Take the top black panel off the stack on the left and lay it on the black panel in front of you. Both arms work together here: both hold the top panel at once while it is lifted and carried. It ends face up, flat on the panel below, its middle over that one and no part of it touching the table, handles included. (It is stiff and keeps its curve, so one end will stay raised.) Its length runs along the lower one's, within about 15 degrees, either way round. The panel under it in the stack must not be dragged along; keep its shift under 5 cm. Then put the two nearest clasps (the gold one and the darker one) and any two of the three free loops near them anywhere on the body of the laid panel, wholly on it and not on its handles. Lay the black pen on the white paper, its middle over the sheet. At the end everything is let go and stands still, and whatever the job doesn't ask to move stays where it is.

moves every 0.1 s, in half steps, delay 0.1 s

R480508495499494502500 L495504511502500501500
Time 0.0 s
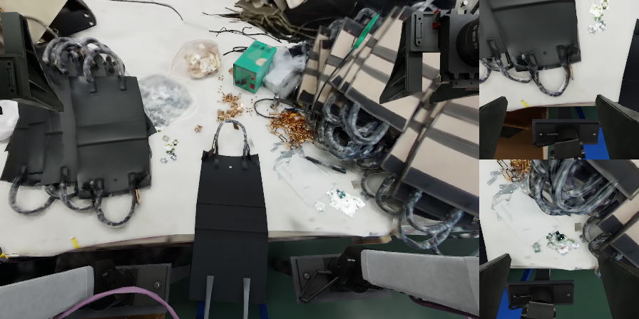C564 R575562314500587549600498502087 L421561304496587549600500508087

R459516488500490504500 L490508520506498501500
R437522484501484507493 L484512532508498502500
R420518480504482509493 L481514537511496501500
R415516477505480512495 L477512540513496502500
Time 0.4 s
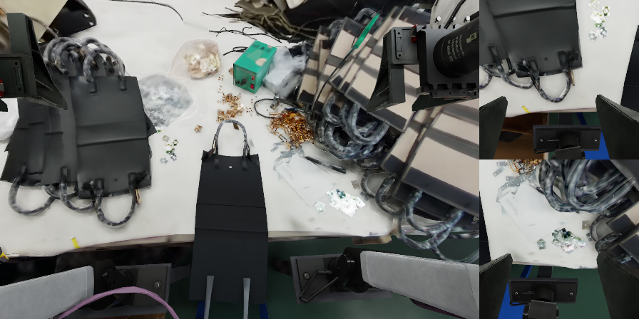C564 R569567312496589546600500508082 L420563308496586552600500508087

R439508483505488512500 L482512527508496502500
R439510483504488511494 L482512531509496500493
R430516483503486513495 L476514539511496501493
R415522477503480513500 L471516548513494502500
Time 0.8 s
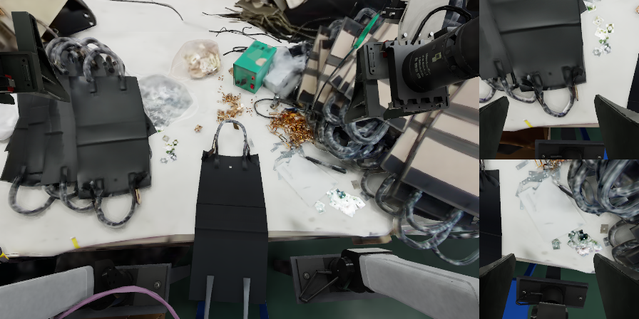C564 R558570309489588546598504517076 L417565314493582557600501510083

R437514484503486513500 L480516535509496500500
R437512482503488513494 L479518537507496499500
R429516482503486513494 L475518541511496501500
R416520475502482514500 L470522550513494500500
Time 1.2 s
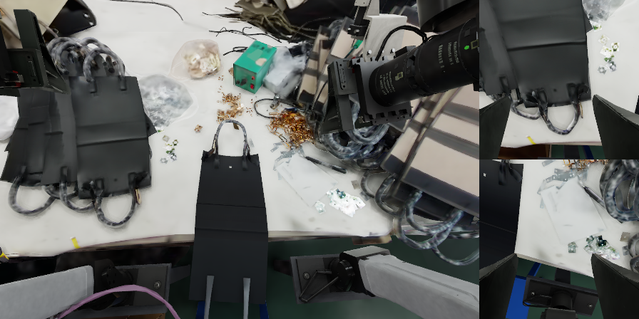C564 R548575307480588544596508526071 L413567320491578562599503512081

R438512480503486513500 L480520535507496499500
R438514480501488512495 L480520535508496497493
R429516480503484513495 L476518544512496499493
R417522474502482514500 L472522551512494499500
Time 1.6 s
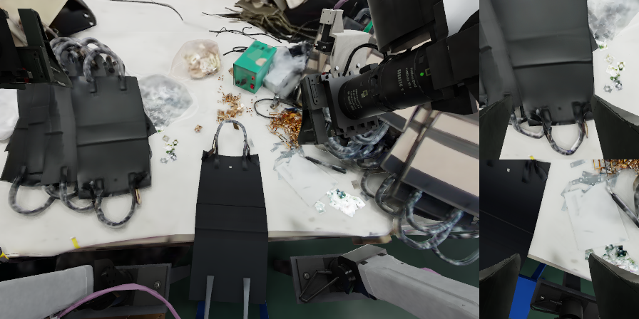C564 R537579304472586542593513535066 L410569327488574567599503513076

R439514478501486512500 L480522535506496496500
R439512478498488513494 L480522535508494497500
R430514478500486513494 L475518541512494499500
R417522474500480513500 L471522548514494498500
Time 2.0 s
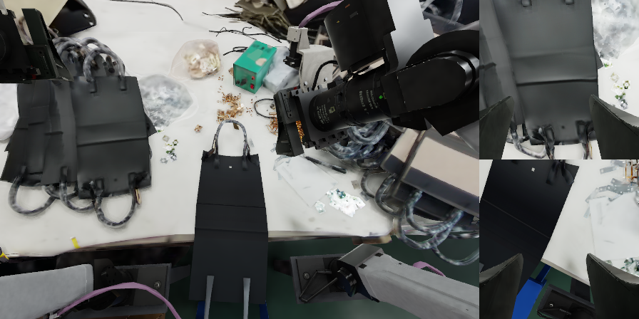C564 R526583302465585539589517543061 L407572334487569571599504515074

R438516476499486511500 L476524535508494497500
R439518478497486510495 L478524534506494496493
R430522478496484512495 L477520542510494498493
R419530475496480512500 L471522548513494500500
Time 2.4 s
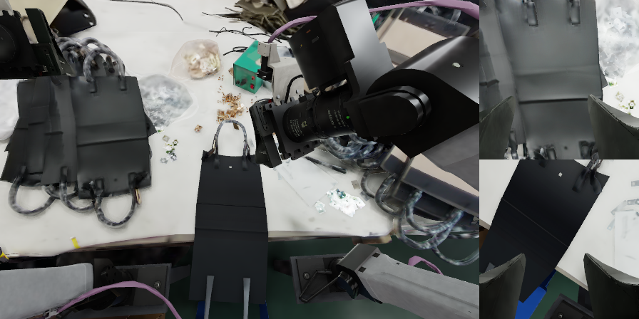C564 R515586299457583536583521552057 L403575341484564575598504517069

R439526478495486509500 L477524533508494497500
R440526476495486509494 L475526532506494496500
R430524478497484510494 L470520541510494498500
R418532472495480511500 L468524549512494499500
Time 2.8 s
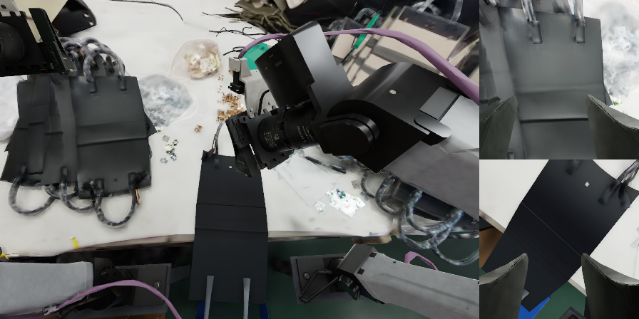C564 R504590296450580532577525559051 L400577348482559579598503519068

R438528476494484508500 L477526533507494499500
R441526475494484508495 L477526533507494499493
R431524476495482509495 L471522539512494499493
R419530470495478509500 L465524547512492499500
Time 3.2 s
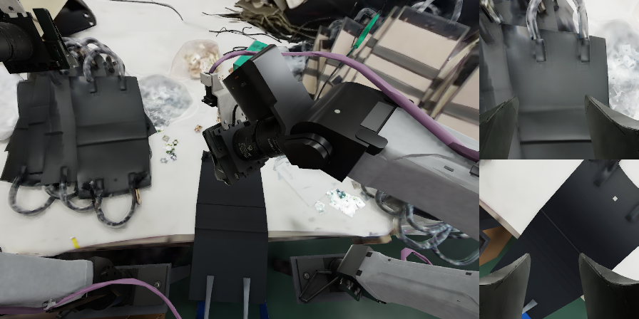C564 R493595293443578527570529565047 L397580355481553582598503521063

R440528472495482506500 L471528530505494498500
R440528472495484506495 L473528531505494498500
R432526475495482509495 L468520540512492499500
R419532470495478509500 L465524547513492500500
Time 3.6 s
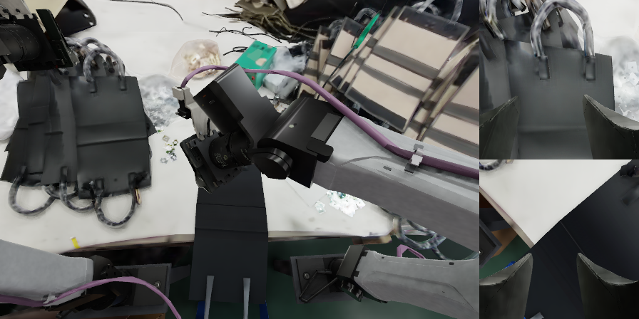C564 R483599290438576521563532571042 L394582361479548585597503522061

R439526474495482506500 L470526532507492499500
R437520475495482509500 L470526532507492499493
R427514476498480513500 L467518539512492499493
R413520472498478513500 L461522545513492500500
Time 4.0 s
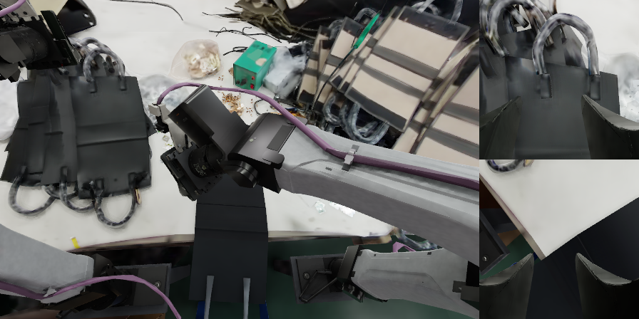C564 R473605287434574514555535576041 L391586368478543588597502524056

R431510476499482511500 L467520535509492500500
R428502479500482513500 L466512536511492501500
R418498481501480516500 L464500545514492503500
R404506476500476518500 L459502553519490503500
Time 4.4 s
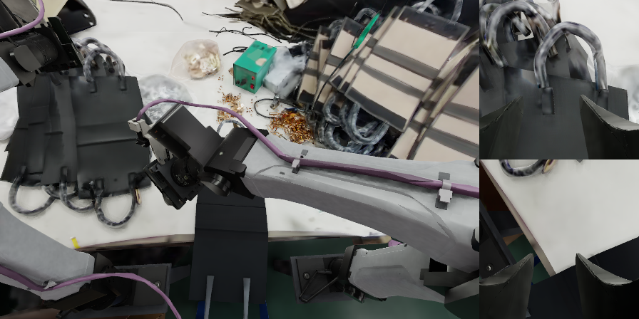C564 R463611284431572507547537580041 L388591374476539589597501526054

R429506477498480513500 L463496542515492501500
R429504475498478513500 L465498538513492500495
R420500477501476516500 L462494544516492504495
R404506474503474517500 L459498551518492505500
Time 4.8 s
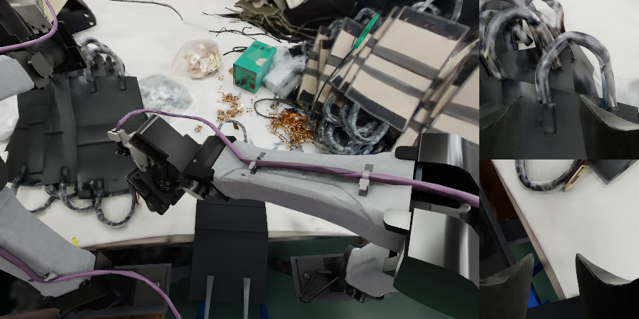C564 R452615281428569500539541583041 L385596380474535590596500527051

R428506475503478513500 L465502538513492502500
R431506476501478512500 L467506530509494500500
R429500480502478514500 L467500530511494501500
R425500480503478517500 L467494530513494502500
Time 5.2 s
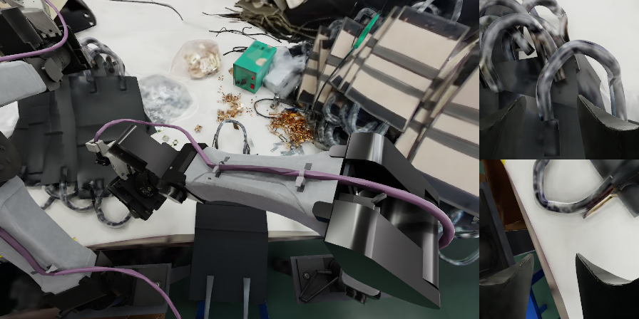C564 R442619279425566493529543585041 L382600385473532591596500529050

R436502476503480513500 L471498526510496503500
R446500479501482512500 L475496523508496502500
R452494485503484513500 L474492520508496502500
R457492487504486511500 L475486519510496503500
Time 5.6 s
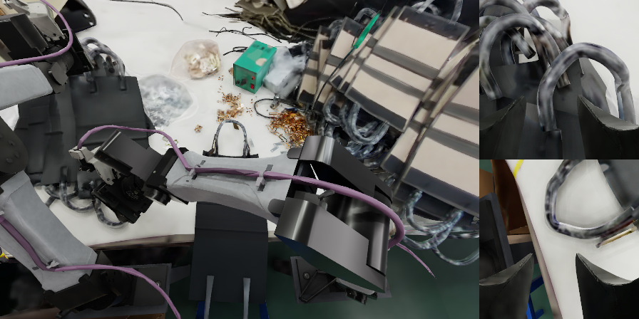C564 R434622276424563487522544587041 L381604387472531591596500529050

R462492487502486510500 L476484517510496503500
R463492485502488510500 L477484515508496502500
R465494485503488508500 L478486516508496502500
R465494485503488508500 L478484516508496502500
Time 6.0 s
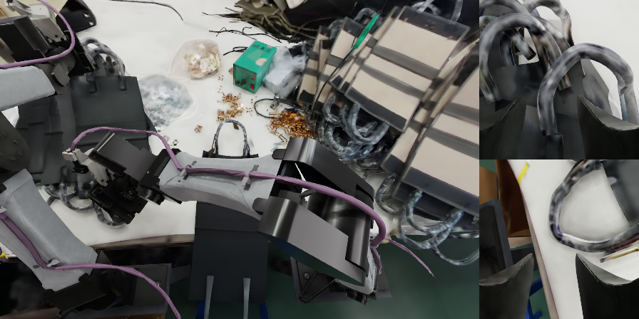C564 R431623276423562484518545587041 L380605388472531591596500529050

R466492487503488508500 L477486515508496502500
R474492489503490508500 L478482516508496502500
R480490490503492508500 L479480514508496502500
R482490491504492506500 L478478512508496502500
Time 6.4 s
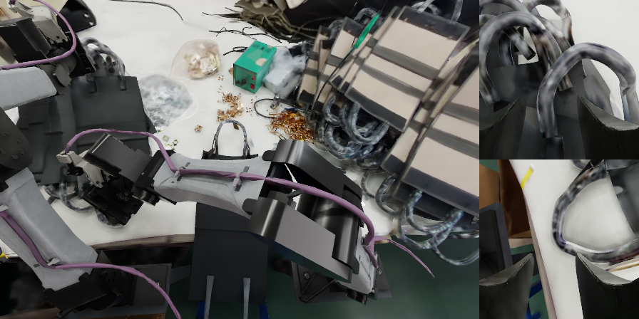C564 R428623275423561483516545588041 L380606389472531591596500529050

R482492491504494506500 L478478512508496502500
R482492491502494505500 L478478512508496502500
R487492491502494505500 L480478512508496502500
R491494495 L485484508506496501500
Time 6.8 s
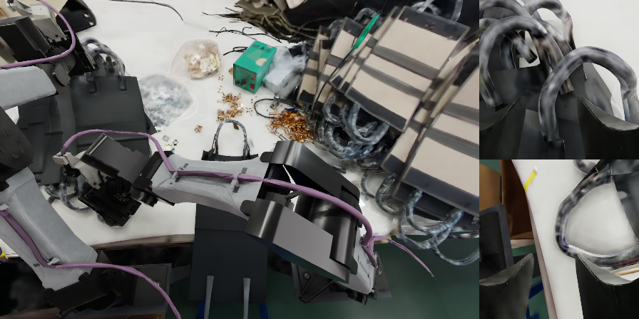C564 R427623274422560482514545588041 L379605390472529591595500530050

R496496500 L491490504
L496498503
hold
hold
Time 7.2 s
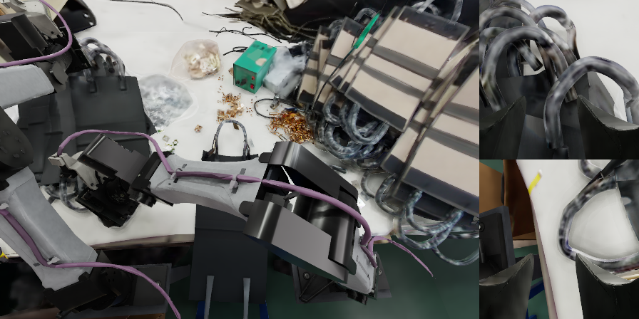C564 R426622274421559481512544589041 L378604390470528591595500531050

hold
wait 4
R487510495 L500512500
R473520491 L500524500502498501500
R463534485 L501544498498496499500
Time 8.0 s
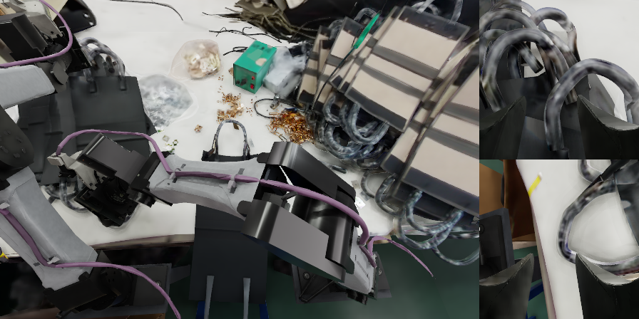C564 R425623274421558481511544589041 L377603391470525592595500531050

R460542482 L504564493495496497500
R468544488499506497500 L505576489491496495500
R476544495499508497500 L509582487488498496500
R487540503499508497500 L512578486488500496500
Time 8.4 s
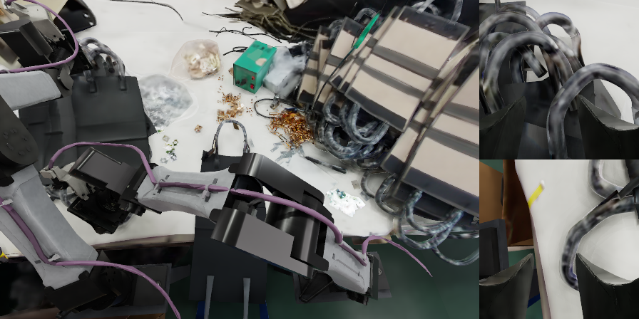C564 R418629271421557479508544589041 L376606392467522592594500534050

R496546503498506495500 L513570487490500497500
R504538500497506492500 L515558488490500497500
R504520500498506495500 L514558485488500496500
R504514500498506495500 L514556485487502495500
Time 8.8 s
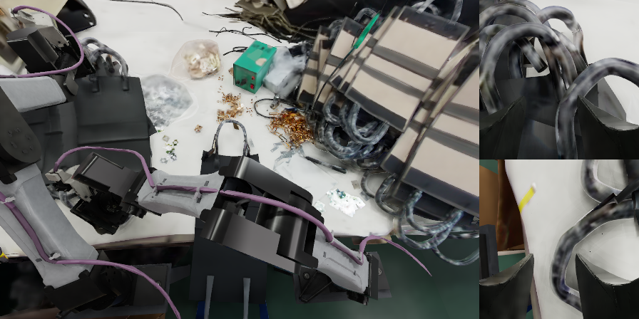C564 R417633271420557480509544589041 L376609392467521592594500534050

R504514500500506496500 L514556485487502495500
R506514501500506496500 L514556485487502495500
R506514501498504495500 L514556485487500495500
R506514501498504495500 L513550487488500496500
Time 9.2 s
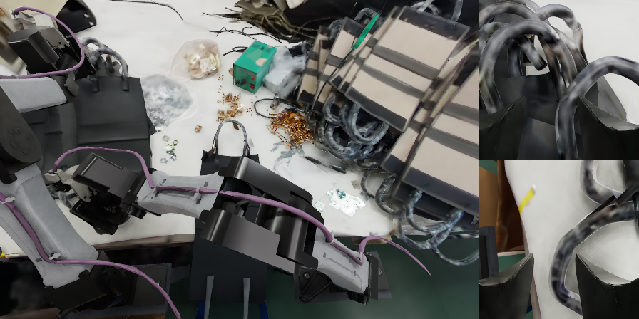C564 R416633271420557481510544589041 L376610392467522592594499534050

R506514501 L511536492490500497500
R506514501498502495460 L504520496494500499460
R507512499500502496460 L502498501500500500460
R506508496499500497480 L500494500502500501469
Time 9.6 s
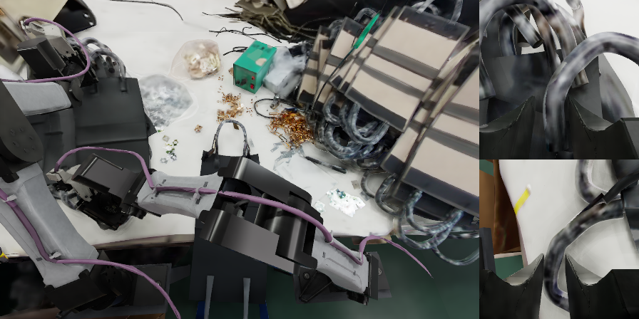C564 R416634272421558482512543589020 L377616390468527591594499534026

R504504496498498499480 L500494500502500501480
R504504496498498499480 L500494500502500501480
R504504496 L498494499502500501480
R508492497 L503478499
R511482496 L507464499
R514466498500498500490 L509444500504500502490
R519452498502498501490 L510424498
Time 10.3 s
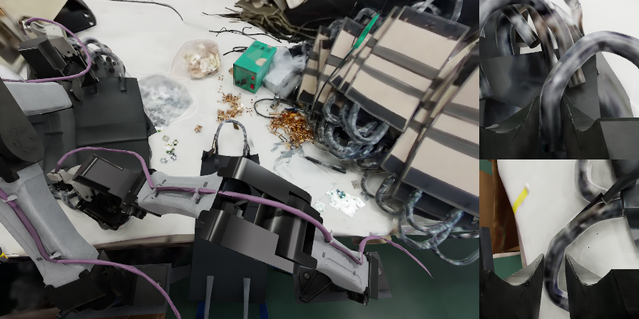C564 R417634272421559482512543589020 L378616390468528591594499534021

R518438500 L511406501508498502490
R513424505504500504490 L515384505513500505490
R504426506505502507490 L511384510517502506490
R497432510505502512490 L507386513521502508490
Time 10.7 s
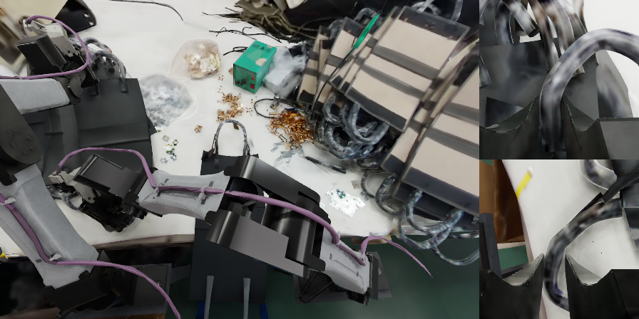C564 R421633270424562481513544589020 L379617388467534588594499535021

R492438512505502512490 L503390513521502508490
R493440510505502512490 L503394513521502508490
R490440511505502512490 L500394513521502508490
R491440509505502512490 L501394512521502508490
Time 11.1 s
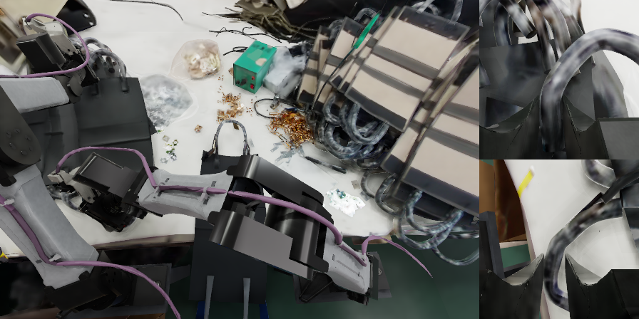C564 R421632270424562481513543589020 L380615388467533588594499535020

R491444509504502511490 L499402511519502507490
R494458508503500508490 L501426512515502505490
R497478505 L501456512510502503490
R496492503 L502482510
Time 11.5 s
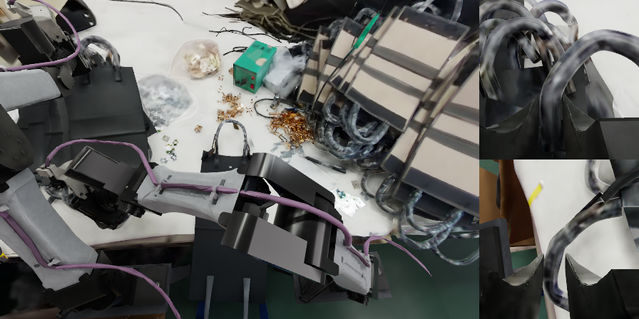C564 R420626271421559483512541590020 L379604389466526590594500535020

L499492506
R497498496 L500496504
R497498496 L500498504
R498498495
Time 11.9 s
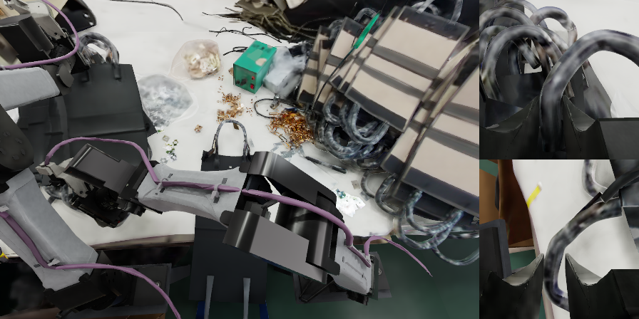C564 R420625272421559484512541590020 L379603389466525591594500535021

R498498495
R498500495
R498500495
R499502493 L499504502
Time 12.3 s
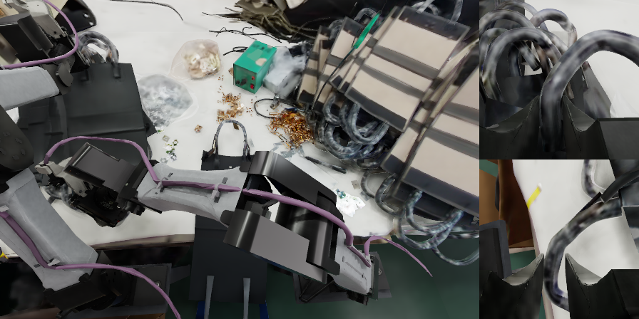C564 R420625272421559484512541590020 L379602390466525591594500535021

R499502493 L500506500
R499504493 L500506500
R499504493 L500506500
R499504493 L500506500
R499504493 L500506500
R499504493 L500506500
R500504496 L500506500
R512500495498502499490 L518504500
R522498496501504498490 L536500500501504498490
R542498492500506496490 L562500498499506497490
R561494486501508494490 L584504493498508495490
R562492480499506493490 L585502487498506495490
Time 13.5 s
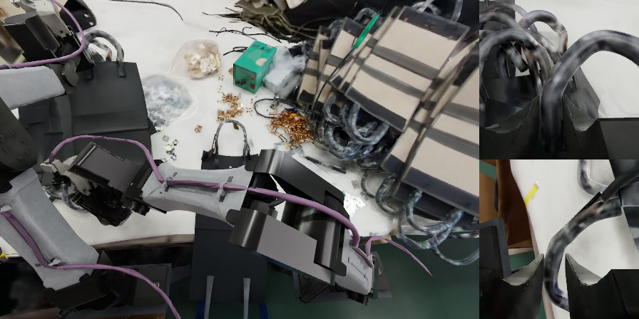C564 R423624273421559486515541590020 L385603391469525592595499532021

R560492479503506495490 L582488483500506496490
R560492479504506496490 L581480481502504496490
R565494477504506496490 L585482478502504496490
R553496480503504495490 L566488480
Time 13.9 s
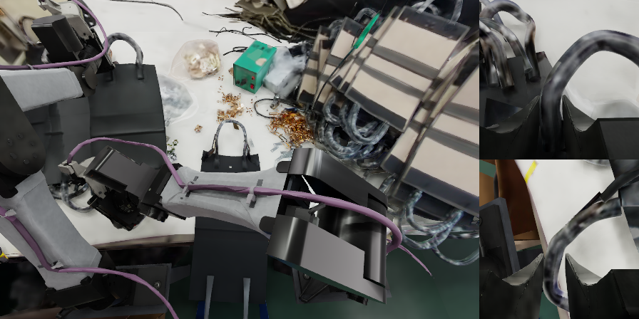C564 R432623271421561489520542589020 L400603391474526593596497527020

R552498477502504496490 L563492478499502497490
R556500474503504495490 L567496474497502496490
R565502470503504495490 L580496471497504496490
R553504475504504496490 L563494473
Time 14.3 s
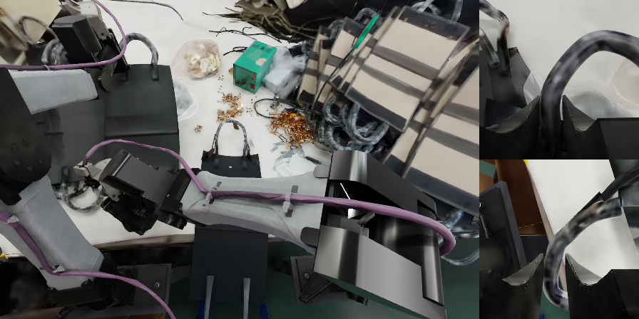C564 R440621269422562492524542587020 L412603391479526594597496523021

R552506473504504496490 L561494473499502497490
R556508470504502496490 L565498468499502497490
R565506465504504493490 L574498465497502496490
R553506471503502495490 L556498470
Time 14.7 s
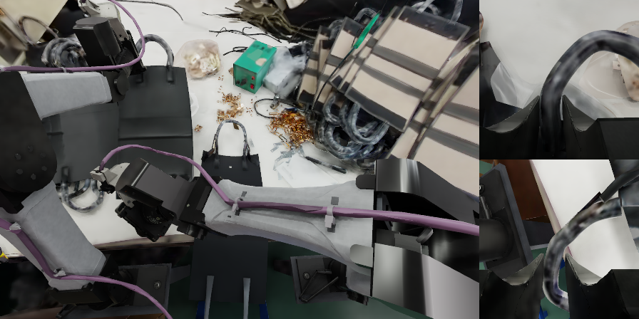C564 R448620266422563495528542586020 L425602389483526595598494519021

R551506470504502496490 L555496467498500499490
R556508465504502496490 L562502462498502499490
R563508460504502496490 L570504459496502498490
R550510467 L551502465
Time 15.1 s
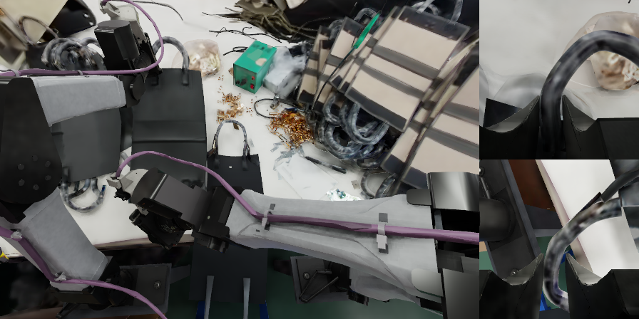C564 R456619263423564498532542585020 L438602386487526596599493515020

R550510467504500497490 L548500464497500501490
R553510462504500497490 L553504457
R562510457504500497490 L564506454497500501490
R551512465 L544504462
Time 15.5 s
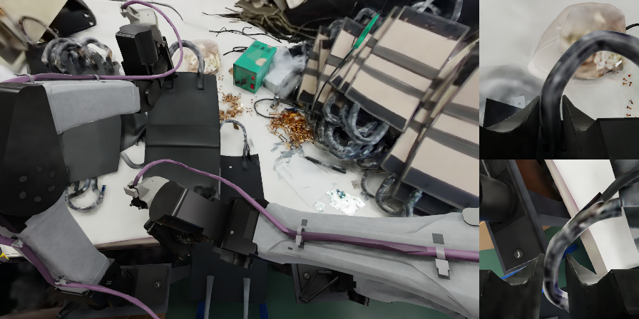C564 R463619259423564501536542584020 L450602383491527596599493511020

R549512464504500497490 L542504461497498501490
R553512462504500497490 L549506457497500501490
R560512456505502498490 L557506453
R547512465 L538506461497498501490
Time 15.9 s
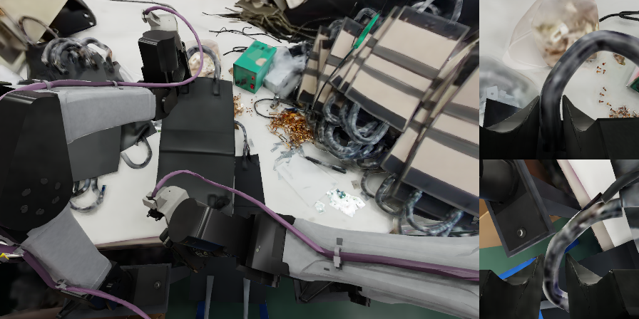C564 R470619254423564503539542582020 L462602379495527596599493507020

R546514463504500497490 L535508457497498501490
R549514456 L534510450497498501490
R558516447504500496490 L547510443
R545516460504498496490 L529510456
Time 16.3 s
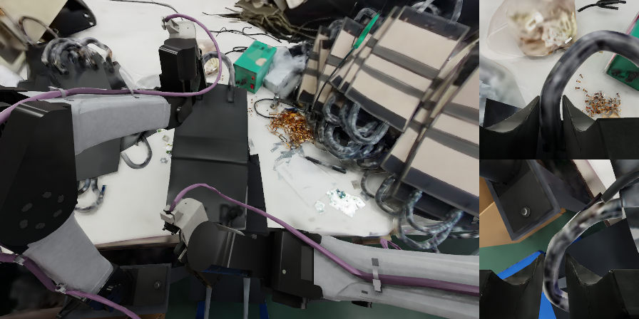C564 R477619248423564505541543580020 L473603373498527596600493504020

R540518455504498497490 L524512449496496503490
R540520444504498497490 L517518439496496503490
R545522433 L525522428496496503490
R541526429504500497490 L521524423497496501490
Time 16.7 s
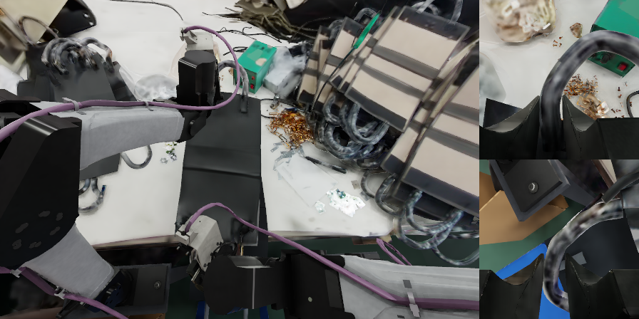C564 R483619240424564507543543579020 L483604366501528596600493501020

R536526424 L512528419495496502490
R531524426502498496490 L505528420495494502490
R527526424 L499530419495494502490
R524528422502498496490 L495532417495494502490
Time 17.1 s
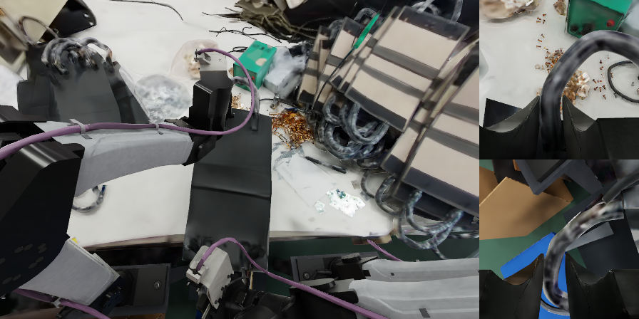C564 R487621228424564507545544578020 L490608353504529596600493498020

R521530423 L491534417496494503490
R516534428501498498490 L489542420494494504490
R512532432 L488548427494494504490
R507528441499500502490 L485548436494494504490
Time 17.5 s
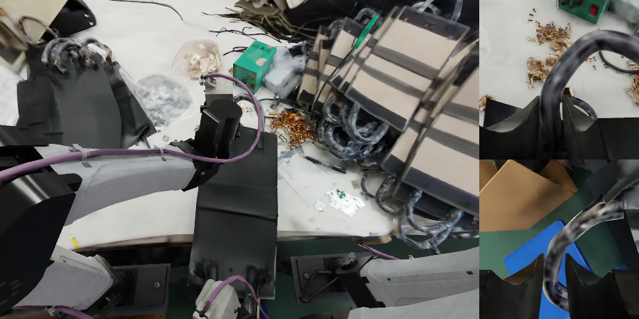C564 R490625215425566507545544578020 L494613341504530595600492498021

R503526459 L480550452493494505490
R498522472498500504490 L474548467493494505490
R497520483 L474548476495494506490
R500520487 L475550478493494505490
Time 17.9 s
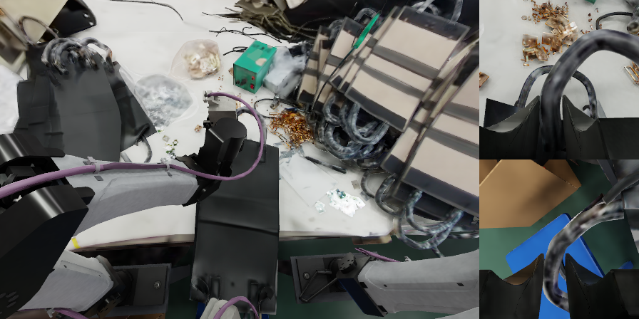C564 R491630209425566507546544577020 L495617335505531595600492497021

R504516488 L473550482493494505490
R503516490497498501490 L471550486492492507490
R504516493 L471550487492492507490
R504518493 L471552487492492507490
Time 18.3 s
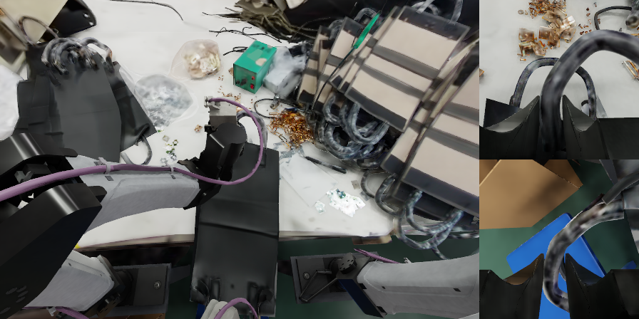C564 R490631208425565507546545576020 L496620334506532595600492497021

R505518494 L468550488493492505490
R504518493 L466552487492492507490
R504514493 L466548487492492507490
R504510493 L466544487492492507490
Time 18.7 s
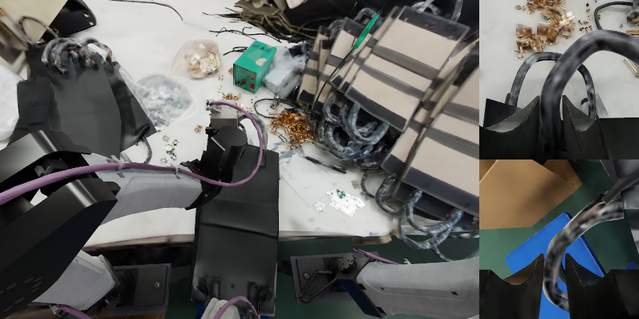C564 R490633208425566507547545576020 L496622334506532595600491496021

R504508493 L466540487492492507490
R504506493 L466538487492492507490
R504506493 L466538487492492507490
R504506493 L466538487492492507490
R504506493 L466538487492492507490
R504506493 L466538487492492507490
R504506493 L466538487492492507490
R504506493499496502522 L466538487492492507527
R504506493499496502522 L466538487492492507527
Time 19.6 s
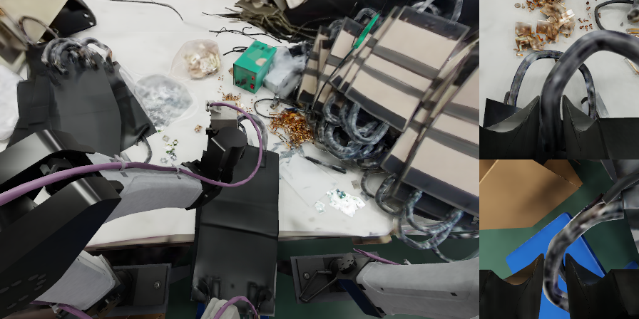C564 R490634208425565507547546576021 L496623334507532595599491496022

R504508496500496500518 L464538486491490509521
R503514524512504499500 L466542483489492512500
R501512530513506500500 L472538484492494512500
R499508529513506502500 L481528488494498508500
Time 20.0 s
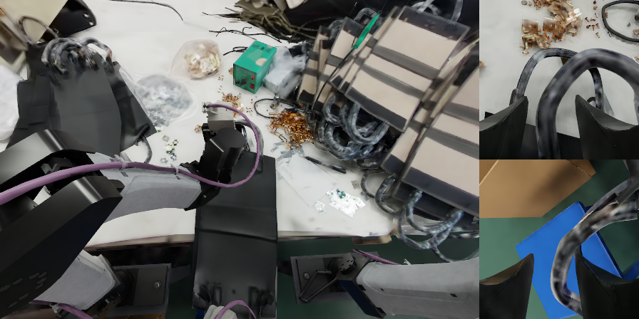C564 R491634203425566499543550575041 L494624334504533594600491499046

R496504525512506504500 L489516495495500506500
R494490517510504503500 L496498496
R493476510506502501500 L499488493
R491454500 L503470495
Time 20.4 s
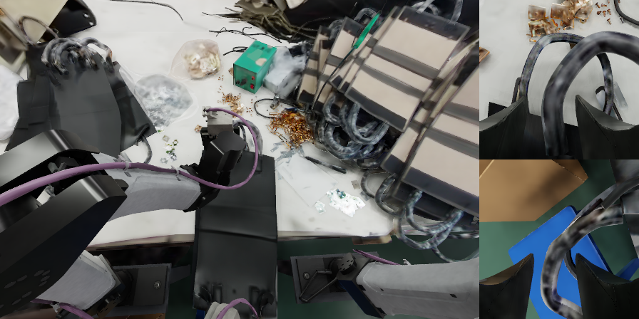C564 R492635206426567503545546577041 L492628332502536593600495500046

R481424488496502507500 L509454496506500496500
R476396490495502509500 L516426499508500493500
R477384497499504506500 L518410500509502491500
R480398512507506495500 L523390507511502488500
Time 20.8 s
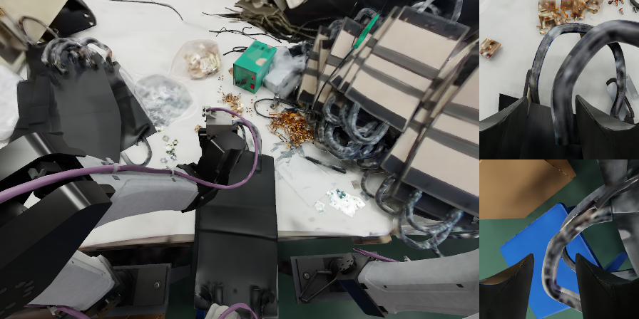C564 R494629208429570507547540579041 L489627330498540592600500502046

R483418525516508486500 L529374514513502487500
R488436537522510480500 L529372519511504488500
R489444539523510476500 L524378519508508488500
R493450548522510473500 L520404523497516492500
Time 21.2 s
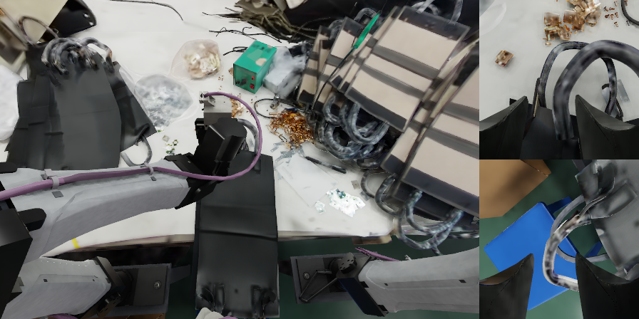C564 R495619213441579519555522580041 L489617330498542591600501502046

R496450556522510473500 L513428527488522496500
R505458565513510479500 L512448529487524495500
R512466569504510488500 L519454525489526495500
R522472572498510490500 L522458522491526495500
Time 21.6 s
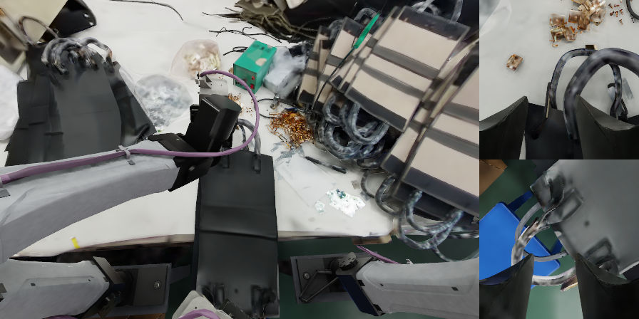C564 R497614225458585533563501578041 L486613332500552585600504498046

R519472548494504495500 L526458520496522494500
R526480547491502495492 L523462521496522496500
R535488554488504492492 L517472520492522498500
R544492567487506491495 L513476522489524499500
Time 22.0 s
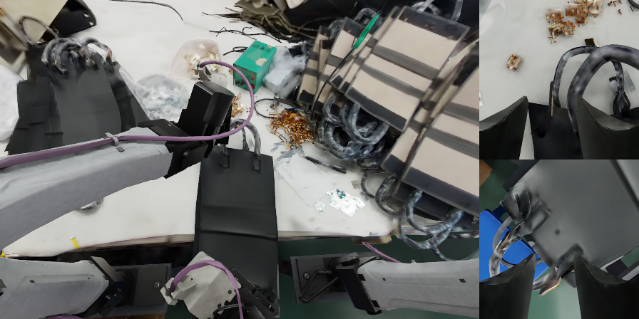C564 R500611236464586535568498573036 L485613333505559581599505490046

R536494548488502492500 L519478521495520497500
R537496546488498492500 L519480521494522499500
R539498551488500492500 L517480520491522500500
R544498563487502491500 L512482524488522501500
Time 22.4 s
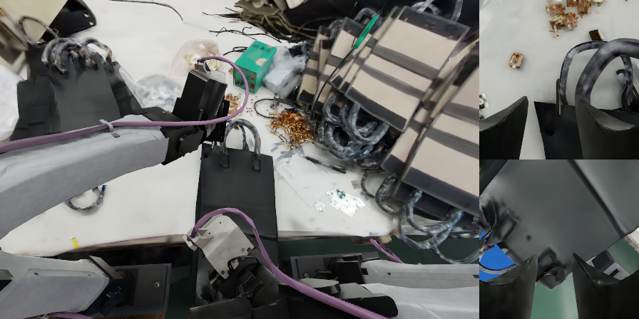C564 R506611247470589534573498569033 L483614334508566574598507484046

R535496542488498494500 L517476524495520497500
R535498542488496494493 L519476525495522497500
R536500549487496495493 L515480523492522498500
R541500561488498494500 L511482526489522499500
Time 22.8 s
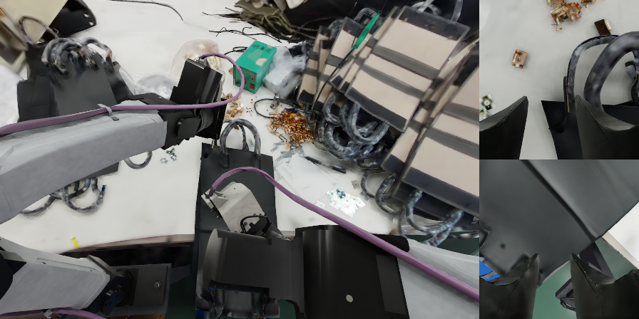C564 R511611258475591532576498565029 L481616336510573567597508477046

R529498540490494497500 L515480523494520499500
R527500540489492499500 L517478524495522497500
R527500549489494499500 L515480523494522499500
R529502562491496500500 L511482528491522500500
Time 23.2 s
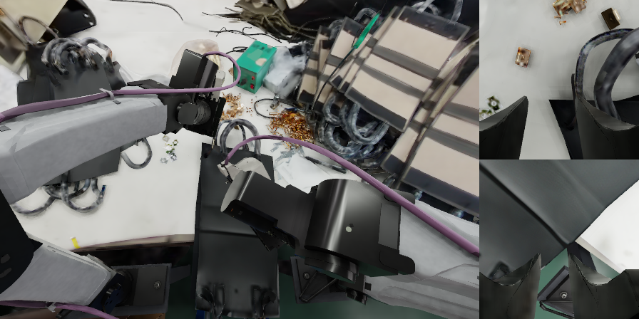C564 R517611269480593530579498561027 L479618337511580560595509471046

R518502545493494501500 L514480525494520499500
R514500547492492503500 L513480527495520497500
R514500556492494503500 L513482527492522498500
R516498571494496504500 L510484530492522498500
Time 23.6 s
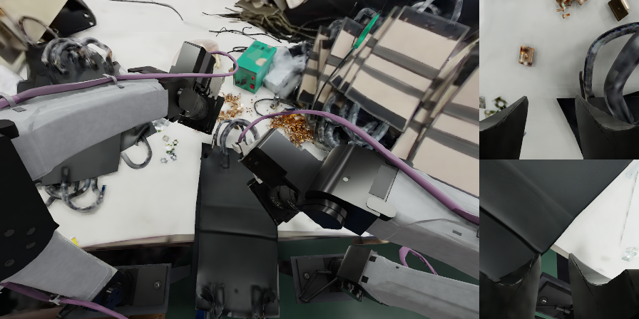C564 R524614279484595527581497559027 L477620338511585551593510464046

R502490557496494507500 L513484527495520497500
R501488561500492509500 L512484524495520497500
R503488569499494511500 L511484526492520498500
R509492581498496508500 L508486529492522498500
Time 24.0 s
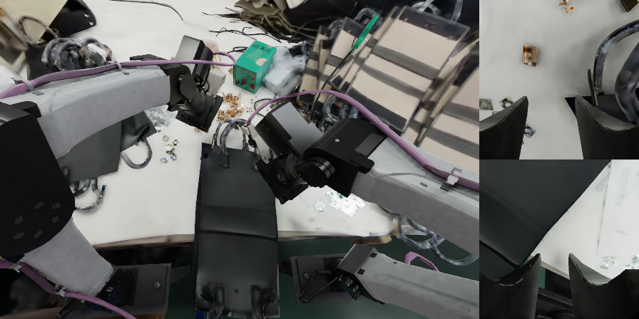C564 R528616290487596525582497557027 L475621340511590542590509458046

R502490562498494508500 L511484528496518498500
R501490564500494509500 L511484528495520497495
R503488573502496510500 L511486528492520498495
R508490587502498510500 L507490530492520498500
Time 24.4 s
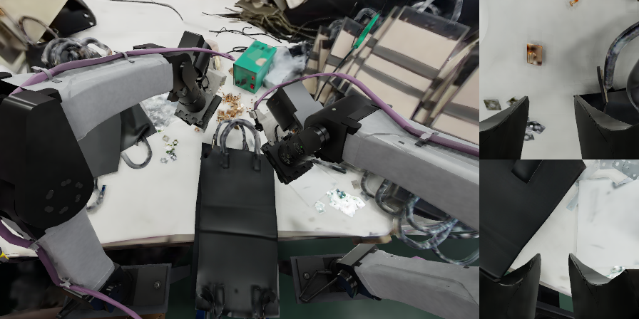C564 R532617300488596523583497556027 L473623341510594533587508452043

R502490566500498509500 L509490527496518496500
R502492566500496509500 L509488527495520497500
R505492574502498510500 L509488527492520498500
R511496589502500510500 L507492530492520498500
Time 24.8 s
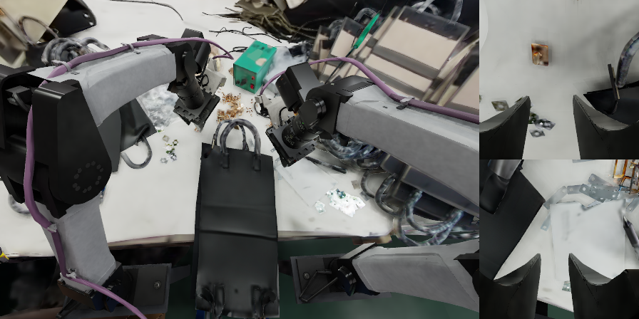C564 R536619312489597522584497554027 L471624343508597523584506446042

R504494567503498508500 L509492527496518496500
R500500563503496508500 L509492527496518496500
R497504559503496508500 L509490527496518496500
R499510560502498510500 L509492527496516496500
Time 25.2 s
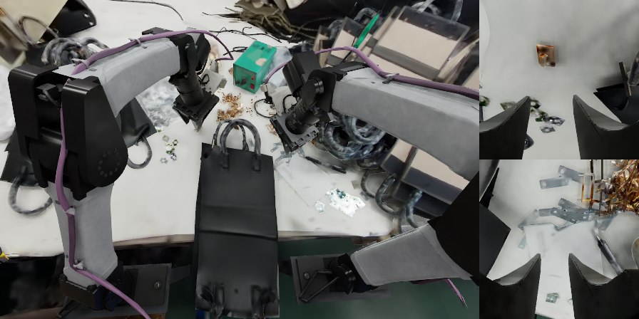C564 R539621322489597522585497553027 L469626344506599515580504440042

R499508551502498510500 L508494524496514496500
R493498537502498510500 L512490522501512494500
R488496532504498509500 L516490522504510493500
R486498531504498509500 L516488517504508493500
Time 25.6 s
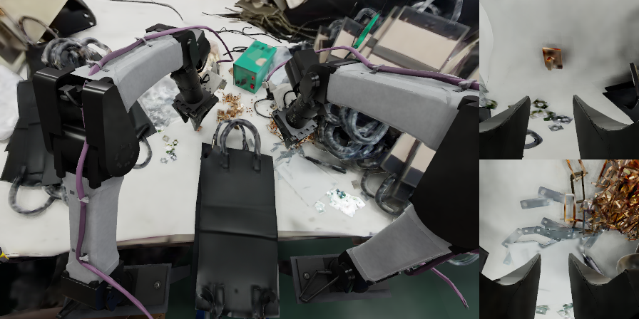C564 R541625328490597521585498553027 L467627346505599509577502437042

R489502530504498511500 L516490517502508492500
R490502529502498510500 L515492514502508492500
R491500527502498510500 L515494514504506493500
R488498528504498509500 L515492514504506493500
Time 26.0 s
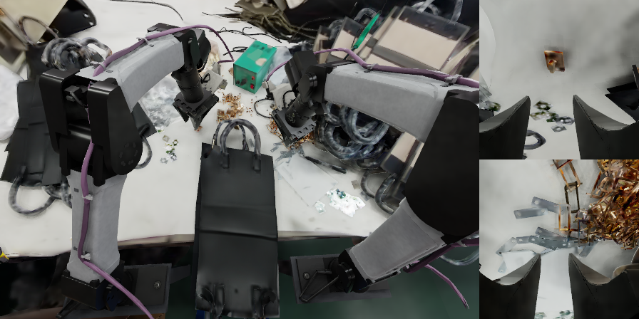C564 R542627330490597521585498553027 L467628347505600508576502435042

R488498528504500509500 L515492514502506492500
R487496525504500509500 L515492514502506492500
R489492521503500508500 L515490514504506493500
R489488517503500508500 L516488513505504491500
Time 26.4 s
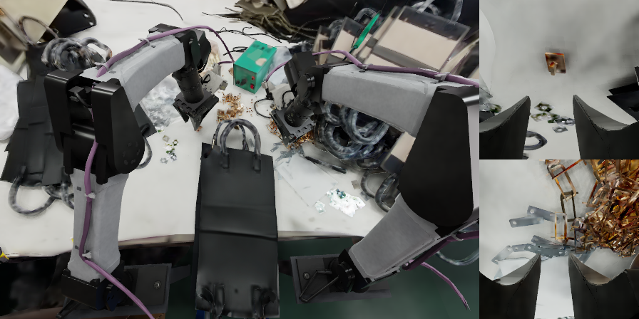C564 R542629332489597521585498553027 L467628347504600507576501435042

R489486517504498509500 L518486514506504492500
R488486514504498509500 L516486513505504491500
R488488514503500508500 L515488510504504493500
R489488512503500508500 L511492505503504495500
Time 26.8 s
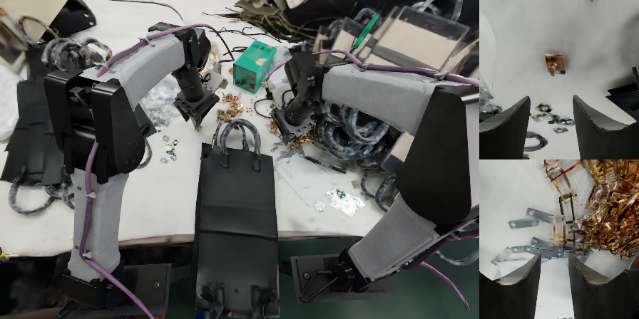C564 R542629333489597522585498553027 L468627348506599508575501434042

R492492507501500507500 L506500501
R496500500
hold
hold
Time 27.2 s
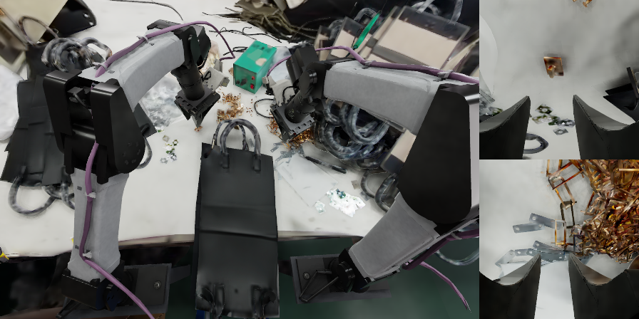C564 R541627334485596523585500553027 L469627348508599509574500433042

hold
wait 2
R502510501 L502508501500492500492
R503520504 L505516503500482500492
R504532504501502498500 L507528504500476500490
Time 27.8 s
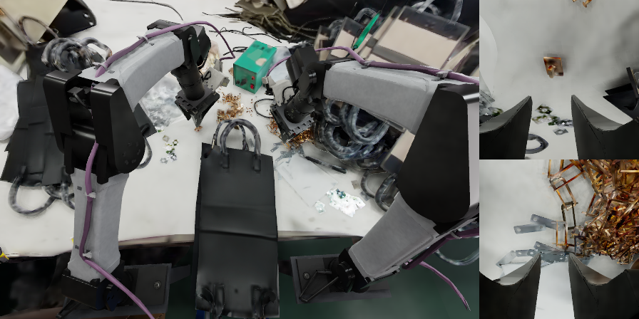C564 R540628334485596523585501553027 L469627348508599509575500434036

R506540501 L508540502499472502494
R507542490 L504548497496478503500
R509548482493502496500 L499552493494484504500
R510546480493502496500 L497552492493490505500
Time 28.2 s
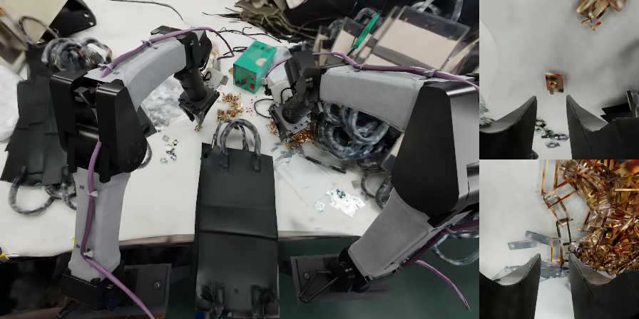C564 R540632337484595525585500553027 L470631351509599512581499442029

R509544482493502496500 L497550492496494504500
R509532482495502497500 L497538492496496504500
R509524482495502497500 L496524489496496504500
R509518482495502497500 L496516491497496505500
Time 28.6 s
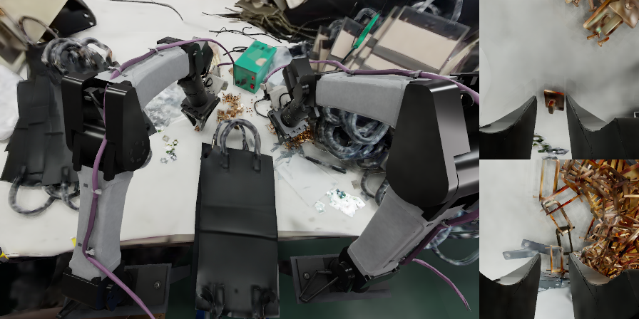C564 R540636337485596525585500553027 L471636351509599511582499443029

R509516482495502497500 L496512491497496505500
R508516484 L496512491497496505500
R506516483 L495512493498496504500
R507512486 L495510493
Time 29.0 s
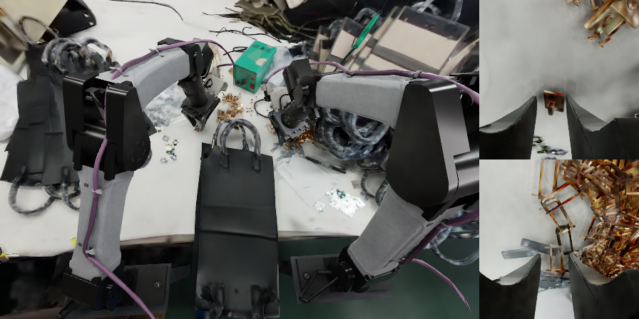C564 R540637336485596524585500553027 L470637350508599510583499444029

R505508491 L496506496
R504504496498502499473 L497502496499500502472
R504504496498502499473 L497502496499500502472
R501504494498500499484 L500502496497500501483
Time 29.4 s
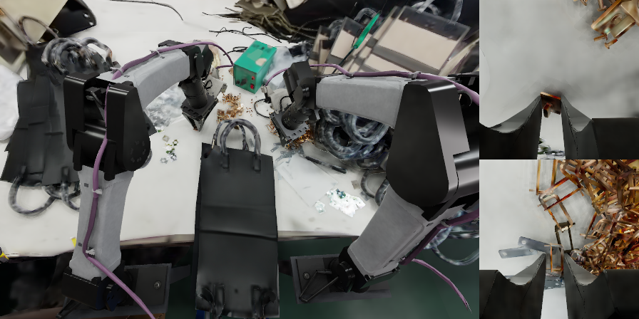C564 R541637336485596523585500552017 L470638350507599511583500445018

R501504494498500499483 L500502496497500501483
R501504494498500499483 L500502496498500499483
R500494496502500501490 L500490496
R498484499504500500490 L499478493
R499470502508500502490 L497462492
R497458505512500504490 L498446495
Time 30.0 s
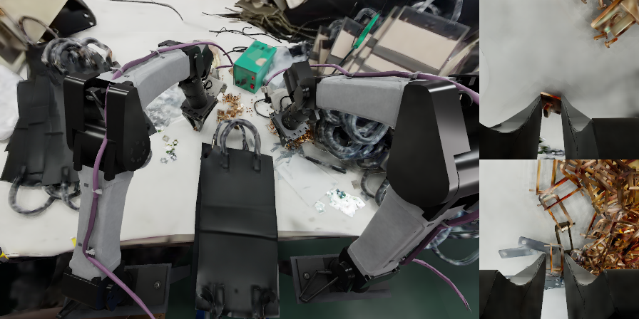C564 R541637336485596523585500552017 L469638349506599509584500445018

R497446510516500504490 L502430505505502498490
R494434517520500505490 L503416515511502496490
R494442517516500504490 L505428521513502496490
R495456513513500502490 L506446519513502496490
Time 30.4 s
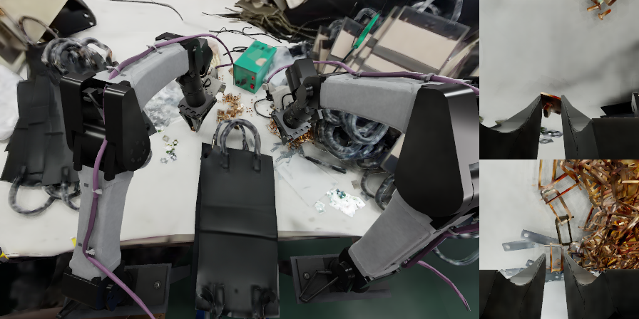C564 R541634336485595527585499552017 L469633347505600505584498445018

R496468512510500503490 L505454516513502496490
R496468512510500503490 L506454514512502495490
R497470510508500502490 L505454512511502496490
R497470510508500502490 L505454512511502496490
R497472510508500502490 L504456513511502496490
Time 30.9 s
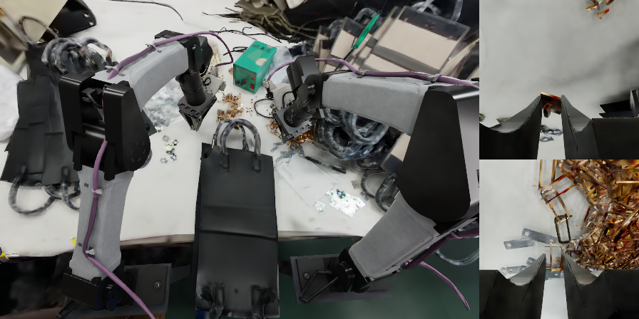C564 R541632336484595528585499552017 L469632347505600505584499445018

R496478507506500501490 L503462513511502496490
R497486505 L503474508508502497490
R498494504 L502492501
R500496504 L500504500
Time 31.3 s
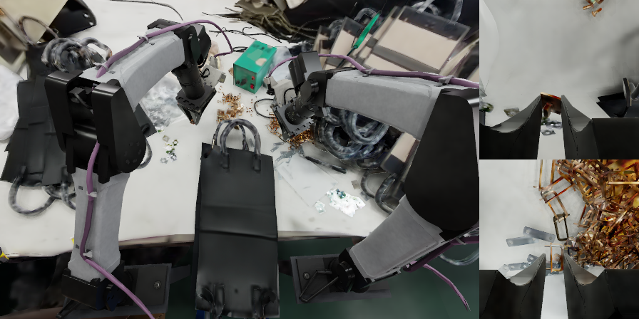C564 R541629337484594531585498552017 L469626349507599511583500445018

R499496506 L498508499
R500496504 L498508499
L499508497
L501508498
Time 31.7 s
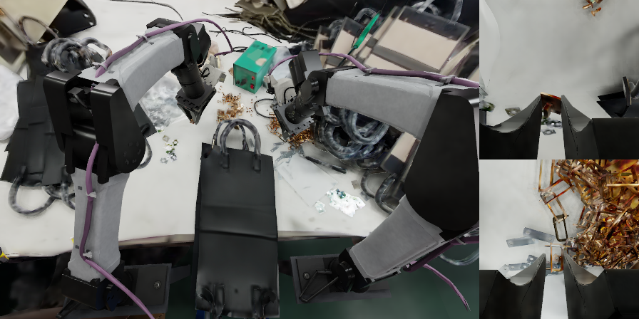C564 R541629337483594531585498552017 L469626349507599511583500444018

L499508497
L499508497
L499508497
L499508497
L499508497
L499508497
L499508497
L499508497
L499506497
L501506498
L500504500
L500504500
R497486496500502500490 L502500492498494499490
R496470494500504500490 L504494484498488499490
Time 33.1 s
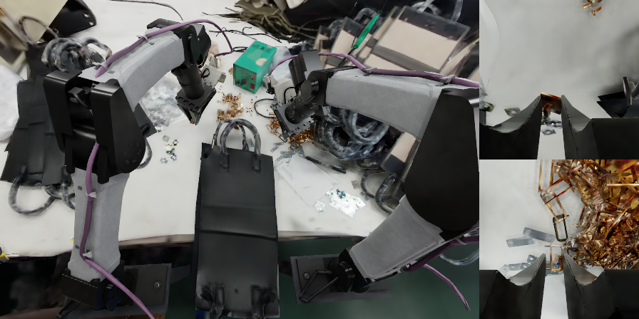C564 R541629337484594531585498552017 L469626348507599510583500444018

R491446482502510501490 L510492462499474497490
R486428475504512500490 L516482450504462497490
R485442481506510501490 L518466460506468496490
R477456470506512501490 L523460460509464496490
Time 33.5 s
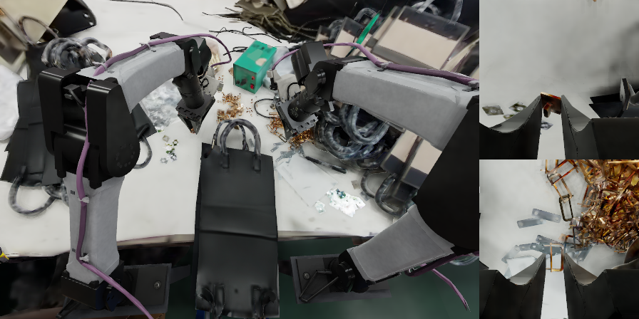C564 R540621333485594530588498548017 L469630342505600507589499453018

R475472447501516498490 L520466456509460496490
R476482441499514497490 L515472456506462496490
R478498428496516498490 L518474455506460496490
R481514419495518497490 L519476454506458496490
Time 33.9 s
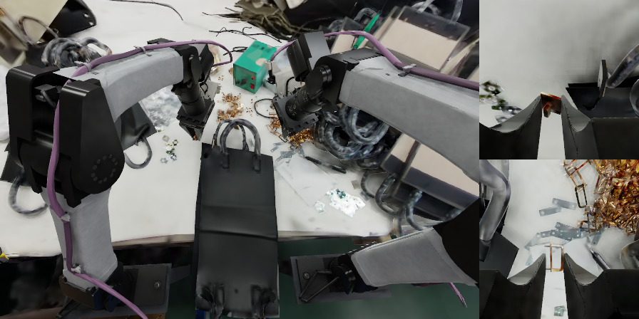C564 R536613327485592535590497543017 L472629334505599510595499469018

R483520419493518496490 L517476457505460498490
R481518419494518495490 L519474458506458496490
R481518419496520496490 L518476455506456496490
R485520423496518496490 L515476456506460496490
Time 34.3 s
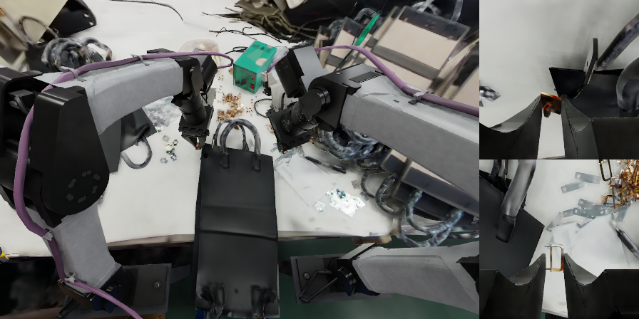C564 R531612316488593536593498538017 L474628326503599510599499486018

R485520423496520496490 L517476457508458497490
R483520418496522494490 L518478455508456497490
R485520423496520494490 L516480459506460496490
R486518426498522495490 L516480459506458496490
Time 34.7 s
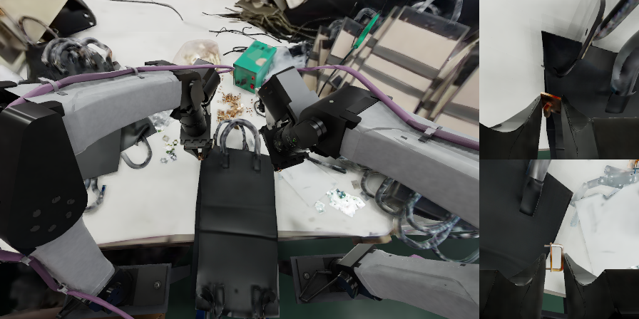C564 R526612303490593536595498532017 L476627317501599511600499505018

R487518424498524495490 L518482455506456496490
R489520429496522494490 L516482459506458496490
R489522429498524495490 L519482458509456496490
R489526425499524493490 L518484455509452496490
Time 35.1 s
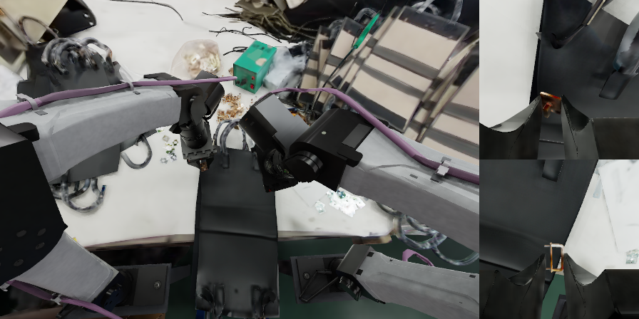C564 R522612291493593535597498525017 L479627309499599512597498523018

R492526436499522493490 L515484461508458497490
R490538444501524494490 L517484457506454496490
R492552445503526495490 L516486450506448496490
R497568449501524494490 L518492442506444496490
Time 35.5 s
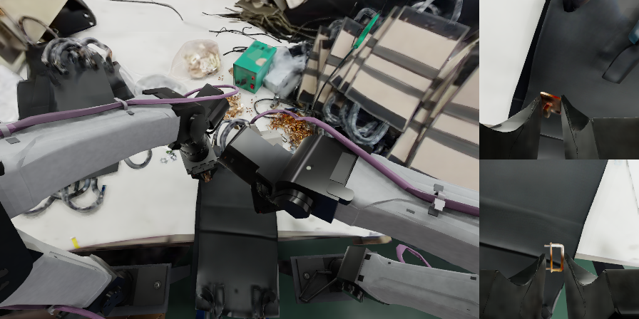C564 R517614280497594535598497517017 L481627300497599513591497541018

R500574464501522494490 L518496446509442496490
R507560481502518492490 L512496468508454497490
R513558488501512489490 L508506479506456496490
R514554494501508489490 L505512487506460496490
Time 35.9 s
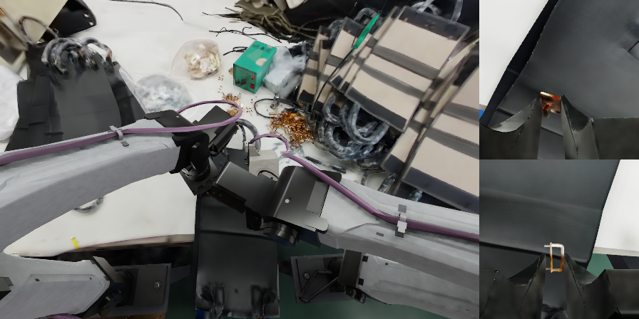C564 R515621275498593535600499509017 L484627291495599513580496560018

R517556493499506488490 L504516484505462498490
R520550492499504488490 L504510488505468498490
R519546494499502488490 L504506496505474498490
R519542494499502488490 L503504499507478499490
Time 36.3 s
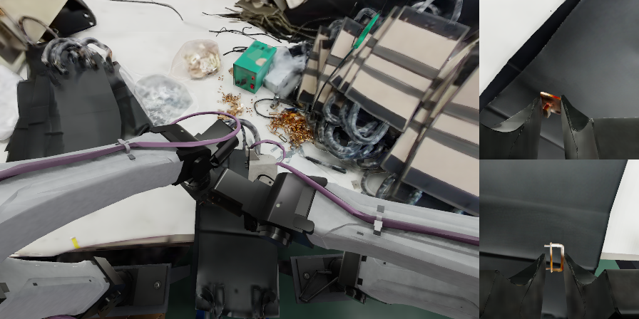C564 R514626275499593536600499505017 L484631288493599512569496572018

R519544494499502488490 L502504501507482499490
R519544494499502488490 L500506500505484498490
R519544494500500487490 L498508499505484498490
R522540493500500487490 L498506499504486500490
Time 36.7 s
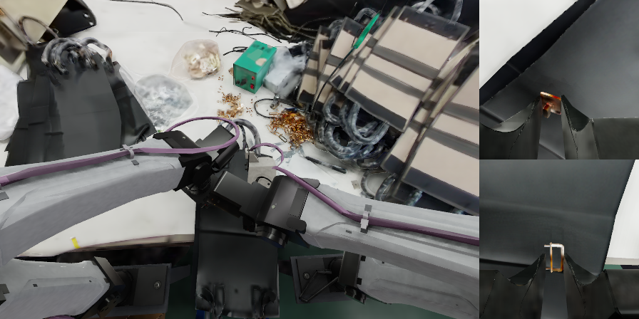C564 R514629275500594535600499504017 L485634287493599513563495577018

R522532493499500488490 L500500500504490500490
R522528493501500489490 L501494503504494500490
R521526495501500489490 L501494503
R521526495501498489490 L501494503
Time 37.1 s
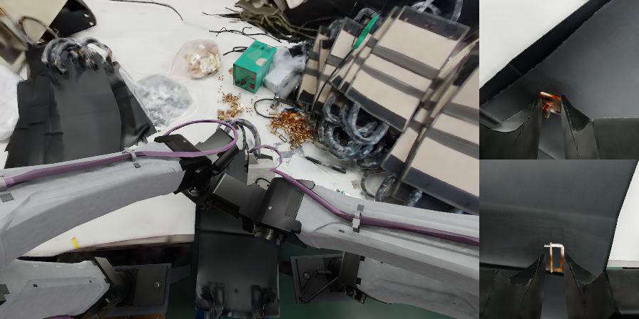C564 R514630275500594535600499503017 L485635287492599513560494580018

R521524495501498489490 L501494503
R518518496500498491490 L499494502
R510510498501500494490 L499494502
R504506500 L499496502
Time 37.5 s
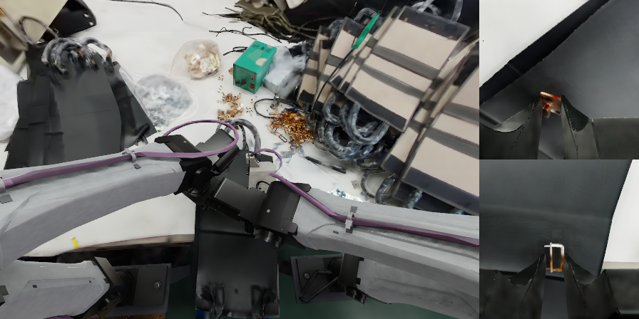C564 R516633274504593535600495503017 L485634287492599514559493580018

hold
hold
hold
hold
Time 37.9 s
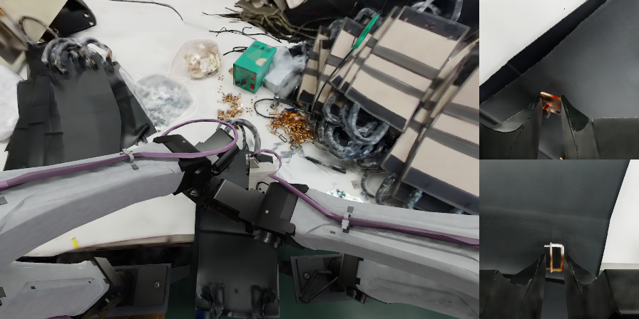C564 R517633274505593536600494503017 L485634287492599515559493580018

R500500500500500500514 L500500500500500500514
R500500500500500500511 L500500500500500500511
R500500500500500500509 L500500500500500500509
hold
hold
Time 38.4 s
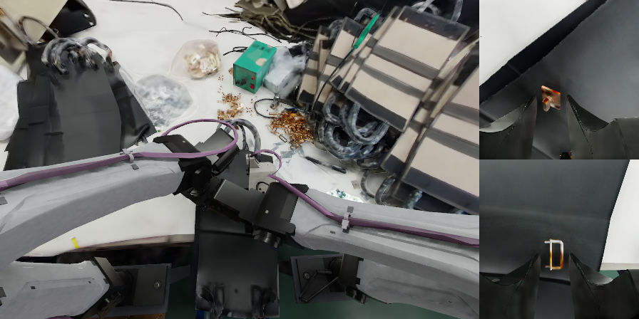C564 R517633274505593536600494503028 L485634287492599515559493580029

hold
R500480500 L501474503501506498500
R500460500 L504450506502510496500
R504430511498490499500 L512414529505520489500
R499404529500482504500 L525388557512530481500
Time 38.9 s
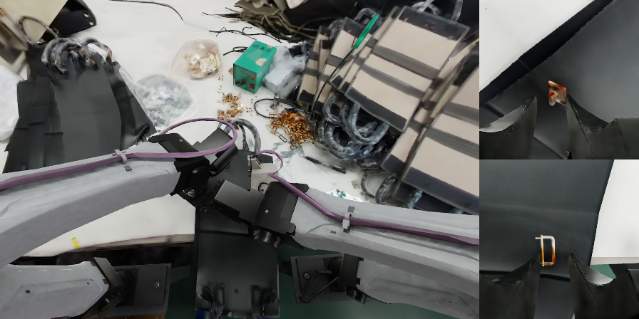C564 R520632273509594534599489504028 L484631286491599514561495579029

R502420539499472506500 L528398577514536476500
R512450542496466503500 L521422582514538478500
R520474532493464496500 L518446572511538483500
R522478531491460495500 L518460574510540485500
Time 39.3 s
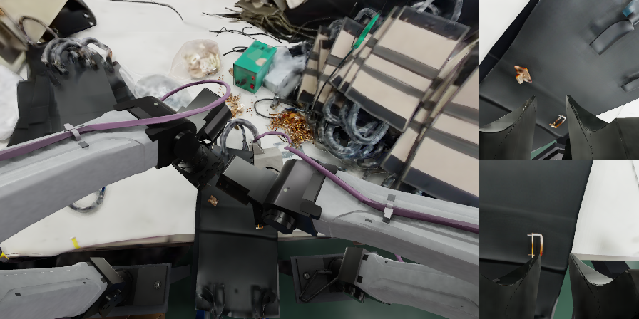C564 R522623278507594534598488513028 L486616297503598522570482569029

R520478535493458496500 L521474582511540483500
R519478534494460499500 L520480584510538485500
R518476536494458499500 L518480583510540485500
R519476539494458499500 L522476590512542481500
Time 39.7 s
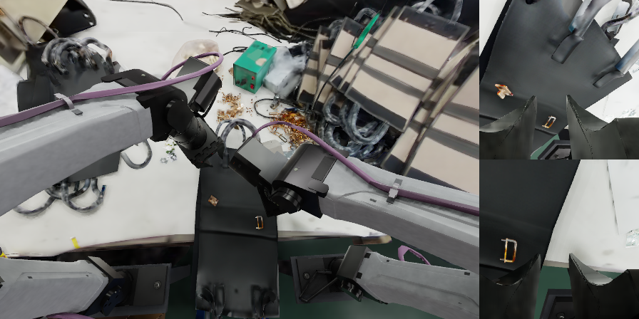C564 R528623283508595530594483529028 L488612308514596526579473556029

R514476539496458500500 L521476587514540482500
R513476540496458500500 L521476587514540482500
R515478541496458500500 L522476590514540482500
R515480541496460500500 L520478589514538480500
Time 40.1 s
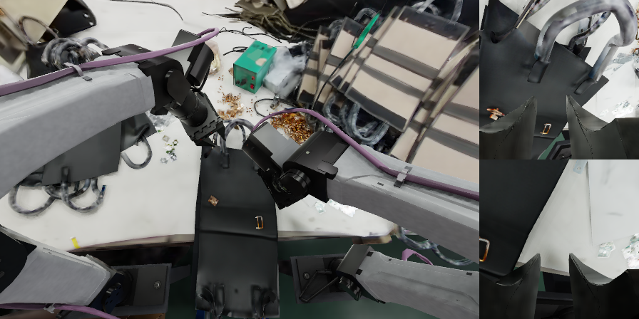C564 R534623287508596528587480545028 L489609321525593529584465541029

R515482541494458499500 L519478590514540480500
R517484542494458499500 L519476590514540480500
R515484541494460499500 L519478586514540480500
R516484544494458499500 L517482582514540482500
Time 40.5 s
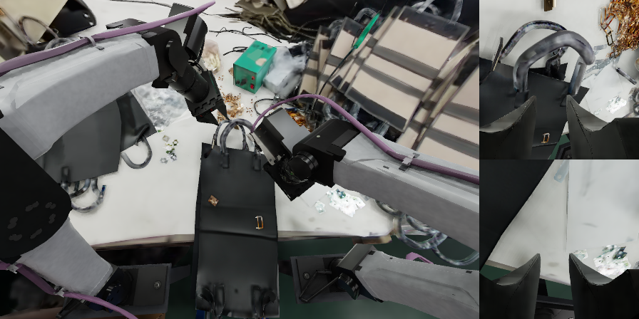C564 R539622292507597525578479559028 L492605336537588530586455524029

R518482545495458497500 L517482585514540480500
R517484542495460497500 L516484584514538480500
R523484548495456497500 L512514573506534483500
R529484553493452496500 L510542564499532488500
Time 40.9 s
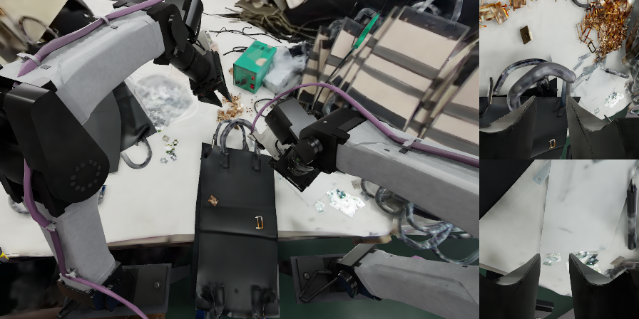C564 R544622298508597523566478572028 L494603348548583528585448507029

R535484558491446495500 L508566542492524494500
R535484560490444493500 L504576527490516497500
R535494558493450496500 L502564514490510497500
R531500554494460499500 L502548514493506496500
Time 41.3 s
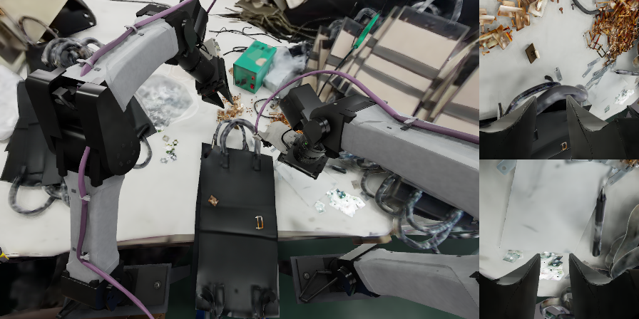C564 R552621305510598520548478585028 L495613353550585518586449502029

R525504548496470503500 L502540514495504497500
R516502544500476504500 L500534513495504497500
R511500537501482507500 L501534512495504497500
R506500532501486507500 L501532512495504497500
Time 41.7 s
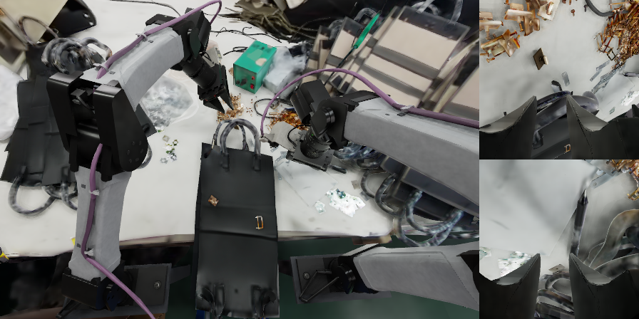C564 R558624310511598518537480591028 L495618354549586514587450503029

R503500529501490507500 L499532511
R502500528503492508500 L501530512497502496500
R500498527503494508500 L501528512497502496500
R501498525502496510500 L501532512496502498500
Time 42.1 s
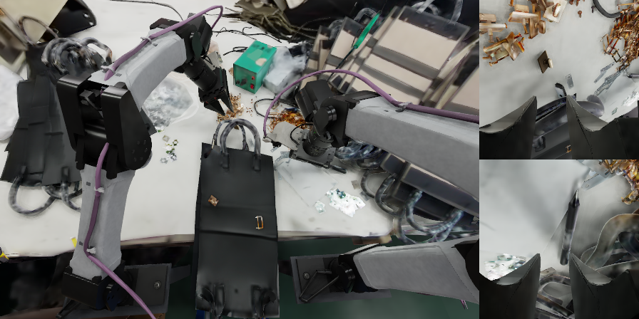C564 R560626313511598517534480592028 L495621354548587512587451504029

R501500525502496510500 L501534512
R497496523503496508500 L499528511
R493492519503496508500 L499518511
R491490518503496508500 L499518511
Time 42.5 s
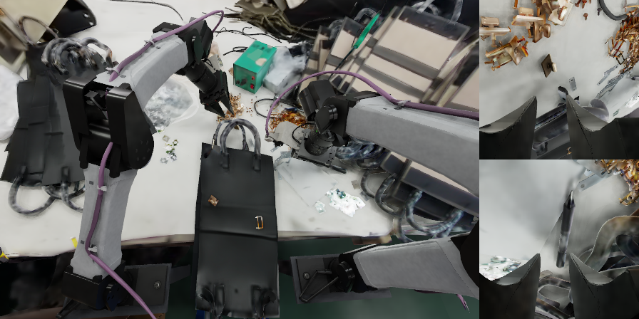C564 R561627314511598517534480592028 L495623354548587511587451505029

R491490518504496509500 L499518511
R491490518504496509500 L499518511
R491490518503498508500 L499518511
R493490514503498508500 L499514511
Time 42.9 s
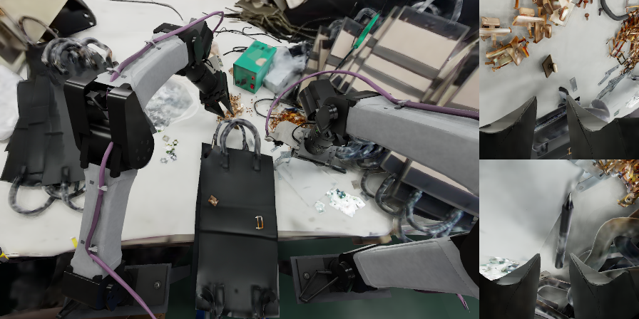C564 R561627315510598518533480592028 L495624354548587510587451505029

R494494508 L500504509
L501494507
L499492506
L501496503
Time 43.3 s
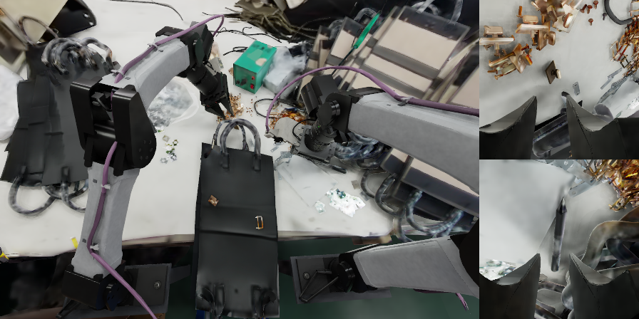C564 R560626316507598519533480592028 L495626355549587510587451504029

hold
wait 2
R503512504500504500500 L508512497497496505500
R504524509500510500500 L514524494494492512500
R505538512498512499500 L520536492493490514500
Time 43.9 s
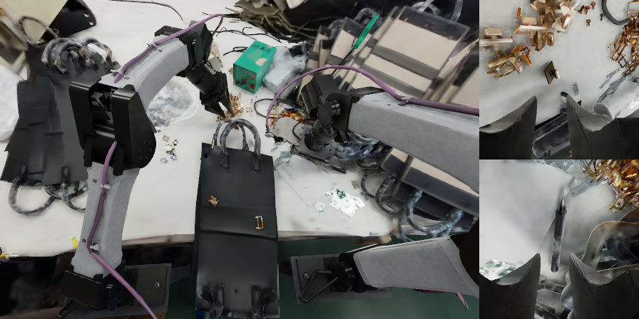C564 R560626317506598519533480592028 L495626355549587511587450505029

R504546509498512499500 L522546488491490518500
R505544507498512499500 L525546486493492514500
R507544499498510499500 L525544490495494511500
R508544493496508498500 L520542492495496509500
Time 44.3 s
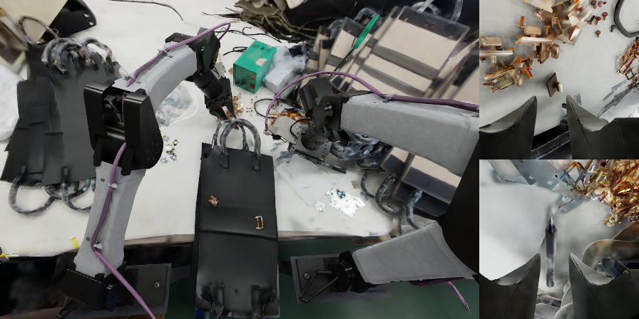C564 R560632321506598520537479591028 L498631355544589511589455508029

R509546487495504497500 L514548489494496508500
R509538482493504496500 L512540490494498508500
R508528479493504496500 L507528486492498507500
R507520481495504497500 L505520485495498506500
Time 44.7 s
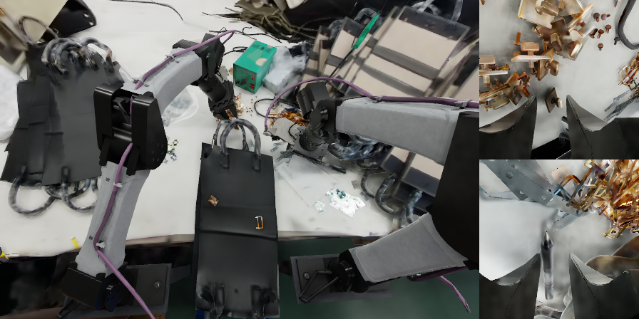C564 R561636322506598520538479590028 L500635356543589511589456509029

R507518481495504497500 L506510488496498504500
R507518481495504497500 L506508488496498504500
R507518481495504497500 L505508487496498504500
R505514485 L504508488497498505500
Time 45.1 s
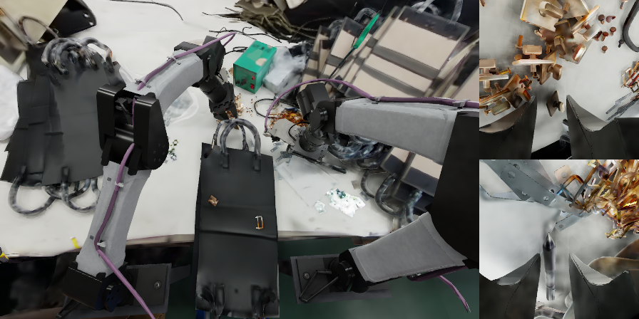C564 R561636321506598519538480590028 L500636356543590511589456510029

R503508490 L501508489
R502506492498502499472 L498506490496500503472
R502506492498500499472 L498506490496500503472
R502504496498500499489 L499502493499502502485
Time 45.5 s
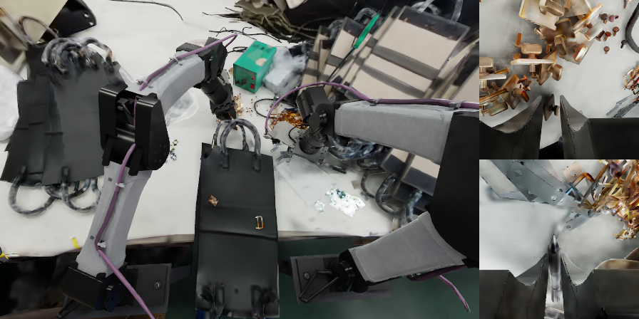C564 R561638320507598518539481590011 L500637355542590510590457511016

R501502498498498499489 L499502493499500502485
R501502498498498499489 L499502493499502502485
R499494502503500499490 L494488495
R498486504504498500490 L487476495
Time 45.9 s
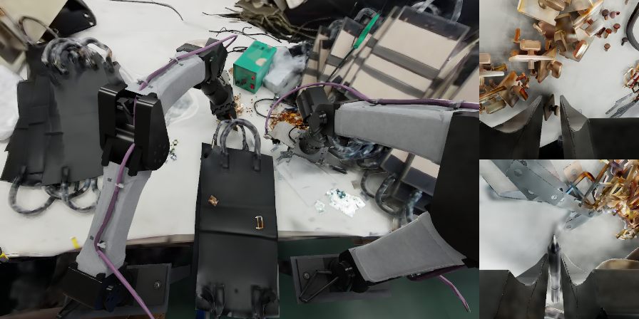C564 R561638320507598518539480590011 L501637354542590509590457512016

R495478497506500501490 L480460499
R489468490511500501490 L474444507505502498490
R489466490511500501490 L478436518513502496490
R487464495511498501490 L484432528517500493490
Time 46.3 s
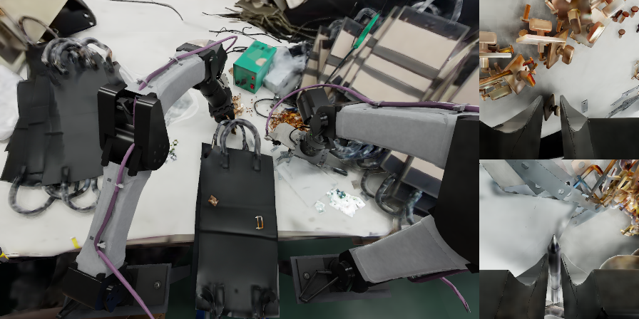C564 R561637318507598518540480589011 L499637351540592504591460513016

R487466500511498501490 L482430527517500493490
R489470499509498500490 L479432528514498494490
R488470501510500498490 L480434526514498494490
R488470501510500498490 L484434528515500492490
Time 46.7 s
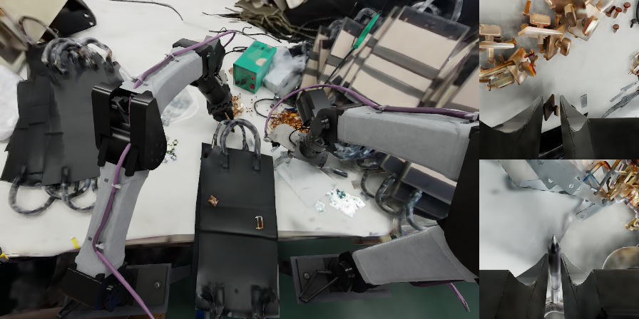C564 R560636316507598520540479589011 L498634351540592505591460512016

R492472503509500500490 L487434529517500493490
R496472504509498500490 L489434530517500493490
R495474506509498500490 L492434529518500491490
R495476506509498500490 L493436532518498491490
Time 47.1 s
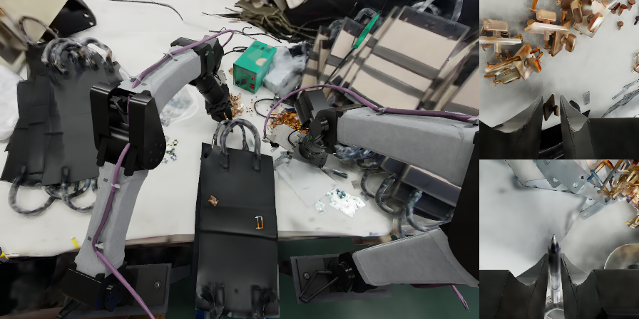C564 R560635315507598520540478589011 L497634351539592504591460512016

R494476508509498500490 L492440529517498493490
R495476509509498500490 L492440529517498493490
R495480509506498501490 L494446526515498492490
R497488505 L500460518512500495490
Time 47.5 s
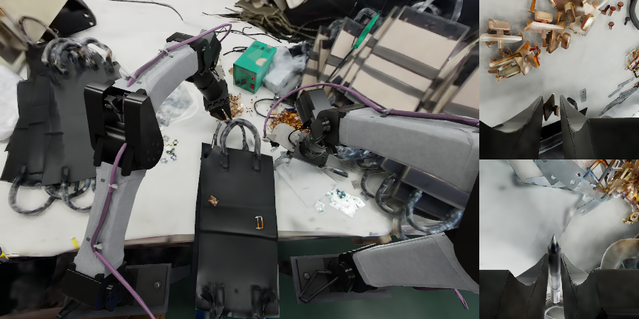C564 R559633316507597523540476589011 L496630353540591508590459511016

R497492505 L503482508504502496490
R496492507 L504502500
R498494508 L504510496
R498494508 L503514495
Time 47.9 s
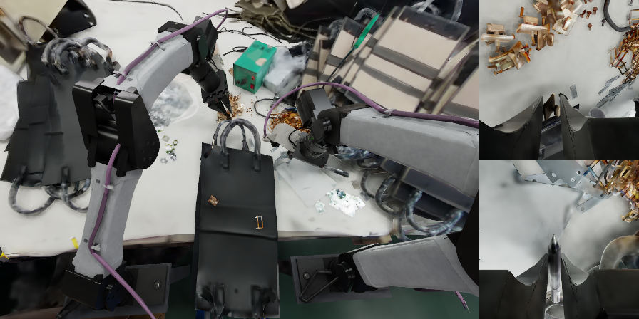C564 R559633315507597523539476589011 L496624355543589513589456508016

R498494508 L500514496
R498494508 L500516496
R499496506 L500516496
L499516497
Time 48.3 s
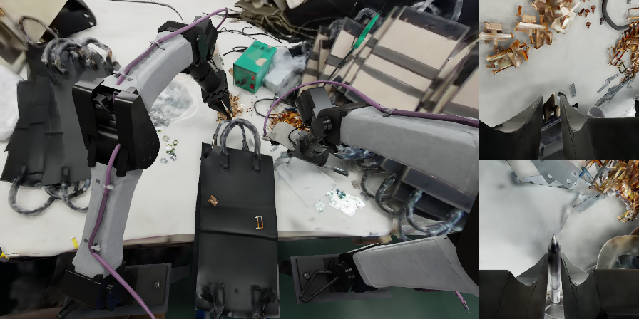C564 R559632316507597523540476589011 L496624355543589513589456508016

L499516497
L499516497
L499514497
L501510498
L500504500
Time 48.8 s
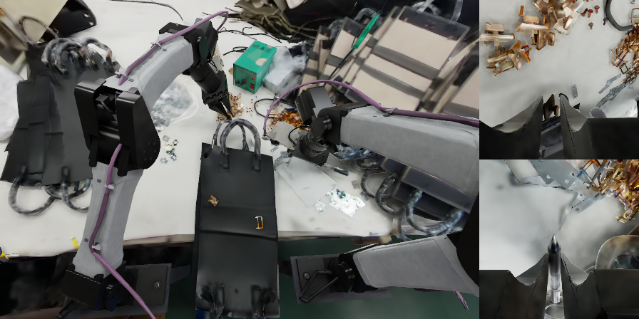C564 R559632316507597524540475589011 L496625355543590512589456509016

hold
hold
hold
hold
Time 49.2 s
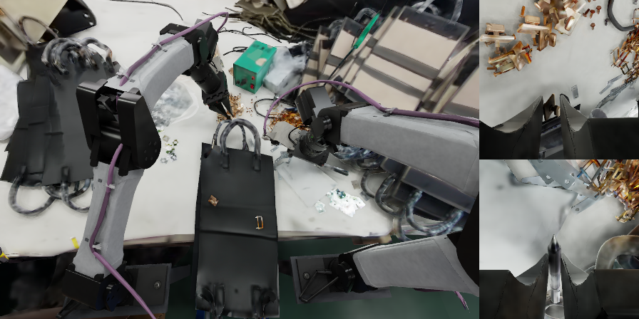C564 R559632316507597524540475589011 L496626355543590511589456509016

hold
R498500499500502500490 L500478500506500496490
R496500498497504501490 L501454498514500494490
R495500497497508501490 L499426493521500490490
R492502498496510503490 L497388487526500489490
R491506495496510503490 L498374490527500487490
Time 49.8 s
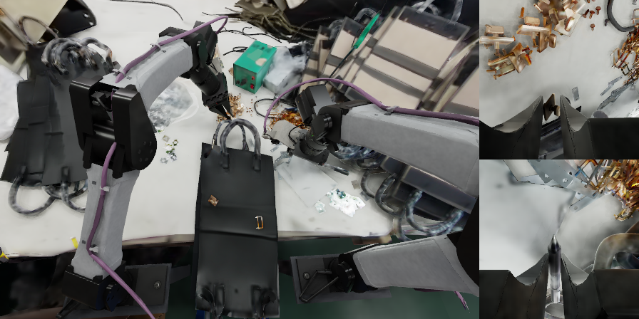C564 R559631317507597523541476588011 L496624355544588515589454507016

R490510493495512502490 L499396462522500488490
R487514491492514503490 L498434434513500491490
R487514491490514502490 L497460413504500496490
R487516491490516502490 L500474406501500498490
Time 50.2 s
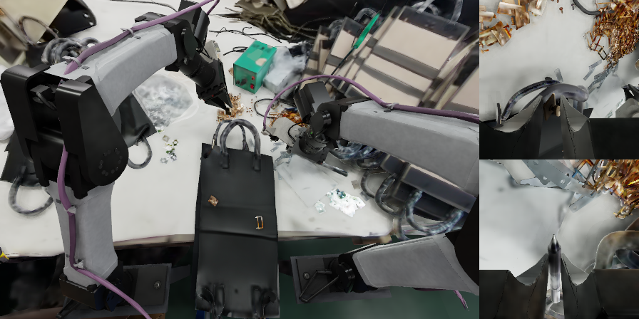C564 R558630317507597522545477586011 L495612350549584524586449501016

R487514491491516504490 L505482406500502500490
R487516491491516504490 L509488402
R488514492492512503490 L506488427500500500490
R487516491492512503490 L501490427499498502490
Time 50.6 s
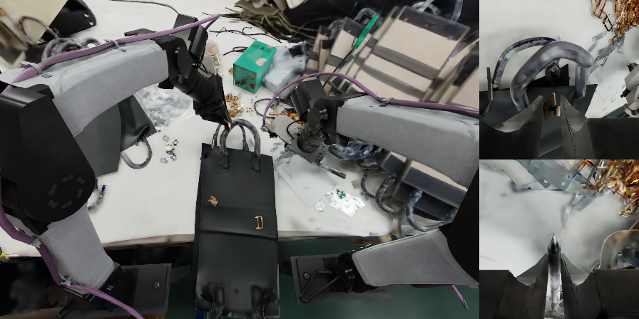C564 R557630316508598519551479583011 L495612336550584522586449500016

R486516488489514504490 L500494421501498503490
R483516489489516504490 L500498406498500504490
R487516491491514504490 L503494428
R485516490491512504490 L501496431
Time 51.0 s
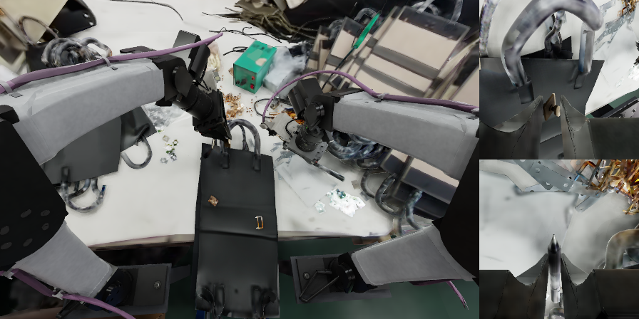C564 R555630316509598516556482581011 L495613324549585518587450500016

R483516489491514504490 L499502423501498503490
R481516488489516504490 L496504406
R483516489491512504490 L499498430501498503490
R485516490491512504490 L497500431501496503490
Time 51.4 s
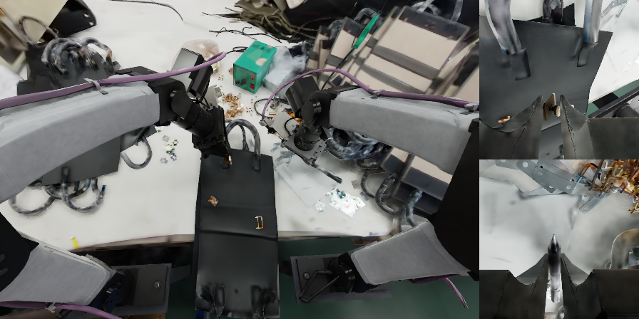C564 R554630315509599514561484578011 L496614312548586516587451500016

R483516489490514506490 L498508425500496504490
R481518488488516505490 L498514407497498505490
R483518489491512504490 L498508434
R483522489491512504490 L499520441
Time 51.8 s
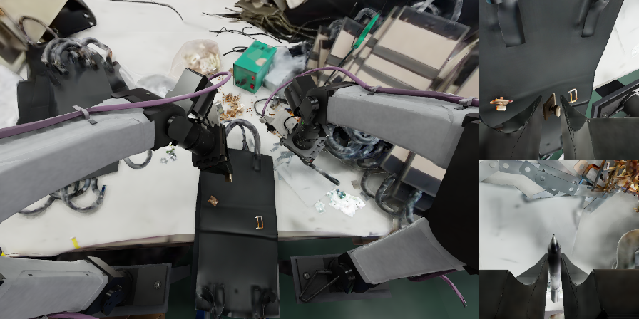C564 R553630315508599511566486574011 L496616300547587514588453499016

R485524490489512504490 L501534440501496503490
R486524488489512504490 L499540435
R486528488491508504490 L501542449
R488530489491506504490 L502540465502494501490
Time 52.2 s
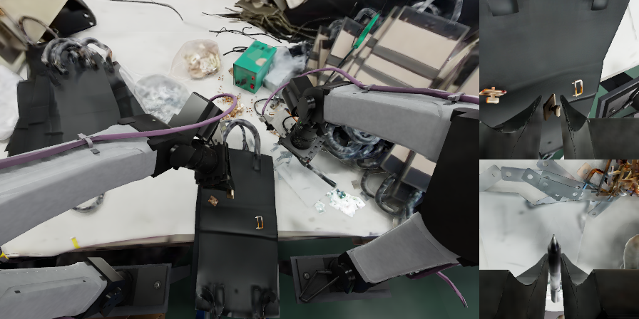C564 R552631315508599509569488571011 L498621291547587513588453499016

R489532490492506503490 L501538471
R489532490492504503490 L497532474
R492528489494504504490 L497530479
R492528489495502502490 L496530482
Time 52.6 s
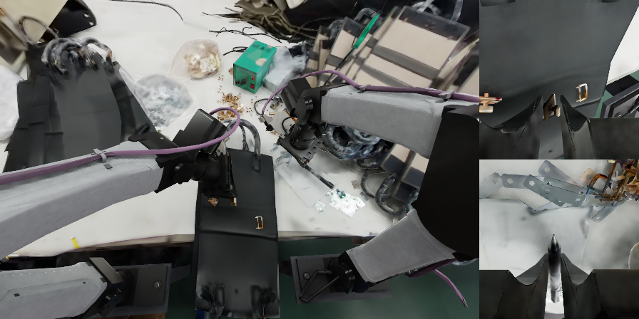C564 R551633315507599508571489570011 L500626289547587514588452499016

R494528486493502501490 L495530484
R496528482491502500490 L493532483499498506490
R497530480491502500490 L494534481499498506490
R498530481491502500490 L493534483499498506490
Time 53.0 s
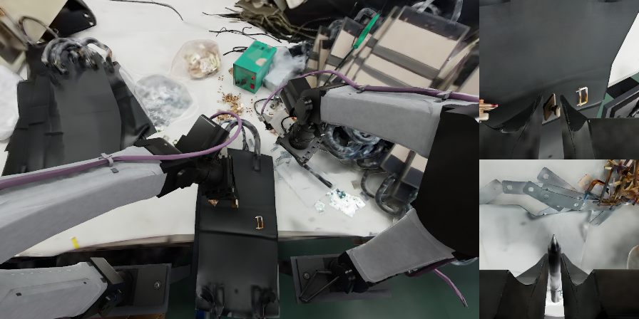C564 R551633316507599509571489570011 L501628288548586514587451498016

R497530480491502500490 L491532482497498505490
R497530479488502501490 L490526484497496505490
R497530479488502501490 L489522486497496505490
R497530479489502499490 L489518486
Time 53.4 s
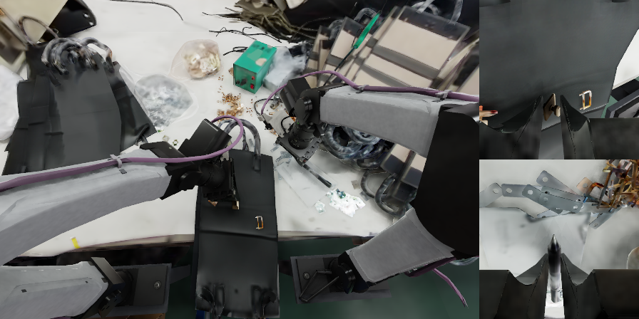C564 R551633316506599510571489569011 L501630287548587514588452498016

R499528479491500500490 L489518486
R498522481493500501490 L489516486
R500512487 L489516486
R498506495 L491510491
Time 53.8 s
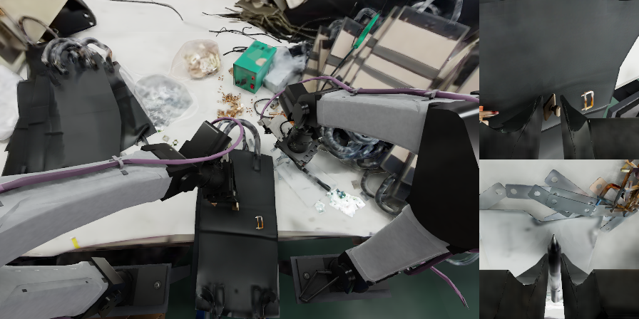C564 R551636314507600506571491570011 L501632287547587514588453499016

R499504497 L495502497
hold
hold
L502496501
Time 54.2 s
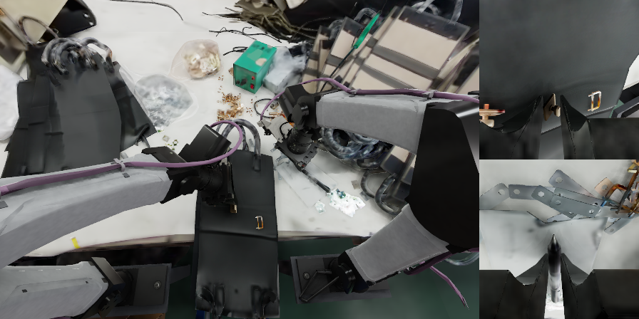C564 R550637313506600505571492570011 L500633286545588513589454501016

L502494501
L502494501
L502496501
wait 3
R500500500500500500514 L500498500501500498514
R500500500500500500511 L500498500501500498511
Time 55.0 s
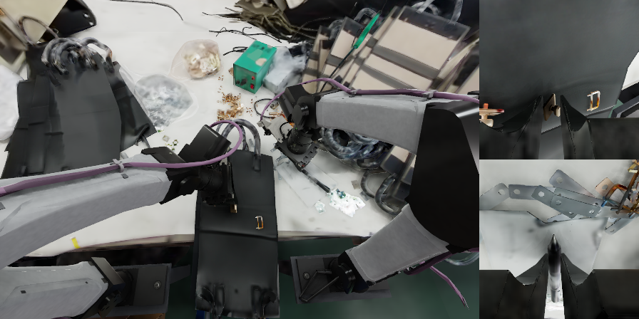C564 R550637313506600505571492570012 L500633286546588514589454500017

R500500500500500500509 L500500500500500500509
hold
hold
hold
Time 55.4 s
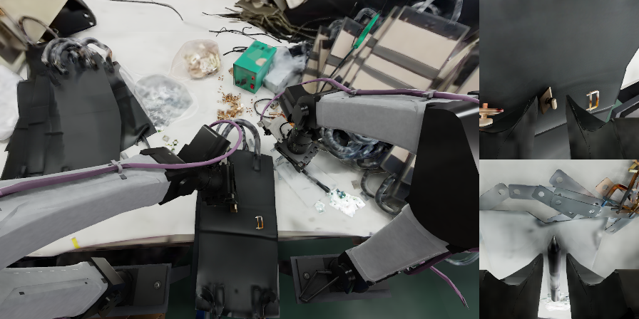C564 R550637313506600505571492570022 L500632286546588515589454500027

R497484505 L488482496
R494470508500498500500 L479462494
R486446529501492503500 L452434493502502505500
R475426554504488506500 L435416501507506508500
R467438575506484510500 L428422522514510512500
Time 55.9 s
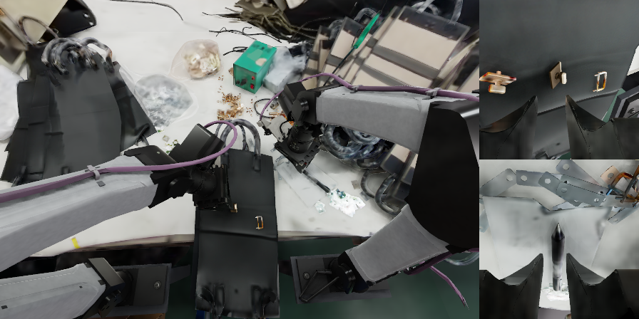C564 R550633313507600502571494571022 L493628281541591510591458502027

R466460577504482509500 L432432537520514514500
R467478570501480507500 L426450536517516520500
R476484551502484505500 L444466530514514516500
R475484554501484507500 L443464532516514517500
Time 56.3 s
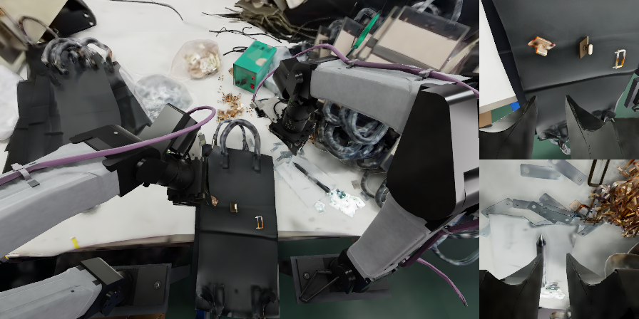C564 R545627324503600503566496575022 L481619282534594511594467498027

R474484561501482507500 L433462531514514521500
R467488573503480508500 L418456533517514524500
R476490555503484508500 L439462532517512520500
R476490553501484507505 L437464531516514522500
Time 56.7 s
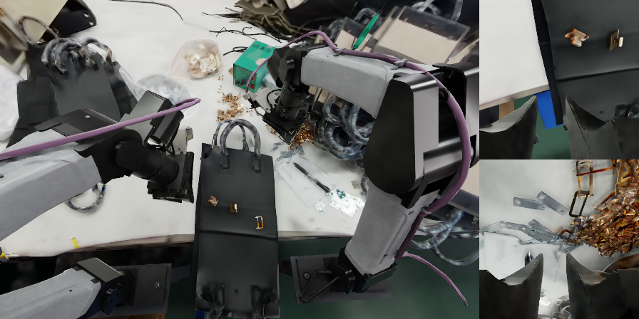C564 R541627333500600502560498580022 L471615283524596511597477492027

R476488551501484507505 L434464529513514522500
R476490555504484506500 L430464527512512522500
R478490547502486505500 L439464527513512518500
R484488537502488505500 L454470524511510514500
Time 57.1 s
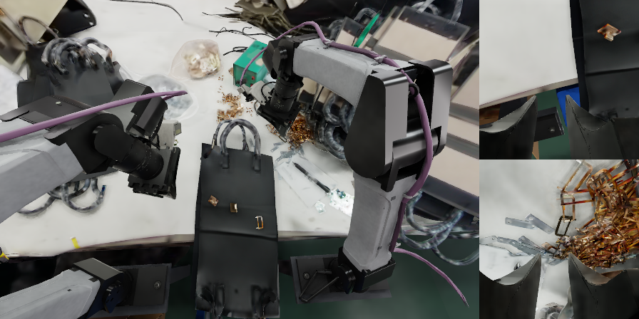C564 R538627340498600501556500583027 L461612285514598513598488486027

R486494527503490504500 L461472523510508512500
R490496520503492504500 L465474520510508512500
R493498514503494504500 L468476520509506509500
R493498514503494504500 L471476517507504508500
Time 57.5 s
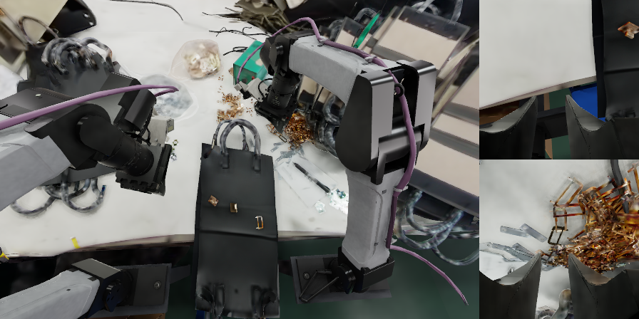C564 R537628343497600501553501585027 L456610286509598515598494482027

R495498513 L474476516507504508500
R495500513 L476476517507504508500
R495500515 L476476517508504506500
R494498517 L477476515508502506500
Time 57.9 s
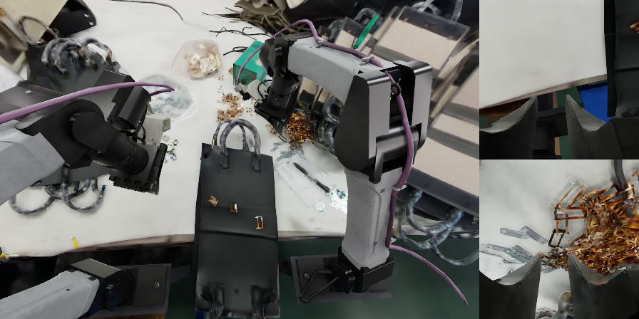C564 R536629342497600500552502585027 L453609287505599516598498480027

R494496517 L484478514507502504500
R494492517505496503500 L488480514505502503500
R494490517505496503500 L491482513
R494490517505496503500 L494482512
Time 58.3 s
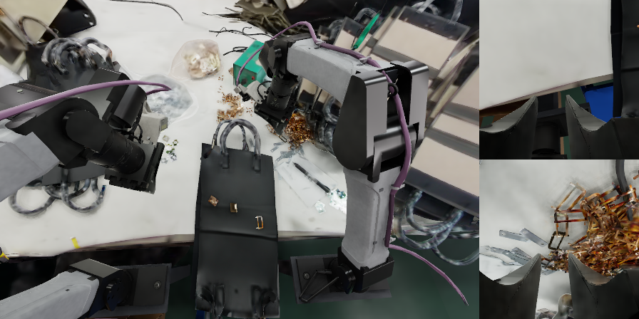C564 R536630343497600499552502585027 L451608287504599517598500479027

R494490517505496503500 L494482512
R496492512 L494482512
R497496505 L495488511
L496496504
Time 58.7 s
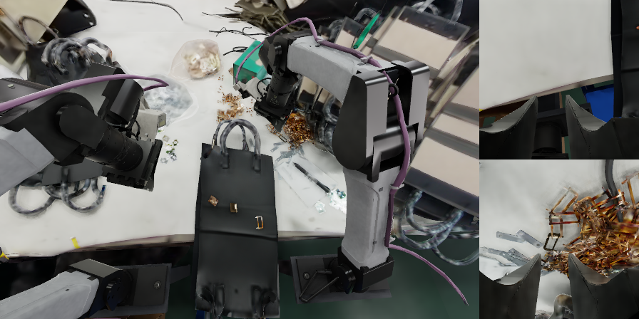C564 R536628345496600502551501586027 L451607288504598518598500479027

hold
hold
hold
hold
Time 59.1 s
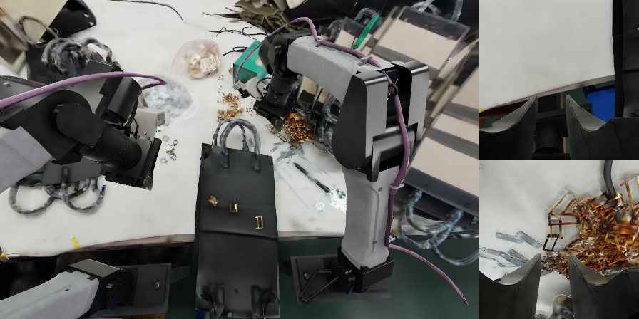C564 R536629345496600502550501586027 L450606289504598519598500479027

hold
R499516497
R499530497
R499544493
R502556483492500498500
R505556482492500498500
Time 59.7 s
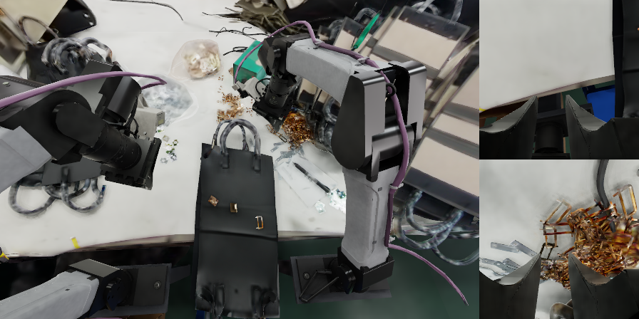C564 R535631347495600505550499587027 L450606289504598519598500479027

R505554482494500499500
R506536483495500497500
R506522483495500497500
R505514487
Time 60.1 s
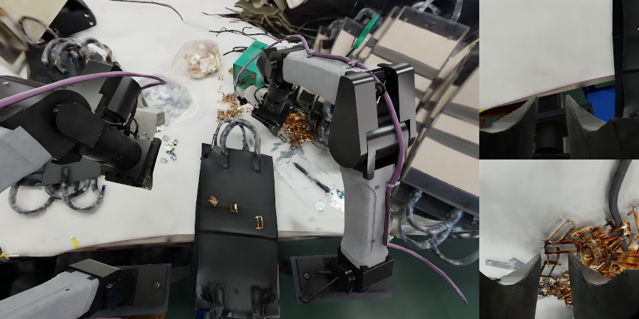C564 R535637346495600504550500587027 L450606289504598519598500479027

R505514487
R505514487
R505514487
R505508489
R505506491
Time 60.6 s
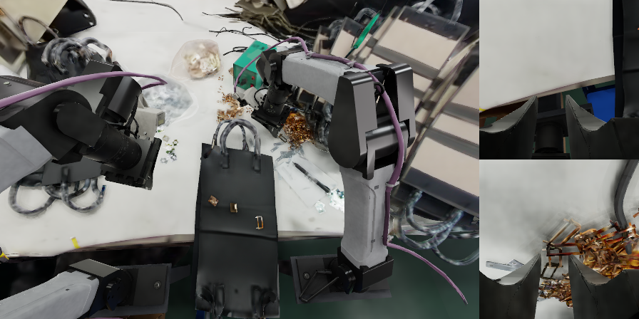C564 R535638345495600503550500587027 L450606289504598519598500479027

R505506491496500498473
R505506491496502498473
R503506490496502500484
R503506490496502500484
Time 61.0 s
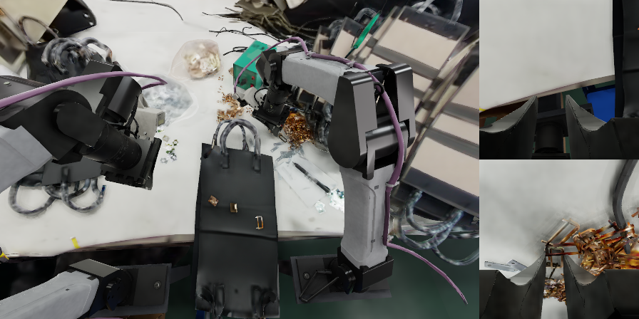C564 R535638346496600503550499587017 L450606289504598519598500479027

R503506490496502500484
R501490494501502503490
R501474498505502503490
R499454502509502505490
R495436509514502507490
R496438512514502507490
R496442512512502506490
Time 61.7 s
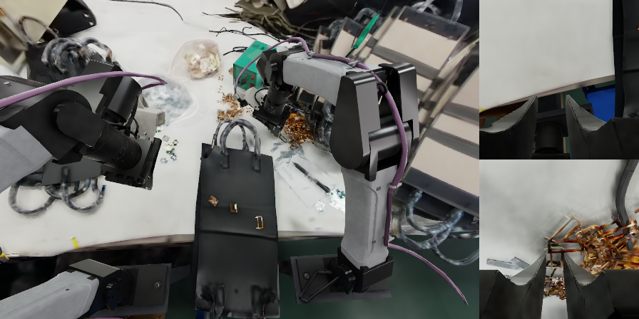C564 R535637345495600504550499587017 L450606289504598519598500479027

R497454510511502505490
R498462508510502503490
R498462508510502503490
R500462509510502503490
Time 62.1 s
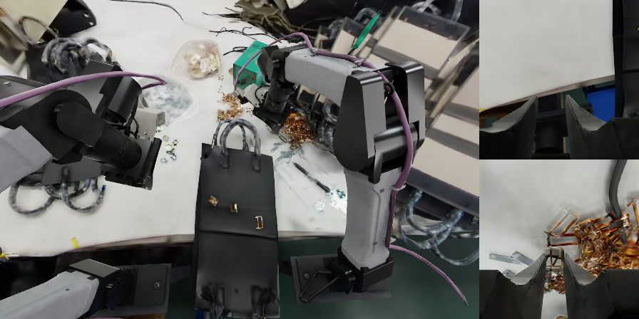C564 R535635345494600506550498587017 L450606289504598519598500479027

R498466508508502502490
R500478504
R501492503
R501496503
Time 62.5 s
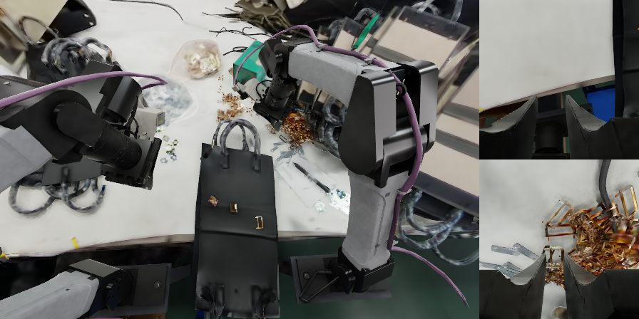C564 R534631346493599509550496587017 L450606289504598519598500479027

R501496503
R501496503
R500498504
R500498504
R500498504
R500498504
R500498504
hold
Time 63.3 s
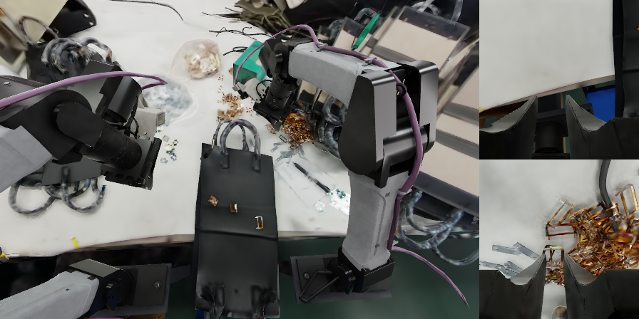C564 R534630346493599509550496586017 L450606289504598519598500479027

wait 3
R500478500
R500456500
R493428483
R486412466
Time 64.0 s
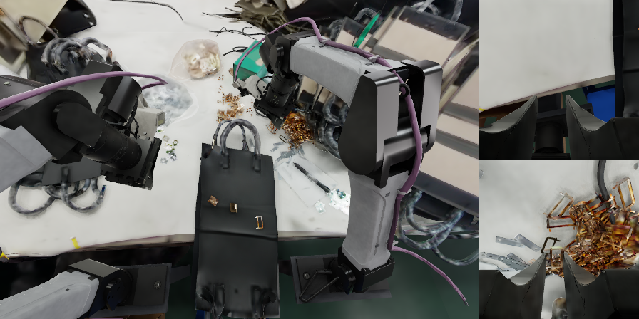C564 R535626345493599508550497586017 L450606289504598519598500479027

R477432444504498500490
R469458433507498499490
R474492415
R485514432494500495490
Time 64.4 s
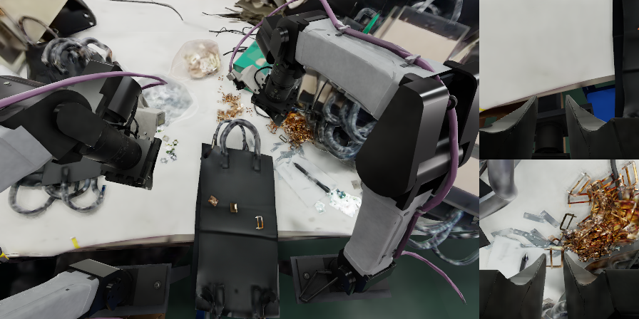C564 R530614337492599512548493587017 L450606289504598519598500479027

R490518432494502495490
R489518425496502494490
R483512410496502494490
R485508432
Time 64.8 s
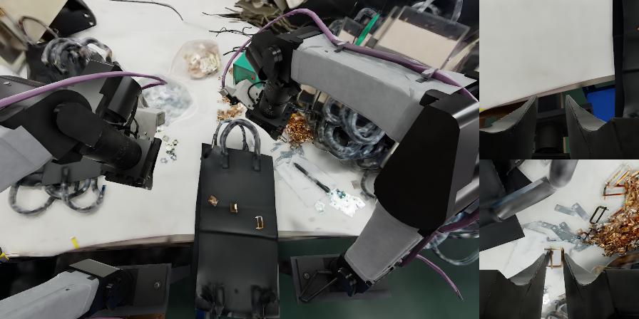C564 R527615325494599510547494588017 L450606289504598519598500479027

R487510433
R490516427498504495490
R484516411496502494490
R489514434498502495490
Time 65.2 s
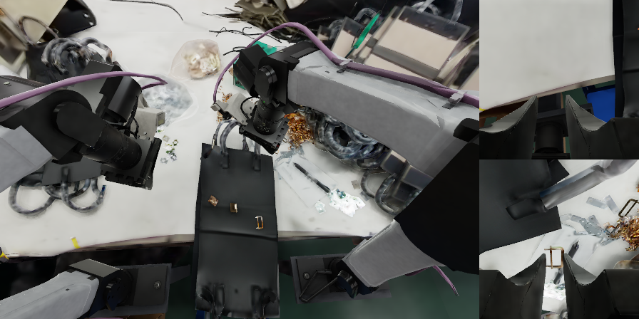C564 R523614314495599511547493588017 L450606289504598519598500479027

R489516434498504495490
R490520427496504494490
R486522412496504494490
R493518438498504495490
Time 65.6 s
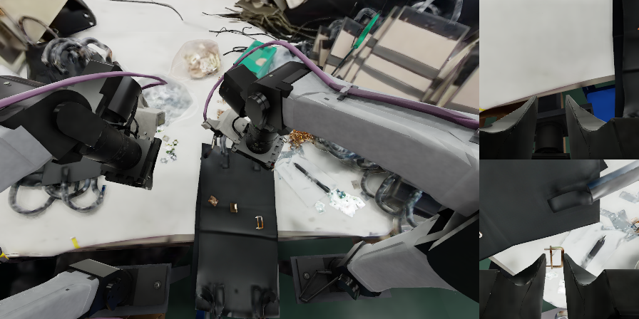C564 R519614303496599511545492589017 L450606289504598519598500479027

R495532444498506495490
R496548442497506492490
R497552440496504491490
R502554452497504492490
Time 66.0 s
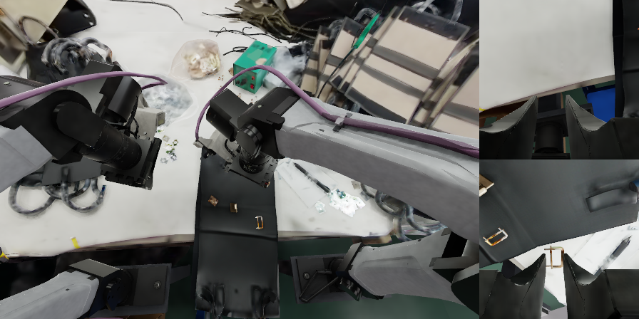C564 R516617293497599511545492589017 L450606289504598519598500479027

R506554467498504495490
R510552471497504492490
R510546476497502492490
R512542481497502492490
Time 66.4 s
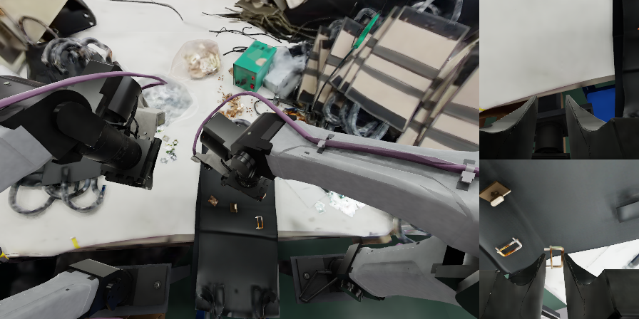C564 R514623289497599512546491588017 L450606289504598519598500479027

R514542485496502491490
R516542486496502491490
R514544485496500491490
R517546484495500488490
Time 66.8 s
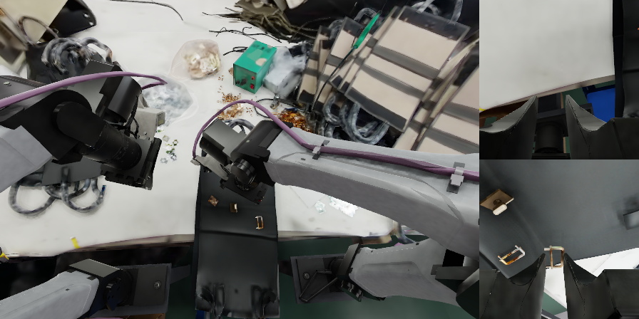C564 R514626288496599513547491588017 L450606289504598519598500479027

R518546482493500487490
R519546485493500487490
R519540485494500490490
R519534485494500490490
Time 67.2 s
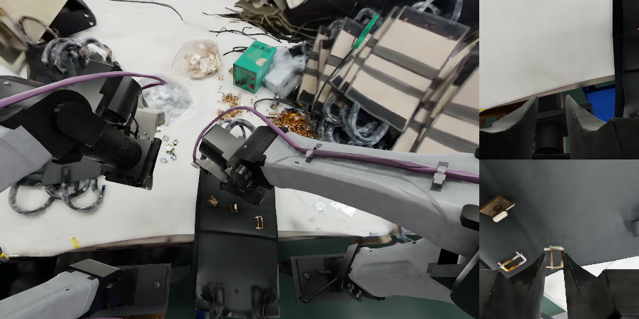C564 R513629288496599513547490588017 L450606289504598519598500479027

R519530485494500490490
R518528487494498490490
R518528487494498490490
R518528487494498490490
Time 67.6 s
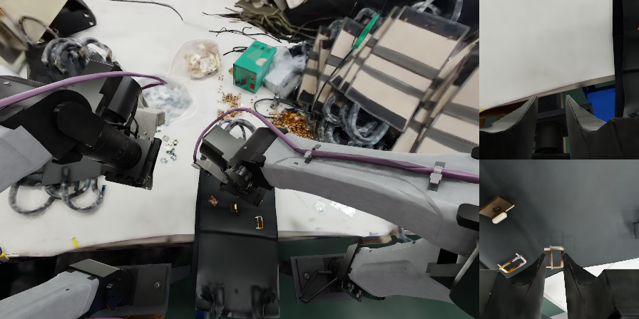C564 R514629288496599513547491588017 L450606289504598519598500479027

R514522489496498491490
R507514495
R503506499
hold
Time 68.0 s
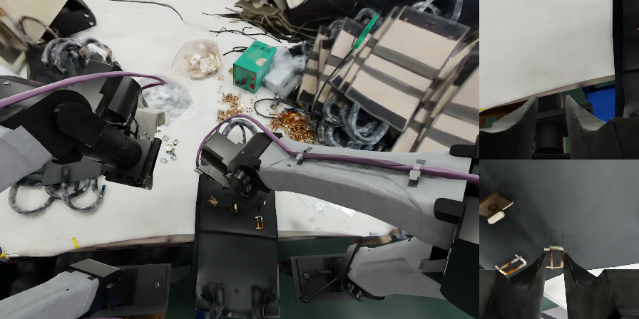C564 R515632286500599510547491588017 L450606289504598519598500479027

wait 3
R500500500500500500514
R500500500500500500511
R500500500500500500509
hold
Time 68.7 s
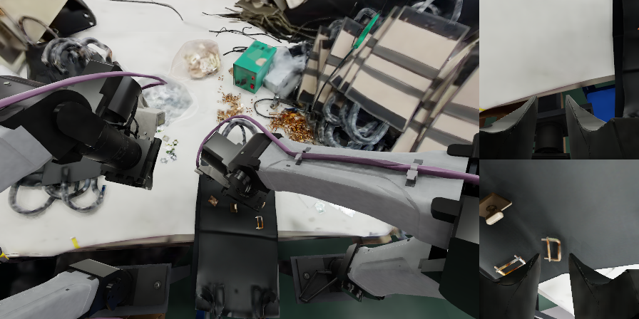C564 R516633286501599510546490588027 L450606289504598519598500479027

hold
hold
R499478497
R501454494
R496416494
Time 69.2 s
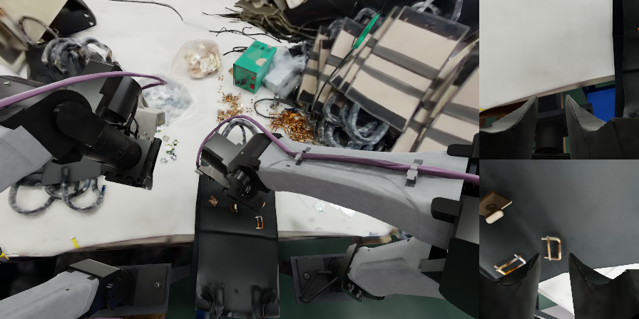C564 R517632285503600509546491588027 L450606289504598519598500479027

R481382502506502510500
R471374508511502514500
R474384507511502514500
R481424506508502511500
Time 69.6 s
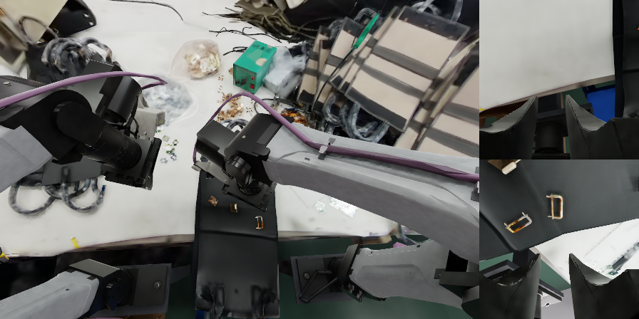C564 R517618283505600507545491589027 L450606289504598519598500479027

R486456506508502511500
R490472506506502510500
R491474504504502509500
R491474504504504509500
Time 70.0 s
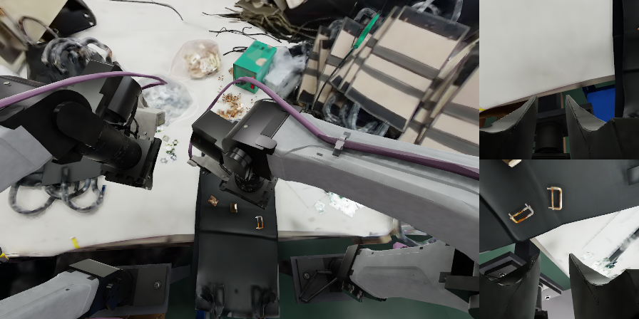C564 R516613283504600508545491589027 L450606289504598519598500479027

R491474504506502510500
R491478504505502507500
R495486502502502505500
R497494501
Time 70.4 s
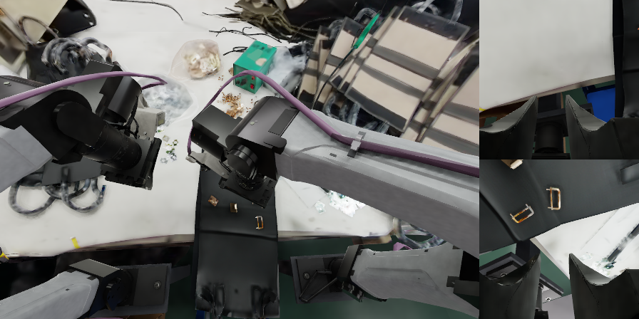C564 R516611284501599510546491588027 L450606289504598519598500479027

hold
hold
hold
hold
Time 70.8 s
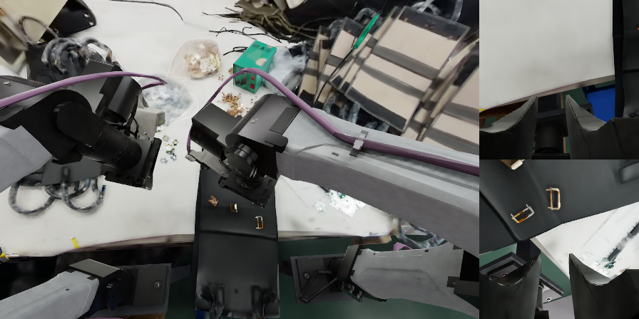C564 R515610284501599510546490588027 L450606289504598519598500479027

hold
hold
hold
hold
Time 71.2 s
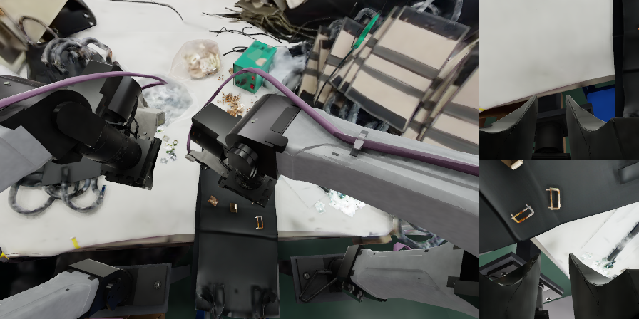C564 R515610284501599510546490588027 L450606289504598519598500479027

hold
hold
hold
hold
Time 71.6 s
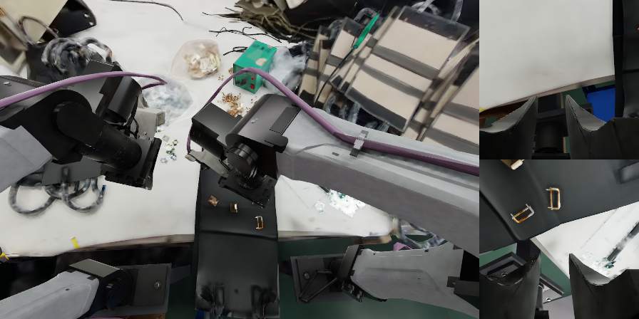C564 R515610284501599510546490588027 L450606289504598519598500479027

hold
hold
hold
hold
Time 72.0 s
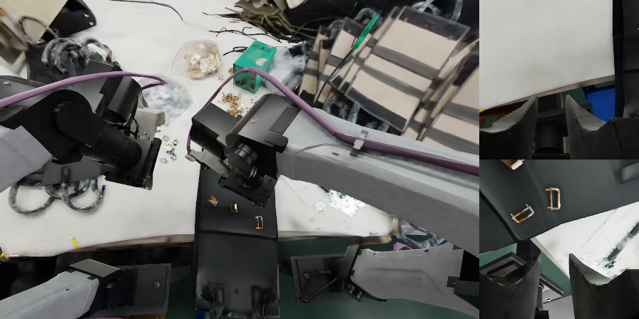C564 R515610284501599510546490588027 L450606289504598519598500479027

done
